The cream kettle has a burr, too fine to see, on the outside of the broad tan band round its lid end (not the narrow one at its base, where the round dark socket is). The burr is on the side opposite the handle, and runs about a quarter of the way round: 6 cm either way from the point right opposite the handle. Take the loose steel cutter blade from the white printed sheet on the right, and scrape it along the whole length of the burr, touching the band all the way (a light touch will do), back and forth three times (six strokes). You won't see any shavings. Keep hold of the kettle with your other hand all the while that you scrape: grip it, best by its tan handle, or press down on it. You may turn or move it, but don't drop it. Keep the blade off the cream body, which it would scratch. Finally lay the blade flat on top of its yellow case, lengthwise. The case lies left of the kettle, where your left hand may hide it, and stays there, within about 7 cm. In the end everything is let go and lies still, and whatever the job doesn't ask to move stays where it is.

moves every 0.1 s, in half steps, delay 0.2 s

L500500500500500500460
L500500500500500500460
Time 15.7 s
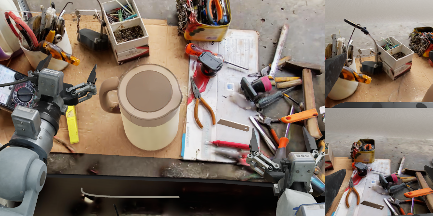C567 R559702329497525597600500503102e568681165 L453704369522526594597501477101e420698210

L500500500500500500460
L500500500500500500466
L500500500500500500478
L500500500500500500489
hold
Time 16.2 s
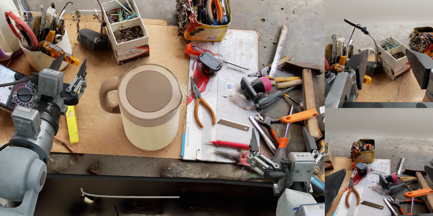C567 R559702329497525597600500503102e568681165 L453704369522526594597501477046e420698210

hold
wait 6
L504500501500502500500e500500502
L521498503500508500500e501502508
L539494504500518502500e504506515
L555494503501526504500e508508523
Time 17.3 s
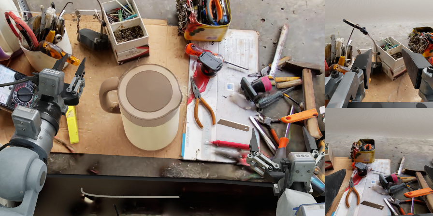C567 R559702329497525597600500503102e568681165 L454704369523526594597501475039e420698210

L565494502501530504500e509510531
L574496496499534504500e510510537
L577498490497538505500e512510541
L576500482495540505500e513510545
L571502477493540505500e513508546
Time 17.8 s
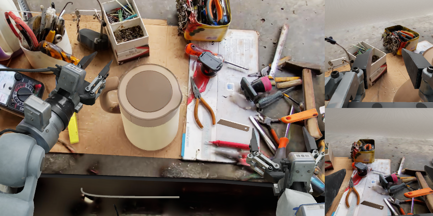C567 R559702329497525597600500503102e568681165 L471703368547528584586505450039e422700217

L564504470493540505500e513508545
L553504465492536503500e513506543
L543506465490532504500e512504539
L535504466490528504500e510504537
L526500472492524503500e509502533
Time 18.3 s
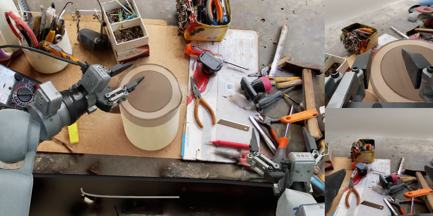C567 R559702329497525597600500503102e568681165 L489704359572536559562504422039e425701227

L517502477492518501500e506502525
L508500489496510501500e504500515
Le503500506
hold
hold
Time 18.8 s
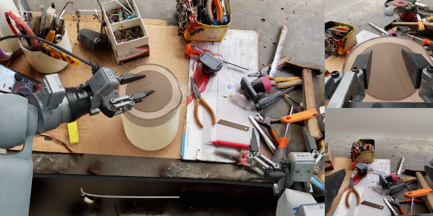C567 R559702329497525597600500503102e568681165 L494705352580540544548500412039e426702233

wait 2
L498518498e503500491
L493548493e503500479
L490562489e502500473
L493540493e501500484
L497516496
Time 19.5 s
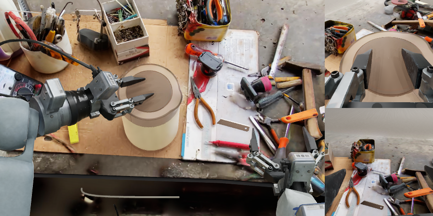C567 R559702329497525597600500503102e568681165 L494710352581540544548501412039e427702232

L497516496
L497516496
L497516496
L497516496
L497516496
L497516496
L497516496
L495522495e501500494
L491532493e500500488
L491538491e500500488
L491538491494498503500e498500490
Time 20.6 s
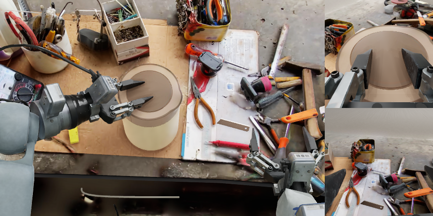C567 R559702329497525597600500503102e568681165 L493711352581538544547502412039e427702230

L491536491492498503500
L491536493492498503500
L491536493492498503500
L491536493493498505500
L491536491493498505500
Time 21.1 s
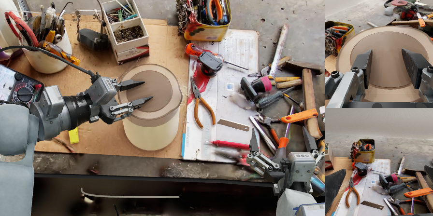C567 R559702329497525597600500503102e568681166 L493711351582537545547502412039e428702230

L491536491493498505500
L491536493493498505500
L491536493493498505500
R499506504498496498492 L491536491493498505500
R495514507495492497492 L491536491493498505500
R495528517489482492486 L491536493493498505500
R491538522484474488491 L491536493493498505500
R496540529485472484487 L491536491493498505500
R492544530483470484491 L491536491493498505500
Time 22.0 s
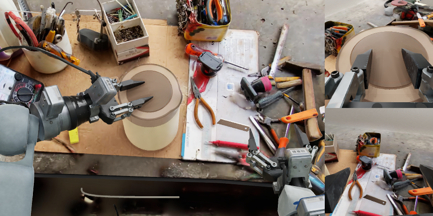C567 R557707330488531594599497513090e574681170 L493711351582537545547502412039e428702230

R491548530481470485486 L491536493493498505500
R491546530481470485490 L491536493493498505500
R491546530481468485486e584484586 L491536493493498505500
R491546532481468485491e581478592 L491536493493498505500
R493548531483470484487 L491536491493498505500
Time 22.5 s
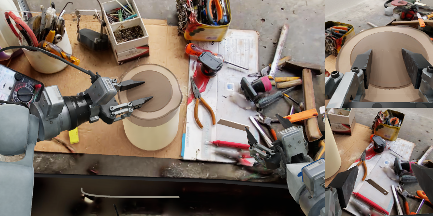C567 R553718337469549582591489541071e594681186 L493711351582537545547502412039e428702230

R491548530482470487491 L491536493493498505500
R492548530481470485486 L491536493493498505500
R493546533483468484490 L491536491493498505500
R493548531481468485486e531478608 L491536493493498505500
R495548531481470485491e519478610 L491536493493498505500
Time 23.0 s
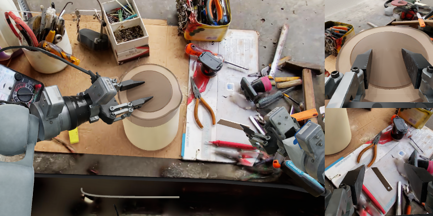C567 R550730343455565561573487567052e608677210 L493711351582537545547502412039e428702230

R495546533481470483487 L491536493493498505500
R493546533481470485491 L491536493493498505500
R491550532484470486494 L491536493493498505500
R496554527484474486500 L491536493493498505500
R499538516489484492500 L491536493493498505500
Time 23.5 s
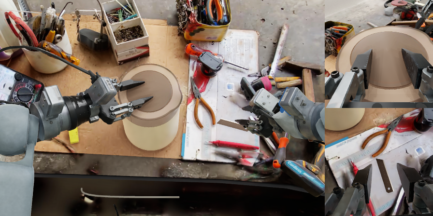C567 R547742349451580535549492587035e610673236 L493711351582537545547502412039e428702230

R502530512493490495500 L491536493493498505500
R503532506493490493500 L491536493493498505500
R499532504493490495500 L491536493493498505500
R497524505495490497500 L491536493493498505500
R500522502495494497500 L491536493493498505500
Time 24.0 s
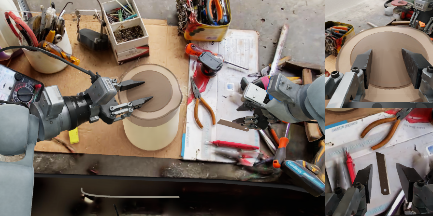C567 R547751352453585522537497593034e606672250 L493711351582537545547502412039e428702230

R500514502495496497500 L491536491493498505500
R500514502497496496500 L491536493493498505500
R499514504498494498500 L491536493493498505500
R498516502496494499500 L491536493493498505500
R500514502 L491536493493498505500
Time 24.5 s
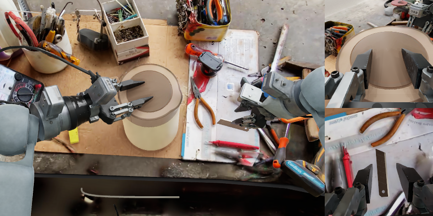C567 R546756353454587516531499595034e603672256 L493711351582537545547502412039e428702230

R500508502 L491536493493498505500
L491536493493498505500
L491536491493498505500
L491536493493498505500
L491536493493498505500
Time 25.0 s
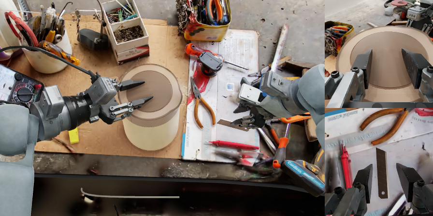C567 R546758353454588514529500596034e602672258 L493711351582537545547502412039e428702230

L491536493493498505500
L491536493493498505500
L491536493493498505500
R494508499 L491536493493498505500
R490518500500498498500 L491536493493498505500
R488526498 L491536493493498505500
R490524500 L491536493493498505500
R494520499 L491536493493498505500
R495516497 L491536493493498505500
R495516497 L491536493493498505500
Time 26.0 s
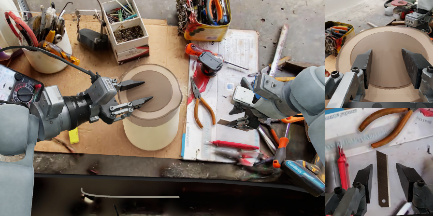C567 R544762354455588513528500596034e599674259 L493711351582537545547502412039e428702230

R498516498 L491536493493498505500
R498516498 L491536493493498505500
R500516498 L491536493493498505500
R500514498 L491536493493498505500
R500508498500500500467 L491536493493498505500
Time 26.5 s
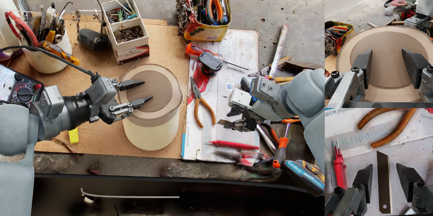C567 R543766354455588513528500596034e598675260 L493711351582537545547502412039e428702230

R500504498500500500467 L491536493493498505500
R501504496500500500478 L491536493493498505500
R501504496498500500484 L491536493493498505500
R501504496498500500484 L491536493493498505500
R502504498498500500484 L491536493493498505500
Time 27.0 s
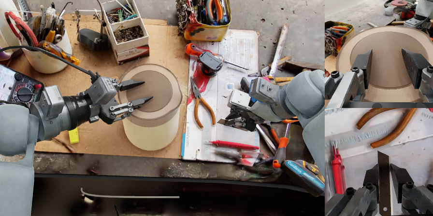C567 R543767354455588513528500596017e597675260 L493711351582537545547502412039e428702230

R502502498 L491536493493498505500
R502502498 L491536493493498505500
R502502498 L491536493493498505500
R502502498 L491536493493498505500
R502502498 L491536493493498505500
L491536493493498505500
L491536493493498505500
L491536493493498505500
R502492498 L491536493493498505500
R502482498 L491536493493498505500
R493452505502496500490 L491536493493498505500
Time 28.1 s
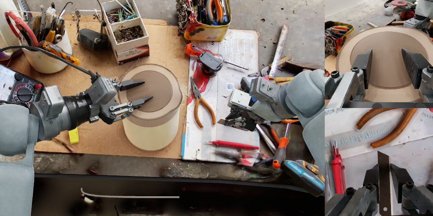C567 R543767354455588513528501596017e597675261 L493711351582537545547502412039e428702230

R482424515502492502490 L491536493493498505500
R468400531504484501490 L491536493493498505500
R462394540504480499490 L491536493493498505500
R453390546504478499490 L491536493493498505500
R448388545504476501490 L491536493493498505500
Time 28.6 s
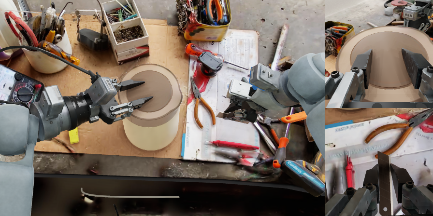C567 R540753355454588508521502598017e599670264 L493711351582537545547502412039e428702230

R452392544504476499490 L491536493493498505500
R455394546502476500490e477430574 L491536493493498505500
R446408541502478500490e475430571 L491536493493498505500
R451424538504482497490 L491536493493498505500
R453452524502488500490 L491536493493498505500
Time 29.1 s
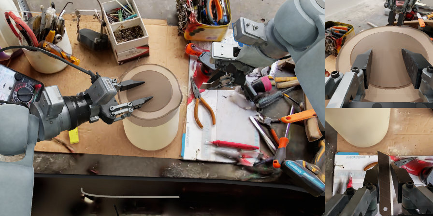C567 R527728364453588499500501600017e593659280 L493711351582537545547502412039e428702230

R464470518 L491536493493498505500
R475484510500498500490e495466521 L491536493493498505500
R479486507e499462520 L491536493493498505500
R489488510503496495490 L491536493493498505500
R489490508 L491536493493498505500
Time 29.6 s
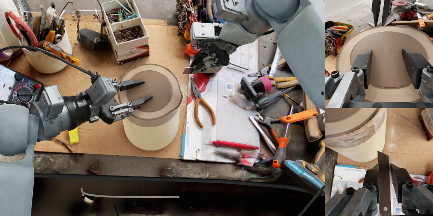C567 R517719368453588495493501600017e588650289 L493711351582537545547502412039e428702230

R485488506 L491536493493498505500
R485488506500498502490e498474512 L491536493493498505500
R485488506e498468514 L491536493493498505500
R493490507 L491536493493498505500
R495492505 L491536493493498505500
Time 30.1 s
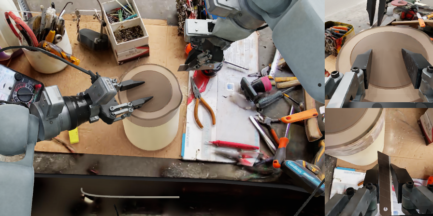C567 R514718369453588495491501600017e587646292 L493711351582537545547502412039e428702230

R494494503 L491536493493498505500
R494494503 L491536493493498505500
R496494503 L491536493493498505500
R496494503 L491536493493498505500
R496494503 L491536493493498505500
R496494503 L491536493493498505500
R496496501 L491536493493498505500
L491536493493498505500
L491536493493498505500
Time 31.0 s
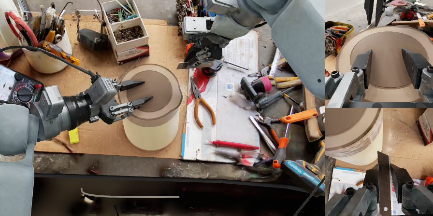C567 R514717370454589495491501600017e587643293 L493711351582537545547502412039e428702230

L491536493493498505500
L491536493493498505500
Re505470507 L491536493493498505500
Re510442513 L491536493493498505500
R514504502e509428517 L491536493493498505500
R512504502e504424515 L491536493493498505500
R513502506e497416519 L491536493493498505500
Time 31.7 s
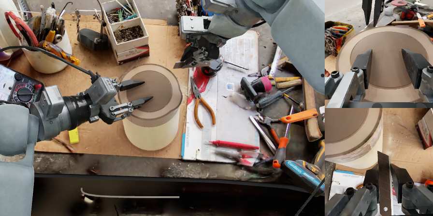C567 R512716369453588495490501600017e587637294 L493711351582537545547502412039e428702230

R512498510e491410520 L491536493493498505500
R513498508e483406519 L491536493493498505500
R511500506e475404518 L491536493493498505500
R511500506 L491536493493498505500
R513498508 L491536493493498505500
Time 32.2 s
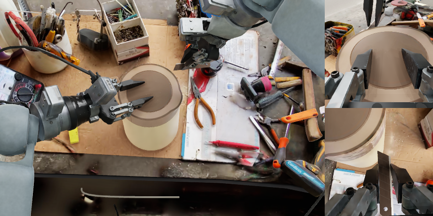C567 R512717369454588494489501599017e587624298 L493711351582537545547502412039e428702230

R507496507e487452508 L491536493493498505500
R505494507e487452508 L491536493493498505500
R514496510 L491536493493498505500
R512496510 L491536493493498505500
R507496507 L491536493493498505500
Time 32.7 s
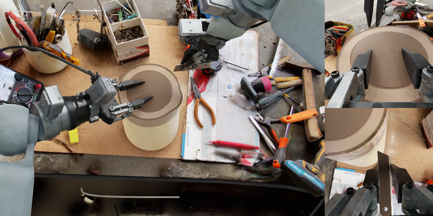C567 R512717369455589494488501599017e585618299 L493711351582537545547502412039e428702230

R503498504 L491536493493498505500
L491536493493498505500
L491536493493498505500
L491536493493498505500
L491536493493498505500
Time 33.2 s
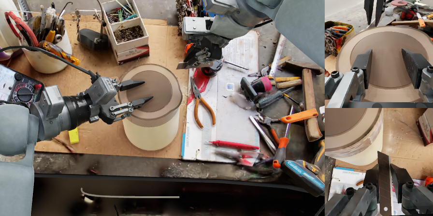C567 R514717370454589495490500600017e584615299 L493711351582537545547502412039e428702230

L491536493493498505500
L491536493493498505500
R493498493 L491536493493498505500
R490498487500498498490 L491536493493498505500
R489500483 L491536493493498505500
R494500489 L491536493493498505500
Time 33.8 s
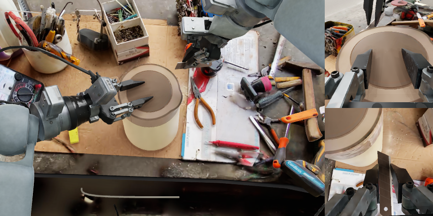C567 R512716369454589495490500600017e584615299 L493711351582537545547502412039e428702230

R494500487 L491536493493498505500
R494500489 L491536493493498505500
R494502491 L491536493493498505500
R497502492 L491536493493498505500
R499500494 L491536493493498505500
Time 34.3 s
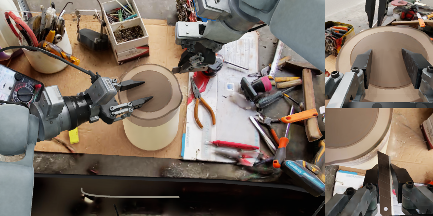C567 R510716366455589495489500599017e585614299 L493711351582537545547502412039e428702230

R499500494 L491536493493498505500
R499500494 L491536493493498505500
R499500494 L491536493493498505500
R499500494 L491536493493498505500
R497500494 L491536493493498505500
R497500494 L491536493493498505500
R497500496 L491536493493498505500
R497500496 L491536493493498505500
R503502493500504500490 L491536493493498505500
R507502491500506500490 L491536493493498505500
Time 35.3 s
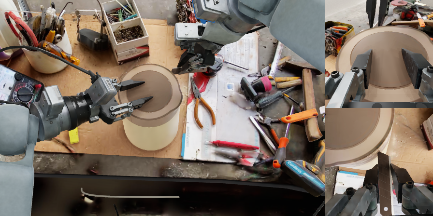C567 R510716366455589495490500600017e586613298 L493711351582537545547502412039e428702230

R510500486500508500490 L491536493493498505500
R512500484500510500490 L491536493493498505500
R511500478498516500490 L491536493493498505500
R511500478500522500490 L491536493493498505500
R510498476502524502490 L491536493493498505500
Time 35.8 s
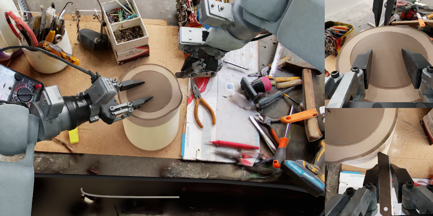C567 R512717363455589499498501600017e591612295 L493711351582537545547502412039e428702230

R508496476502522502490 L491536493493498505500
R508496474500524500490 L491536493493498505500
R506496477500528500490 L491536493493498505500
R506498475500528500490 L491536493493498505500
R506500473500528500490e529486475 L491536493493498505500
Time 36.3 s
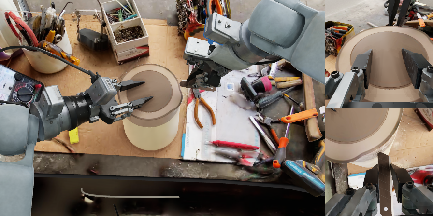C567 R515717357455589509521501598017e601612288 L493711351582537545547502412039e428702230

R502500471500526500490e519478481 L491536493493498505500
R500500472500520500490 L491536493493498505500
R499500478502516500490 L491536493493498505500
R498500490500510500490e498474500 L491536493493498505500
R499500492500510500490e491464506 L491536493493498505500
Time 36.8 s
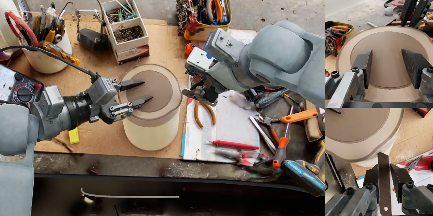C567 R516716351458589519543501590017e607610283 L493711351582537545547502412039e428702230

R500500490502512498490 L491536493493498505500
R498498486502512498490 L491536493493498505500
R498498486500514500490e496476501 L491536493493498505500
R499498494500508500490e492476503 L491536493493498505500
L491536493493498505500
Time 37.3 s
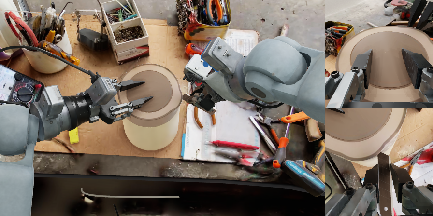C567 R515717348461589524553501585017e608607282 L493711351582537545547502412039e428702230

L491536493493498505500
L491536493493498505500
L491536493493498505500
L491536493493498505500
L491536493493498505500
L491536493493498505500
R496500490500512500490 L491536493493498505500
R495500481500524500490 L491536493493498505500
R493500469500528502490e500486498 L491536493493498505500
R490502465500528502490e492476503 L491536493493498505500
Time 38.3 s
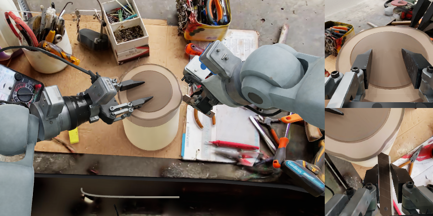C567 R515716347464589527560500580017e607604282 L493711351582537545547502412039e428702230

R488502465500524500490 L491536493493498505500
R485502470498520500490 L491536493493498505500
R482500475498516500490e484488513 L491536493493498505500
R492498489500508500490e481478511 L491536493493498505500
R493498491500508500490 L491536493493498505500
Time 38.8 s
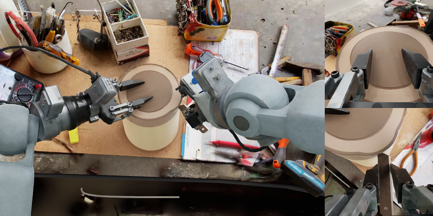C567 R513717341471589535577500564017e606603283 L493711351582537545547502412039e428702230

R493498491500514500490 L491536493493498505500
R490500487500514500490 L491536493493498505500
R490500487500512500490 L491536493493498505500
R493500493500506500490 L491536493493498505500
R496500499 L491536493493498505500
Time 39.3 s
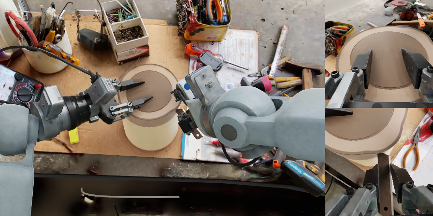C567 R511717338475589538584500555017e603601285 L493711351582537545547502412039e428702230

L491536493493498505500
L491536493493498505500
L491536493493498505500
L491536493493498505500
L491536493493498505500
L491536493493498505500
R493498493500514502490 L491536493493498505500
R485498484500526502490 L491536493493498505500
R478498477500528500490 L491536493493498505500
R476500473500526500490 L491536493493498505500
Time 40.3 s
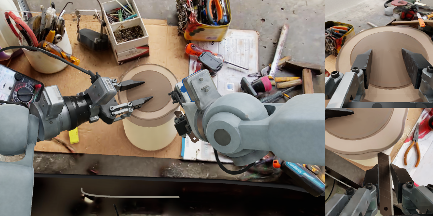C567 R510717337479589540588500547017e602602287 L493711351582537545547502412039e428702230

R472500478500518502490 L491536493493498505500
R469498481500510502490 L491536493493498505500
R469496485500506502490 L491536493493498505500
R480498491500506500490 L491536491493498505500
R490500498 L491536491493498505500
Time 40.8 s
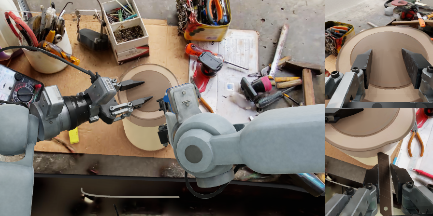C567 R505717332486589544595500530017e595606292 L493711352581537545547502412039e428702230

R491500497500504500490 L491536491493498505500
R494500499 L491536491493498505500
R494500499 L491536491493498505500
R494500499500502498490 L491536493493498505500
R494500499 L491536491493498505500
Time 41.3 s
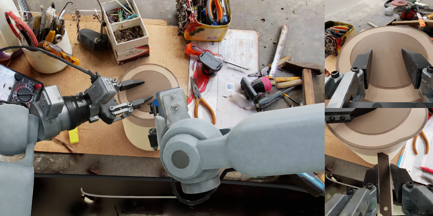C567 R501716330487589544596501527017e592607295 L493711352581537545547502412039e428702230

L491536491493498505500
R503502504 L491536493493498505500
R505502505 L491536491493498505500
R505500505 L491536491493498505500
R505500505 L491536493493498505500
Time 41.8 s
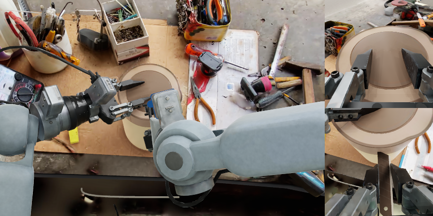C567 R500716330488589543596500527017e590608296 L493711352581537545547502412039e428702230

R505500505 L491536491493498505500
R505500505 L491536491493498505500
R505500505 L491536493493498505500
R505500503 L491536491493498505500
R503500504 L491536491493498505500
R507500507 L491536491493498505500
R511500508 L491536491493498505500
R516498510 L491536493493498505500
R516498510502498500490 L491536493493498505500
R511498508 L491536491493498505500
R511498508500496502490 L491536491493498505500
R509496507 L491536491493498505500
R509496507 L491536491493498505500
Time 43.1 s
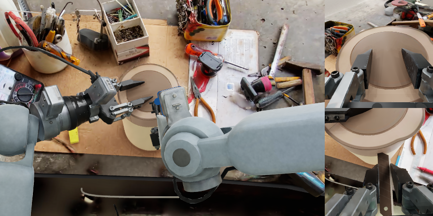C567 R503717331487589543596500528017e592607294 L493711352581537545548502412039e428702229

R503498504 L491536491493498505500
L491536491493498505500
L491536491493498505500
L491536491493498505500
L491536491493498505500
L491536491493498505500
L491536491493498505500
R503498504502496500490 L491536491493498505500
R507498505 L491536491493498505500
R515498508500494500490 L491536491493498505500
R520498511500492500490 L491536491493498505500
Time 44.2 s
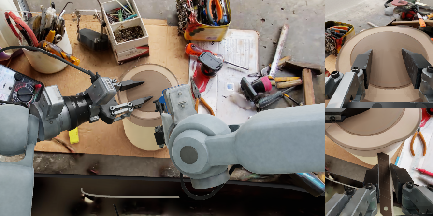C567 R504717332486589543595501530017e595606292 L493711352581537545548502412039e428702229

R523498517500482500490 L491536491493498505500
R522498521500474500490 L491536491493498505500
R524498527502474500490 L491536491493498505500
R525498530502474500490 L491536491493500505500
R526496534502474498490 L491536491493500505500
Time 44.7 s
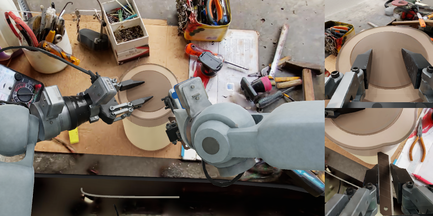C567 R507717334479589540590502543017e600604288 L493711352581537545548502412039e428702229

R526496538504474497490 L491536491493498505500
R519496531502474500490 L491536491493498505500
R517498528500474502490e495466495 L491536491493498505500
R513498528500472502490e484462502 L491536491493498505500
R511498533502472498490 L491536491493498505500
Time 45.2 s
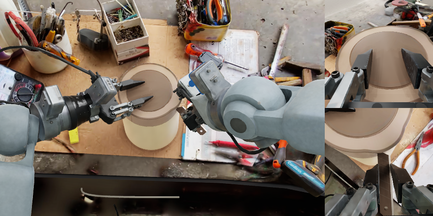C567 R513717340469589533574501567017e604600284 L493711352581537545548502412039e428702229

R509498533502472498490 L491536491493500505500
R505496534502472500490 L490536489493500505500
R504496536502474502490e468476517 L490536489493500505500
R502494538502474502490e463476520 L492536489493500505500
R502494536502470500490 L492536489492500503500
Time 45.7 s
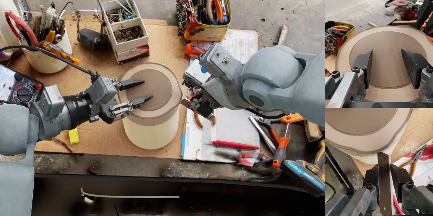C567 R515717346462589523553501585017e601594285 L493711352581537545548502412038e428702230

R502500528500470500490 L492536489492500503500
R498504527498472500490 L492536489491500506500
R494506523498472498490 L492536489491500506500
R492506524500472498490 L492536489493500505500
R490504524498472500490 L492536489493500505500
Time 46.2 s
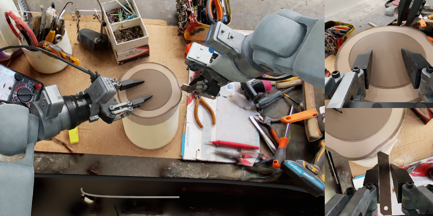C567 R515716354456589515531500595017e593592290 L493711352581537545548502412038e428702230

R485502523498474500490 L492536489493500505500
R484502525500476502490 L492536489493498505500
R485502519500478500490 L492536489493500505500
R488504516498482500490 L492536489493500505500
R488502512498486500490 L492536489493500505500
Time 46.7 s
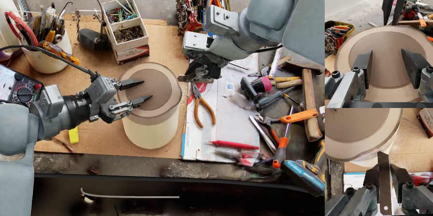C567 R514716361454589503505500600017e584595297 L493711352581537545548502412038e428702230

R489504508498490500490 L492536489493500505500
R485504504498490500490e493524507 L492536489493500505500
R486504502498492500490e497524507 L492536489493500505500
R482502501498494502490 L492536489493500505500
R484502501498492500490 L492536489493500505500
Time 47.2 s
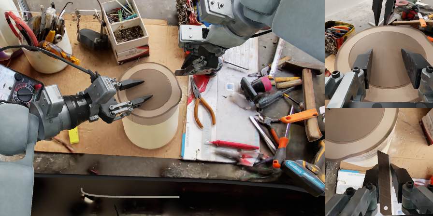C567 R512716365455589497494500600017e579599300 L493711352581537545548502412038e428702230

R487504496 L492536489493500505500
R491504495 L492536489493500505500
R493504491 L492536489493500505500
R493502491 L492536489493500505500
R493502491 L492536489493500505500
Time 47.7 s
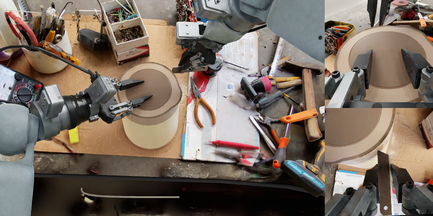C567 R511716367455589496490500600017e577602301 L493711352581537545548502412038e428702230

R493502491 L492536489493500505500
R493502491 L492536489493500505500
R493502493 L492536489493500505500
R495502493 L492536489493500505500
R488502502500492502490 L492536489493500505500
R483502511500484502490 L492536489493500505500
R496502501500496500490 L492536489493500505500
R510500488500512500490 L494536489493500505500
R515498479498516502490e550494480 L494536489492500503500
R513500478498516500490e548496480 L494536489492500503500
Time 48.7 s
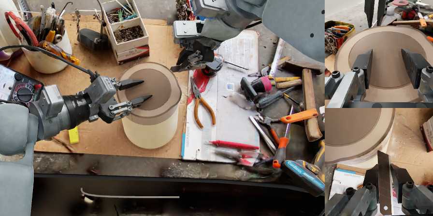C567 R510717367455589495487500599017e575603302 L493711352581537545548502412038e428702230

R507498483500516502490 L494536489493500505500
R509496482500516500490 L494536489493500505500
R509498482500516500490 L494536489493500505500
R507498483500514500490 L494536489493500505500
R509498480500516500490 L494536489493500505500
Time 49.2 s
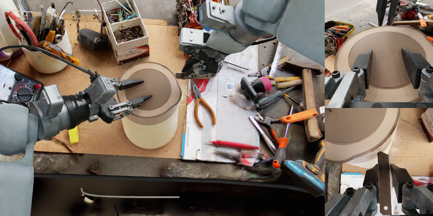C567 R512717363454589501502500600017e585601297 L493711352581537545548502412038e428702230

R509498480500518500490 L494536489493500505500
R509498478500518500490 L494536489493500505500
R509498478500520500490 L494536489493500505500
R507498479500520500490 L494536489493500505500
R506498477498518500490 L494536489493500505500
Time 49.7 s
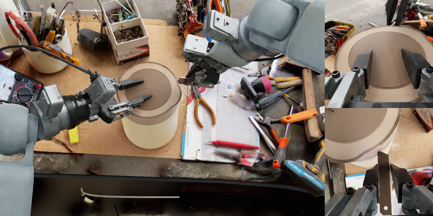C567 R514717359455589509519500598017e592598293 L493711352581537545548502412038e428702230

R504498477498516500490 L494536489493500505500
R503498483500514500490 L494536489493500505500
R502496488502514500490 L494536489493500505500
R502496488502516500490 L494536489493500505500
R502496486500514500490 L494536489493500505500
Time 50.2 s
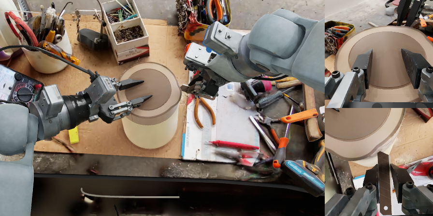C567 R515717354457589515534501594017e597598289 L493711352581537545548502412038e428702230

R502498486500514500490e505484491 L494536489493500505500
R500498488500514500490e501480494 L494536489493500505500
R501498484500514500490 L494536489493500505500
R499498482500514500490 L494536489493500505500
R499498482500514500490e501484494 L494536489493500505500
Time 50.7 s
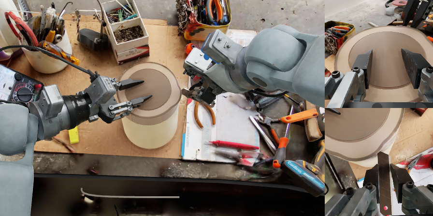C567 R515717351460589521547500588017e600596287 L493711352581537545548502412038e428702230

R499498484500514500490e495480497 L494536489493500505500
R499498482500512500490 L494536489493500505500
R497500482500512500490 L494536489493500505500
R497500482500514500490 L494536489493500505500
R497498482500514500490e494484499 L494536489493500505500
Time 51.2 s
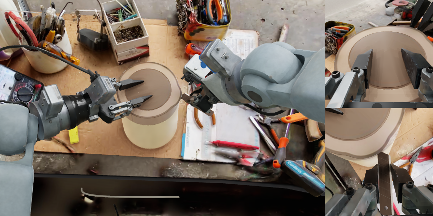C567 R515717348463589526558500581017e600594286 L493711352581537545548502412038e428702230

R497500480500514500490e492480499 L494536489493500505500
R495500479500514500490 L494536489493500505500
R491500479500516500490 L494536489493500505500
R494498485500518500490 L494536489493500505500
R491498483500520500490 L494536489493500505500
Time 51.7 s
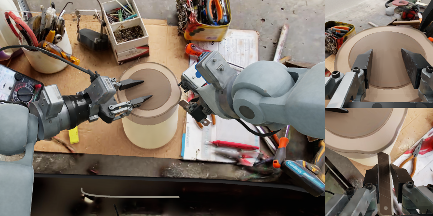C567 R514717344467589531569500572017e600592286 L493711352581537545548502412038e428702230

R492498485500520500490e491498506 L494536489493500505500
R489500483500518500490e489498508 L494536489493500505500
R494498487502518500490 L494536489493500505500
R492498485502518500490 L494536489493500505500
R489500483500518500490 L494536489493500505500
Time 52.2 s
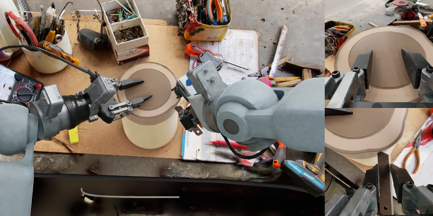C567 R511717340473589537581501558017e598593287 L493711352581537545548502412038e428702230

R487500484500518500490 L494536489493500505500
R488498486500518500490 L494536489493500505500
R487498484500518500490 L494536489493500505500
R482498487502514500490 L494536489493500505500
R482500489502510498490 L494536489493500505500
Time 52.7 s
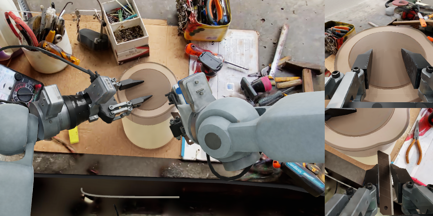C567 R509717336480589541590501543017e595595290 L493711352581537545548502412038e428702230

R485500492500508500490 L494536489493500505500
R490498498 L494536489493500505500
R494498499502504500490 L494536489493500505500
R491500497502504498490 L494536489493500505500
R489500496500504498490 L494536489493500505500
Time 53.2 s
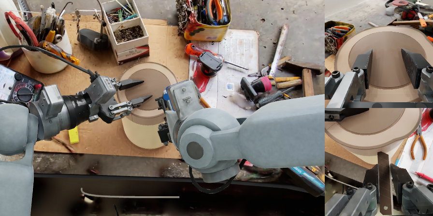C567 R504716333483589542593501536017e591597293 L493711352581537545548502412038e428702230

R490498498500504500490 L494536489493500505500
R494498503 L494536489493500505500
L494536489493500505500
R503498506 L494536489493500505500
R505498505 L494536489493500505500
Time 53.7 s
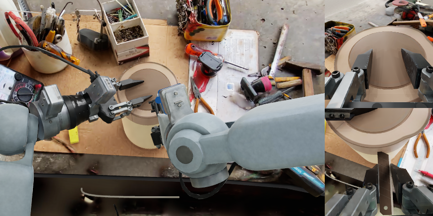C567 R502717332484589542594501534017e589598295 L493711352581537545548502412038e428702230

R505498505 L494536489493500505500
R505498505 L494536489493500505500
R505498505 L494536489493500505500
R503500504 L494536489493500505500
L494536489493500505500
L494536489493500505500
R503500504502506500490 L494536489493500505500
R503500504500512500490 L494536489493500505500
R507500505500502500490 L494536487493500505500
R511498508500492500490 L494536487493500505500
R520498511500490500490 L494536489493500505500
R524500512500492500490 L494536489493500505500
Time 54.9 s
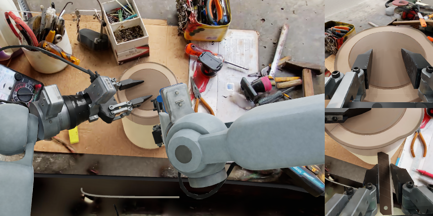C567 R503717333486589543595500531017e589598295 L493711352581537545548502412038e428702230

R522500513500488500490 L494536487493500505500
R518500513500482500490 L494536487493500505500
R516500514500482500490 L494536489493500505500
R515502518500482500490 L494536489493500505500
R515500520500482500490 L494536487493500505500
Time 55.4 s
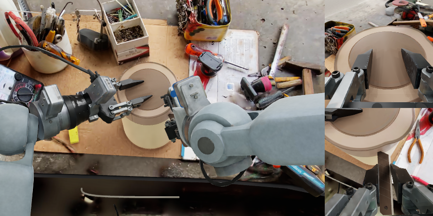C567 R508716335480589541590500543017e595596290 L493711352581537545548502412038e428702230

R516498522500484500490 L494536487493500505500
R518498525502484500490 L494536489493500505500
R517496528502482500490 L494536487493500505500
R519496529502484500490 L494536487493500505500
R513498520500482500490 L494536487490500504500
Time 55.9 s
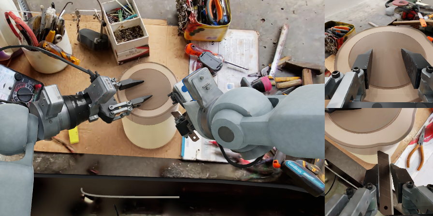C567 R510717338473589536581501559017e598593287 L493711352581537545548502412038e428702230

R513500518500482500490 L494536487490500504500
R513500518500482500490 L494536487493500505500
R509500517500484500490 L494536489493500505500
R506500515500486500490e486484504 L494536489493500505500
R504502514500486500490e483482507 L494536489493500505500
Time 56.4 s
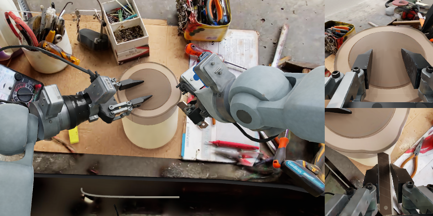C567 R513716343467589532569501572017e600592286 L493711352581537545548502412038e428702230

R502500516500486498490 L494536489493500505500
R503500518500486500490 L494536489493500505500
R501498518500486500490 L494536489493500505500
R499498520502486500490 L494536489493500505500
R497498521502486500490 L494536489493500505500
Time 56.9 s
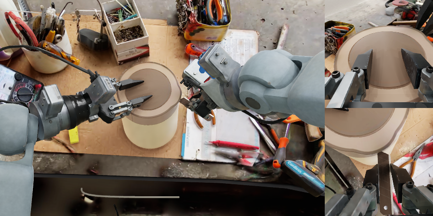C567 R515717346463589526559501581017e597589287 L493711352581537545548502412038e428702230

R497496521500486502490 L494536487493500505500
R498500512500486502490 L494536487493500505500
R498500512500486500490 L494536489493500505500
R499504508498484500490e480496511 L494536489493500505500
R500504510498486500490 L494536487493500505500
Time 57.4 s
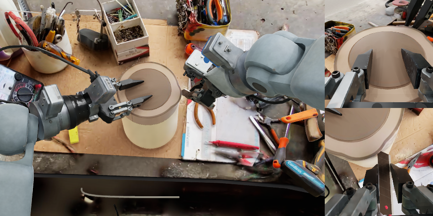C567 R515716351460589522548500588017e595589288 L493711352581537545548502412038e428702230

R500502512500486500490 L494536487493500505500
R500502512500486500490 L494536489493500505500
R500504512498486498490 L494536489493500505500
R498504512498484498490 L494536487493500505500
R494504515500480500490 L494536487493500505500
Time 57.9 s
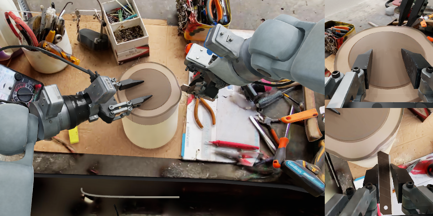C567 R515716354457589517536500593017e591588291 L493711352581537545548502412038e428702230

R495504517500480500490 L494536489493500505500
R492504515498482500490 L494536489493500505500
R490502516498482500490 L494536487493500505500
R489502518500480500490 L494536487493500505500
R487500518500482502490 L494536489493500505500
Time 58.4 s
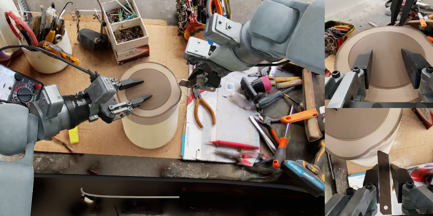C567 R515716358456589508519500598017e585590294 L493711352581537545548502412038e428702230

R488502514498484500490 L494536489493500505500
R490504514498484500490 L494536487493500505500
R488502516500484500490e490528512 L494536487493500505500
R490502516500486500490e494532511 L494536489493500505500
R486500514498488502490 L494536489493500505500
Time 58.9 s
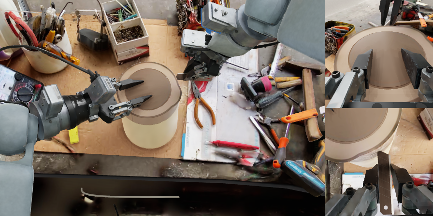C567 R513716362455589502505500600017e580593298 L493711352581537545548502412038e428702230

R489502510498492502490 L494536487493500505500
R489502506500492500490 L494536487493500505500
R488504504500492500490 L494536489493500505500
R483502505498490500490e491524507 L494536489493500505500
R485504504498490500490e493528507 L494536487493500505500
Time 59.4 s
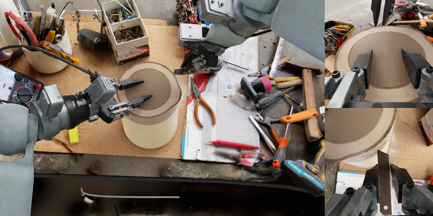C567 R511716366455589497494500600017e577599300 L493711352581537545548502412038e428702230

R485500504 L494536487493500505500
R491502497 L494536489493500505500
R495502495 L494536489493500505500
R495502495 L494536487493500505500
R495502495 L494536487493500505500
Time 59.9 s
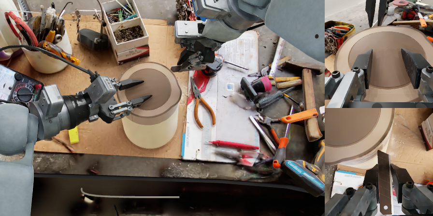C567 R510716367455589495489500599017e576602302 L493711352581537545548502412038e428702230

R495502493 L494536489493500505500
R495502495 L494536489493500505500
R495502495 L494536487493500505500
R495502495 L494536487493500505500
R495502495 L494536489493500505500
R495502495 L494536489493500505500
R495502495 L494536487493500505500
R490502502500492500490 L494536487493500505500
R485502506500482500490 L494536489493500505500
R496500499500496500490 L494536489493500505500
R510500488500512502490 L494536487493500505500
R515498477498516502490e551494480 L494536487493500505500
R514500475498516500490e548496480 L494536489493500505500
R506496485500516502490 L494536489493500505500
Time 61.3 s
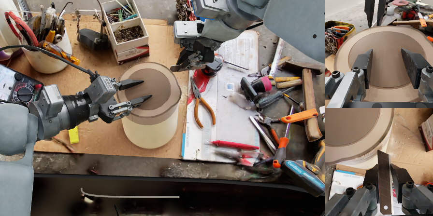C567 R510717367455589495489500599017e576602301 L493711352581537545548502412038e428702230

R507496483500514500490 L494536487493500505500
R509496480500516500490 L494536487493500505500
R509498480500516500490 L494536489493500505500
R509498478498516500490 L494536489493500505500
R507498481498518500490 L494536487493500505500
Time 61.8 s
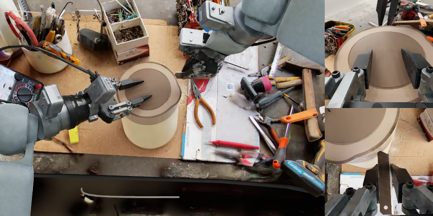C567 R512717363455589502504500600017e585600297 L493711352581537545548502412038e428702230

R507496479500518502490 L494536487493500505500
R509496478500518502490 L494536489493500505500
R508498476500518500490 L494536489493500505500
R506498477500518500490 L494536489492500503500
R503498477498516500490 L494536489492500503500
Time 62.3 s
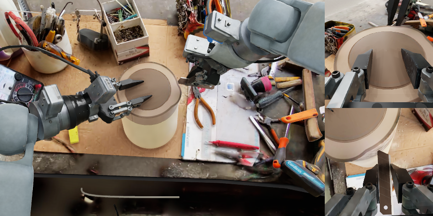C567 R515717359455589510521500598017e593598293 L493711352581537545548502412038e428702230

R501498482500516500490 L494536487493500505500
R500494488502516500490 L494536487493500505500
R500494486500514500490 L494536489493500505500
R500496486500514502490 L494536489493500505500
R500496486500514502490 L494536487493500505500
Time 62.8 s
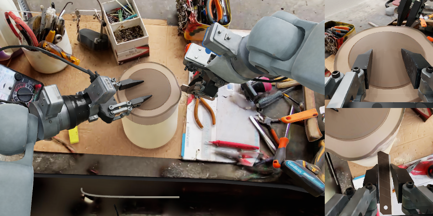C567 R515717354458589516535500594017e598598289 L493711352581537545548502412038e428702230

R499496484500514500490e503484493 L494536487493500505500
R499498484500514500490e499478496 L494536489493500505500
R499498484500512500490 L494536489491500506500
R499498482500514500490 L494536487491500506500
R497498482500514500490 L494536487493500505500
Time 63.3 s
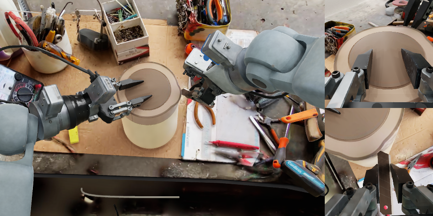C567 R515717351460589522548500588017e600596287 L493711352581537545548502412038e428702230

R498498484500514500490e497482496 L494536487493500505500
R497498482500514502490e492478499 L494536487493500505500
R497498480500512500490 L494536487493500505500
R497498480500512500490 L494536487493500505500
R497498480500512500490 L494536487493500505500
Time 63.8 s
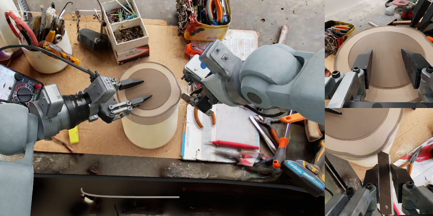C567 R515717348463589527560500580017e600593286 L493711352581537545548502412038e428702230

R493498479500516502490e496488501 L494536487493500505500
R493498483500520500490e490486504 L494536487493500505500
R494498485500518498490 L494536487493500505500
R492496487502518500490 L494536489493500505500
R492496489502520500490 L494536489493500505500
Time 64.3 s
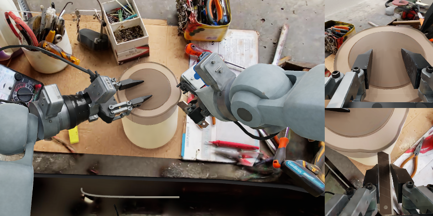C567 R513717343468589532571501571017e599592286 L493711352581537545548502412038e428702230

R492498485500518500490 L494536487493500505500
R490498487500518500490 L494536487493500505500
R490498485502520500490 L494536489493500505500
R490498485502518500490 L494536489493500505500
R487498484500518500490 L494536487493500505500
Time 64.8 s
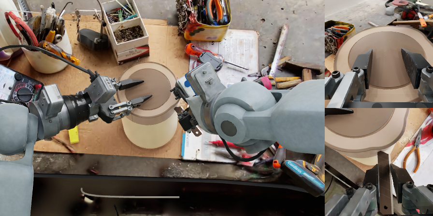C567 R511717340473589536581501558017e598593287 L493711352581537545548502412038e428702230

R488496488500518500490 L494536487493500505500
R488496488502518500490 L494536489493500505500
R482498487502516502490 L494536489493500505500
R480500489500510500490 L494536487493500505500
R485498494500508500490 L494536487493500505500
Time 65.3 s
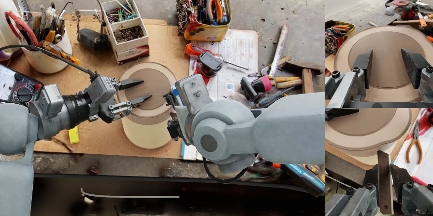C567 R508717335481589541591500542017e595596290 L493711352581537545548502412038e428702230

R492496501 L494536489493500505500
R496498501502504500490 L494536489493500505500
R494498499 L494536487493500505500
R491498497502504498490 L494536487493500505500
R492498499500506498490 L494536489493500505500
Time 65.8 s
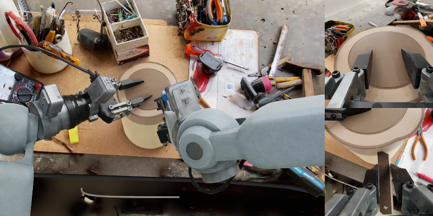C567 R504717333482589542593501537017e591598293 L493711352581537545548502412038e428702230

R494498501 L494536489493500505500
R499498506 L494536487493500505500
R506498509 L494536487493500505500
R507498509 L494536489493500505500
R507498509 L494536489493500505500
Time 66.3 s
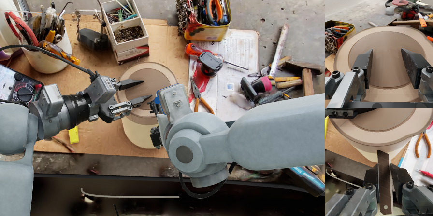C567 R501717331484589542594501535017e589598295 L493711352581537545548502412038e428702230

R507498509 L494536487493500505500
R505498507 L494536487493500505500
R505498507 L494536489493500505500
R505498505 L494536489493500505500
R503498506 L494536487493500505500
R501500504 L494536487493500505500
L494536489493500505500
L494536489493500505500
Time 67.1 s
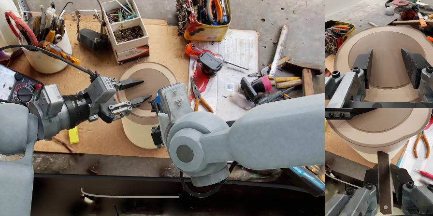C567 R502717332484589542594500535017e589598294 L493711352581537545548502412038e428702230

R507500507 L494536487493500505500
R513500508502498500490 L494536487493500505500
R520498513502494500490 L494536489493500505500
R520498513500492500490 L494536489493500505500
R522498513500492500490 L494536487493500505500
R524500512500490500490 L494536487493500505500
R523500515500486500490 L494536487493500505500
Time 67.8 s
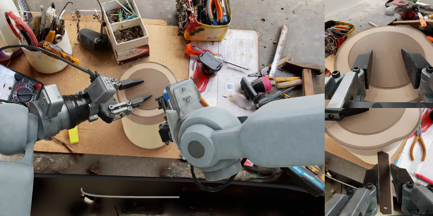C567 R505716334482589542592500539017e593597292 L493711352581537545548502412038e428702230

R517500516500484500490 L494536487493500505500
R515500516500482500490 L494536487493500505500
R515500518500482500490 L494536487492500503500
R516500524502482500490 L494536487492500503500
R516498526502482500490 L494536487493500505500
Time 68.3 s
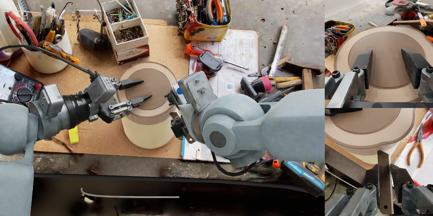C567 R509717336475589538585501553017e597595288 L493711352581537545548502412038e428702230

R517496528502484500490 L494536487493500505500
R514496522500484500490 L494536487493500505500
R508500515500482500490 L494536487493500505500
R511500517500482500490 L494536487492500503500
R511500517500480500490 L494536487492500503500
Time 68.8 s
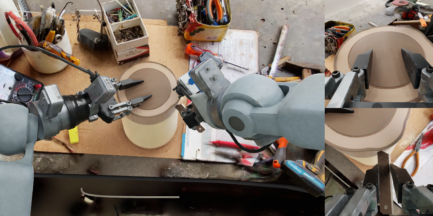C567 R512717341470589534575500567017e599593286 L493711352581537545548502412038e428702230

R511500519500482500490e488482502 L494536487493500505500
R507500517498484500490e485480504 L494536487491500506500
R504500514498484498490 L494536487491500506500
R502500514500486500490 L494536487493500505500
R500500512500486500490 L494536487493500505500
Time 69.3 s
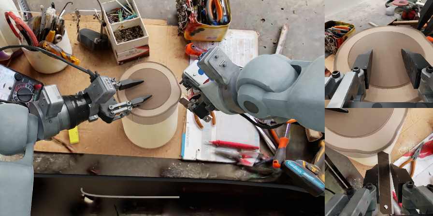C567 R514716346464589528562500578017e598590286 L493711352581537545548502412038e428702230

R498500514500486500490 L494536487493500505500
R496500515500486500490 L494536487493500505500
R497502509498486500490 L494536487493500505500
R497504509498484500490 L494536487493500505500
R497504509498484500490 L494536487493500505500
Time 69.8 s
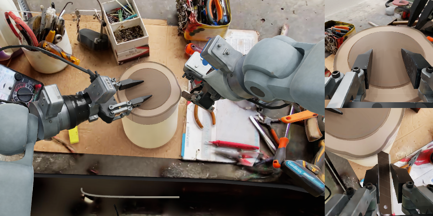C567 R515716350461589524552500586017e596589287 L493711352581537545548502412038e428702230

R497504509498486500490 L494536487493500505500
R497504507498486500490 L494536487493500505500
R499504506498486500490 L494536487493500505500
R499504508498486500490 L494536487493500505500
R499506508498486500490 L494536487493500505500
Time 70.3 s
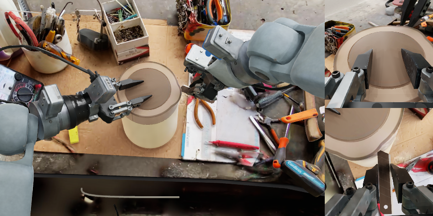C567 R515716353458589518539500592017e593589290 L493711352581537545548502412038e428702230

R499506508498484500490 L494536487493500505500
R499506506498484500490 L494536487493500505500
R497506509498486498490 L494536487493500505500
R495506507498486498490 L494536487493500505500
R493506505498488500490 L494536487493500505500
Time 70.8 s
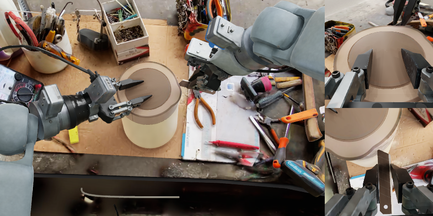C567 R515716357456589512526500596017e589590292 L493711352581537545548502412038e428702230

R493506505498488500490 L494536487493500505500
R490506504498486500490 L494536487493500505500
R492504503498488500490 L494536487493500505500
R494506499498494500490 L494536487493500505500
R497506494 L494536487493500505500
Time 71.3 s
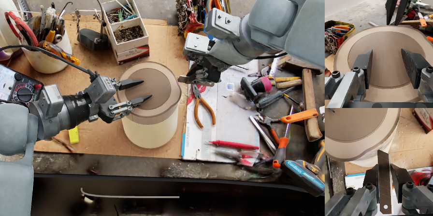C567 R514716360455589507515500599017e585592295 L493711352581537545548502412038e428702230

R496506490 L494536487493500505500
R496506490 L494536487493500505500
R496506490 L494536487493500505500
R496506490 L494536487493500505500
R496504490 L494536487493500505500
R497502492 L494536487493500505500
R497502494 L494536487493500505500
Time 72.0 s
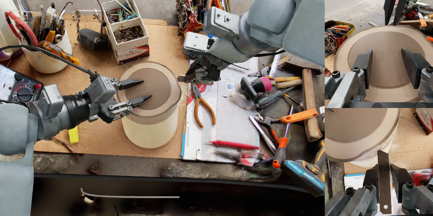C567 R514716361455589506513500599017e584593296 L493711352581537545548502412038e428702230

R497500494 L494536487493500505500
R497500494 L494536487493500505500
R494500503500490500490 L494536487493500505500
R491500509500482500490 L494536487493500505500
R487502518500478500490 L494536487493500505500
R484500525500478502490 L494536487493500505500
R482498529500478502490 L496536486492500503500
R482498529502480502490e480538517 L496536486492500503500
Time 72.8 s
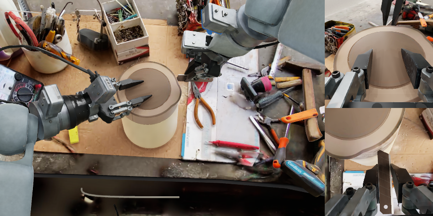C567 R513717362455589500501501600017e580595298 L493711352581537545548502412038e428702230

R484496527502486502490e490534512 L496536486492500503500
R483496521503492504490 L496536486493500505500
R483494519502492502490 L496536486493500505500
R484494515502492502490 L496536486492500503500
R482494517502494502490 L496536486492500503500
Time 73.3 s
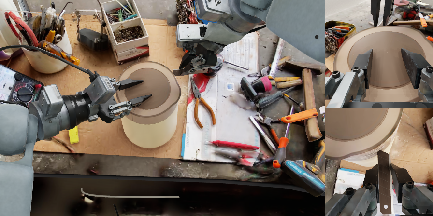C567 R511717366456589493486501599017e575602302 L493711352581537546548502412038e428702230

R482496515502494502490e495524505 L496536486490500504500
R483496511e500520502 L496536486490500504500
R487494506 L498536486493500505500
R490494504 L498536486493500505500
R490494504 L498536486493500505500
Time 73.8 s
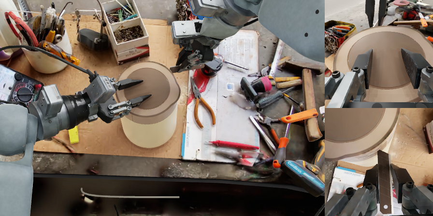C567 R509717368457590491481501598017e573605303 L492711352581537546549502413038e428702230

R490494504 L498536486492500503500
R490494504 L498536486492500503500
R490494504 L498536486492500503500
R490494504 L498536486492502503500
R495494505 L498536486492502503500
R497494505 L498536486491500506500
R493494505501498504490 L498536486491500506500
R487494508500494502490 L498536486493500505500
R483494511500492502490 L498536486492502503500
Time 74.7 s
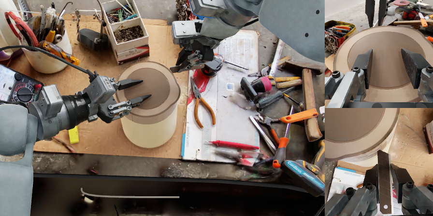C567 R509717368456589491481501598017e573605303 L492711352581537546549502413038e428702230

R480494513502492502490e491526506 L498536486492502503500
R481496511e500522502 L498536486492500503500
R483494507 L498536486493500505500
R486494502 L498536486493500505500
R488494502 L498536486493500505500
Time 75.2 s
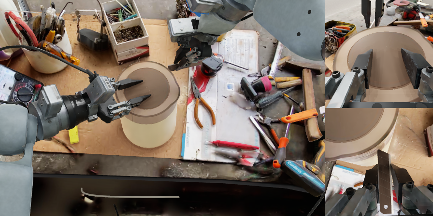C567 R508717369458590489476501597017e571609304 L492711352581537546549502413038e428702230

R488494502 L498536486490500504500
R488494502 L498536486490500504500
R488494502 L498536486492502503500
R488494502 L498536486493502505500
R485494504 L498536486493500505500
R483494507501498504490 L498536486490500504500
R481494509 L500536486490500504500
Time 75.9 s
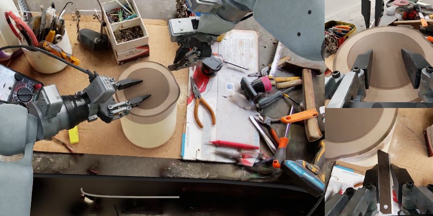C567 R508717369457590489476501597017e571609304 L492711352581537546548503413038e428702230

R481494509 L500536486492500503500
R483494507 L500536486492502503500
R485494504e504518499 L500536486493502505500
R493494509e504522499 L500536486493500505500
R498492514 L500536486492500503500
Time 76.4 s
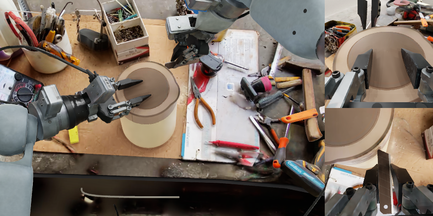C567 R506717370457590489475500597017e570610304 L492711352581537546549502413038e428702230

R502480512495504509490 L500536486490500504500
R504466510492508515490 L498536486490502504500
R497452492486512525490 L498536486492502503500
R488446478482514529490 L498536486492500503500
R483442468481514531490 L498536486493500505500
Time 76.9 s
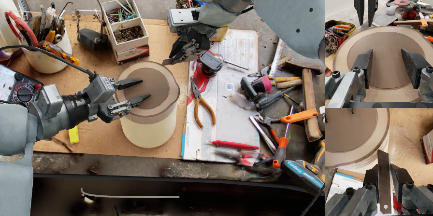C567 R505712370449585485478504597017e572614304 L492711352581537546548502413038e428702230

R485444470481514531490 L498536486493500505500
R487444470479514532490 L498536486492500503500
R485446470479514532490 L498536486490500504500
R487446470480514529490 L498536486490500504500
R487446470480514529490 L498536486493500505500
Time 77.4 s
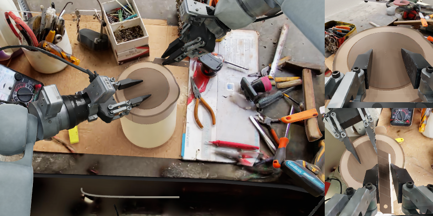C567 R500697361426563478486518597017e583617300 L492711352581537546548503413038e428702230

R490458477485510523490 L498536486493502505500
R496474485490506516490 L498536486493502505500
R499486496497504507490 L498536486492500503500
R505496503 L498536486492500503500
R505500507 L498536486492500503500
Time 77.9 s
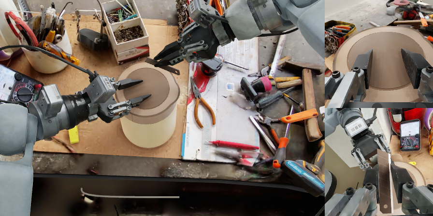C567 R497687355413544477489528595017e592620295 L492711352581537546548502413038e428702230

R506500509 L498536486492500503500
R506500509 L498536486492500503500
R506500509 L498536486490500504500
R505498507 L498536486491502506500
R505498505 L498536486493502505500
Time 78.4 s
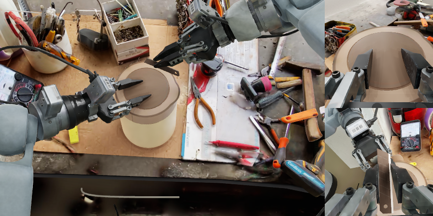C567 R496687354413544477489528595017e592620295 L492711352581537546549502413038e428702230

R503500504 L498536486493502505500
L498536486492500503500
L498536486492500503500
L498536486492500503500
L498536486492500503500
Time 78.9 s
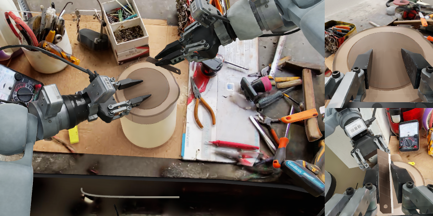C567 R497687355413544478490528595017e593620295 L492711352581537546548503413038e427702230

L498536486492500503500
L498514490490500504500e494500503
L502472498490500504500e491498522
L502450502495502505500e490498528
L503456506e495498519
L503482504
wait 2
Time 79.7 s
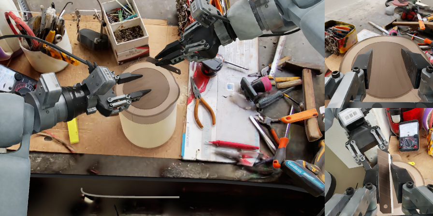C567 R497687355413544478490528595017e593620295 L493705353580541544548500412038e427702233

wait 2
L501498496502500498500e499500494
L508496485501500494500e497500480
L517496467500500490500e496498460
L524492450501500484500e493496440
L531486436503498477500e490492421
L529478427500496472500e487486407
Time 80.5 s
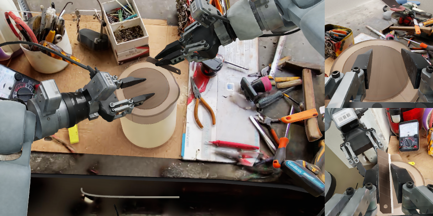C567 R497687355413544478490528595017e593620295 L495703349583535544548498412038e426701228

L528468419497494468500e486478397
L520458418494488462500e485470389
L510450420490484459500e484460383
L496448424485482458500e484450383
L482444434481478456500e484440385
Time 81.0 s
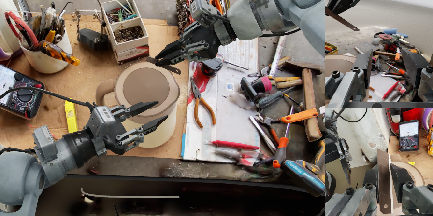C567 R497687355413544478490528595017e593620295 L501695333586512549551484415038e423698207

L465448445475472455500e484430387
L452456453471468456500e485420393
L443468458469468456500e486416401
L438482465466468461500e487414415
L435496472464468465500e489416427
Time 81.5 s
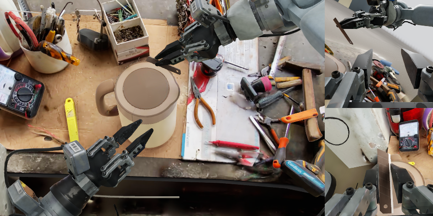C567 R497687355413544478490528595017e593620295 L492679318569488571554443438038e419680177

L437504475465472469500e490420439
L444514476468476475500e492430451
L452514479473478480500e494440462
L467514483479484485500e496454472
L482508489489492492500e498472484
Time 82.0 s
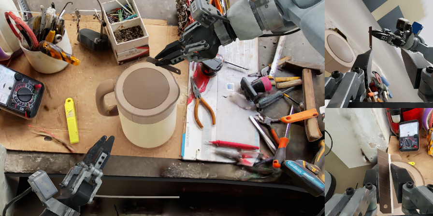C567 R497687355413544478490528595017e593620295 L476679313545496589545415473038e417662161

L493504495495496497500e499488494
L496502499
hold
hold
hold
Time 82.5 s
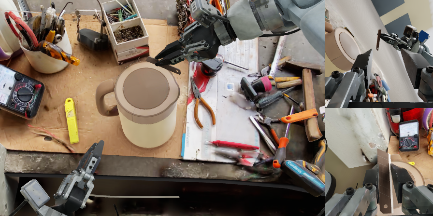C567 R497687355413544478490528595017e593621294 L473681311540500592542411482038e416657158

R493500493495502505490e500508500
R470502474480506515490e501528496
R446502450462510526490e505554491
R428502428445512535490e507576483
R423494421432514541490e510590474
R429486422422516547490e511598466
R444478428418514547490e511600456
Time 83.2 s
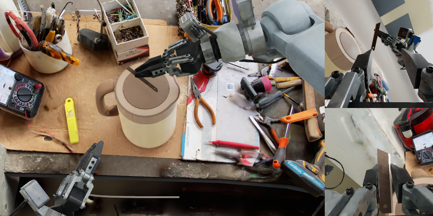C567 R485685346404517477490554584017e593632292 L473681311540500592542411482038e416657158

R462478439418510545490e510596450
R477476455424508542490e508586448
R491482467435506537490e508570450
R500486476450504528490e508552458
R502492486468502517490e506530473
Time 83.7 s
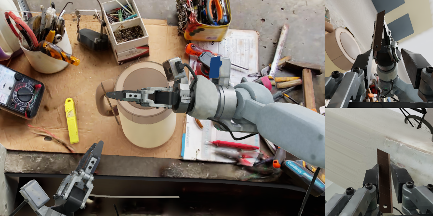C567 R474679333406467495467589533017e595654282 L473681311540500592542411482038e416657158

R503496493487502508490e502512490
hold
hold
hold
hold
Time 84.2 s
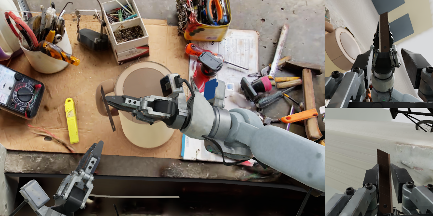C567 R474678331410457504458589517017e596660277 L473681311540500592542411482038e416657158

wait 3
R491498479
R482498462
R484500464
R487500470
R488500474
R487500472
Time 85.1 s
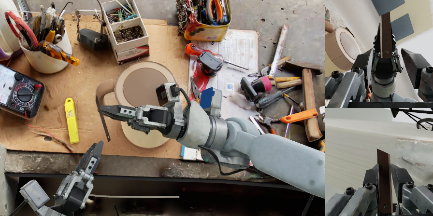C567 R472677325410457504458589517017e598660275 L473681311540500592542411482038e416657158

R490502477
R493502483
R491502483
R494502485
R494502485
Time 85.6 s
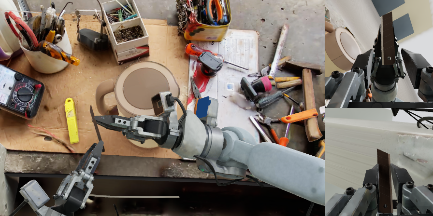C567 R470677320410456504458589517017e599661274 L473681311540500592542411482038e416657158

R494504485
R494504489
R497504494
hold
hold
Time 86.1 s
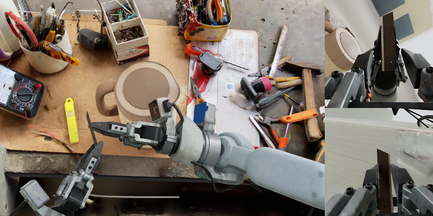C567 R468677318410456504458589517017e599661273 L473681311540500592542411482038e416657158

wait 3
L500500500500500500462
L500500500500500500462
L500500500500500500474
L500500500500500500485
L500500500500500500485
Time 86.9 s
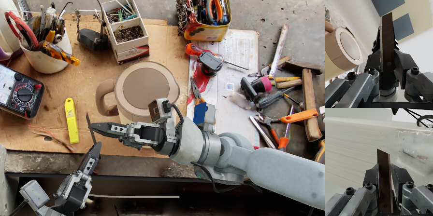C567 R468677317410457504458589517017e599661273 L473681311540500592542411482017e416657158

L500500500500500500484
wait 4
R500500500502500500529
R500500500502500500529
R500498502500500502524
R500498502500500502508
hold
hold
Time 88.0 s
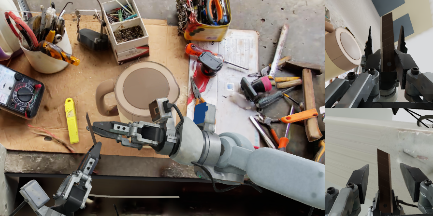C567 R468677317410457504458589517044e599661273 L472681311539500592542411482017e416657158

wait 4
R515504504
R530510509
R546512519
R546510521
R541506518
R532506513
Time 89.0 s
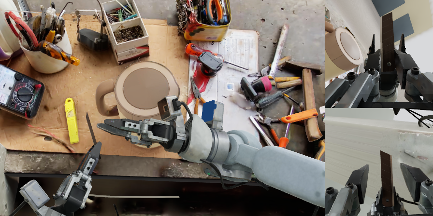C567 R474678319410456503457589517045e601661272 L472681311539500592542411482017e416657158

R528506510
R517504507
R513502506
R515500506
R517502505
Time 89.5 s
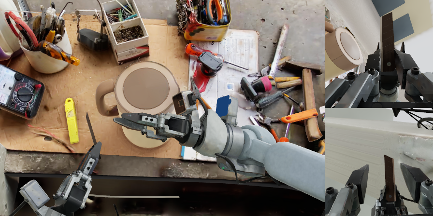C567 R481678322410456504457589517045e603659272 L472681311539500592542411482017e416657158

R517502505
R515502506
R513502506e509502491
R509502503e507504491
R505502503
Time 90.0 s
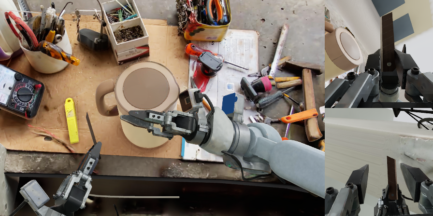C567 R484678323410456504457589517045e604658271 L472681311539500592542411482017e416657158

hold
hold
L504508501496502503490e498504502
L509536509491502507490e498518510
L517570520486504514490e498538525
L522606525479508520490e498556537
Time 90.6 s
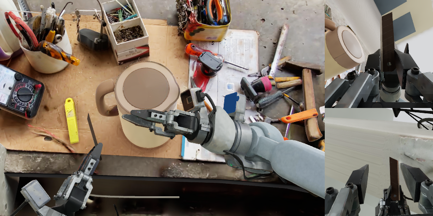C567 R485678324410456504457589517045e604659270 L473683311540503592543411484017e416658159

L519634531472508529490e496568549
L508650537469508537490e495576561
L494654541470506543490e497580573
L471654547472504551490e497578582
L452642552472502555490e498576589
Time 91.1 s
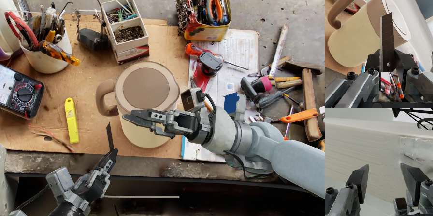C567 R485678324410456504457589517045e604659270 L476716318540535585565424501017e415672170

L428620558475498559490e499570595
L410594561479494560490e499560595
L402566560485494557490e500550589
L404538558488494551490e501540581
L413518550491492544490e499530571
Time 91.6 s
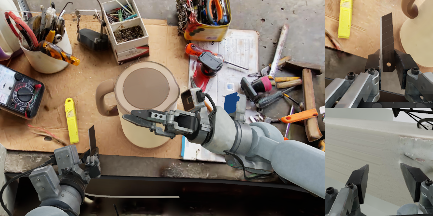C567 R485679324410456504457589517045e604659270 L457748330510568572594469517017e414689192

L434502541495494533490e499520555
L464500526497496521490e501512532
L486500512499498508490e500506514
hold
hold
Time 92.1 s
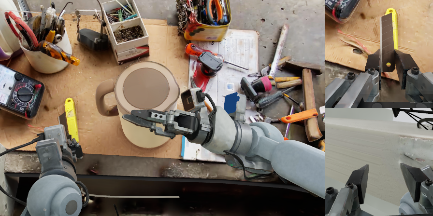C567 R485679324410456504457589517045e604659270 L439752339484572568597500523017e414695206

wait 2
L504514514e502504512
L507548541e510514537
L506572562500502500490e519520556
L504566552e518518550
L500534524e510508525
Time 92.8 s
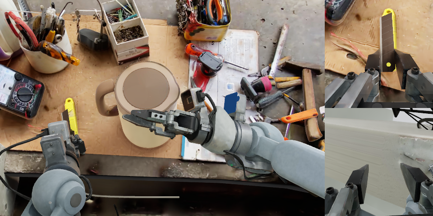C567 R485679324410456504457589517045e604659270 L440757345485572568597499522017e415696210

L501510506
hold
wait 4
L500500500500500500514
L500500500500500500512
L500500500500500500510
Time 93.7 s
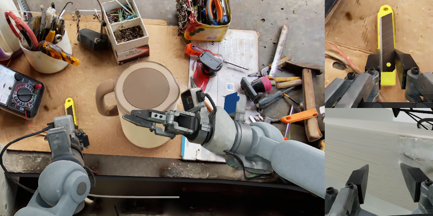C567 R485679324410456504457589517045e604659270 L441763350485572568598500522018e417698215

hold
hold
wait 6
L498482488e486494490
L498444462e463482473
L503412439e445470460
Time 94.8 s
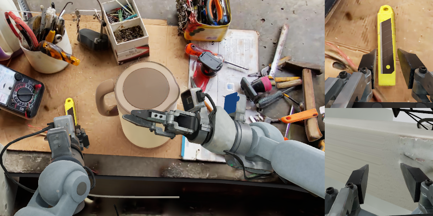C567 R485679324410456504457589517045e604659270 L441763349485572568598500522028e417698215

L510420446e452474465
L510458474e477486481
L505488491
L499500496
hold
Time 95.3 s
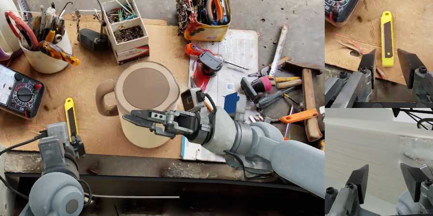C567 R485679324410456504457589517045e604659270 L441750340485572568598500522028e409694209

hold
hold
hold
hold
hold
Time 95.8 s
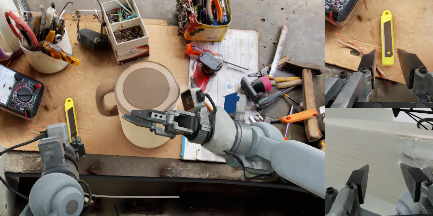C567 R485679324410456504457589517045e604659270 L441750340485572568598500522028e409694209

hold
hold
hold
hold
hold
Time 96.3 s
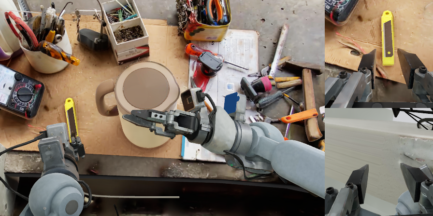C567 R485679324410456504457589517045e604659270 L441750340485572568598500522028e409694209

hold
hold
hold
hold
hold
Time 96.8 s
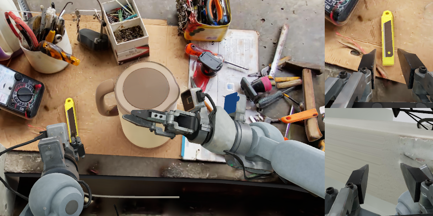C567 R485679324410456504457589517045e604659270 L441750340485572568598500522028e409694209

done
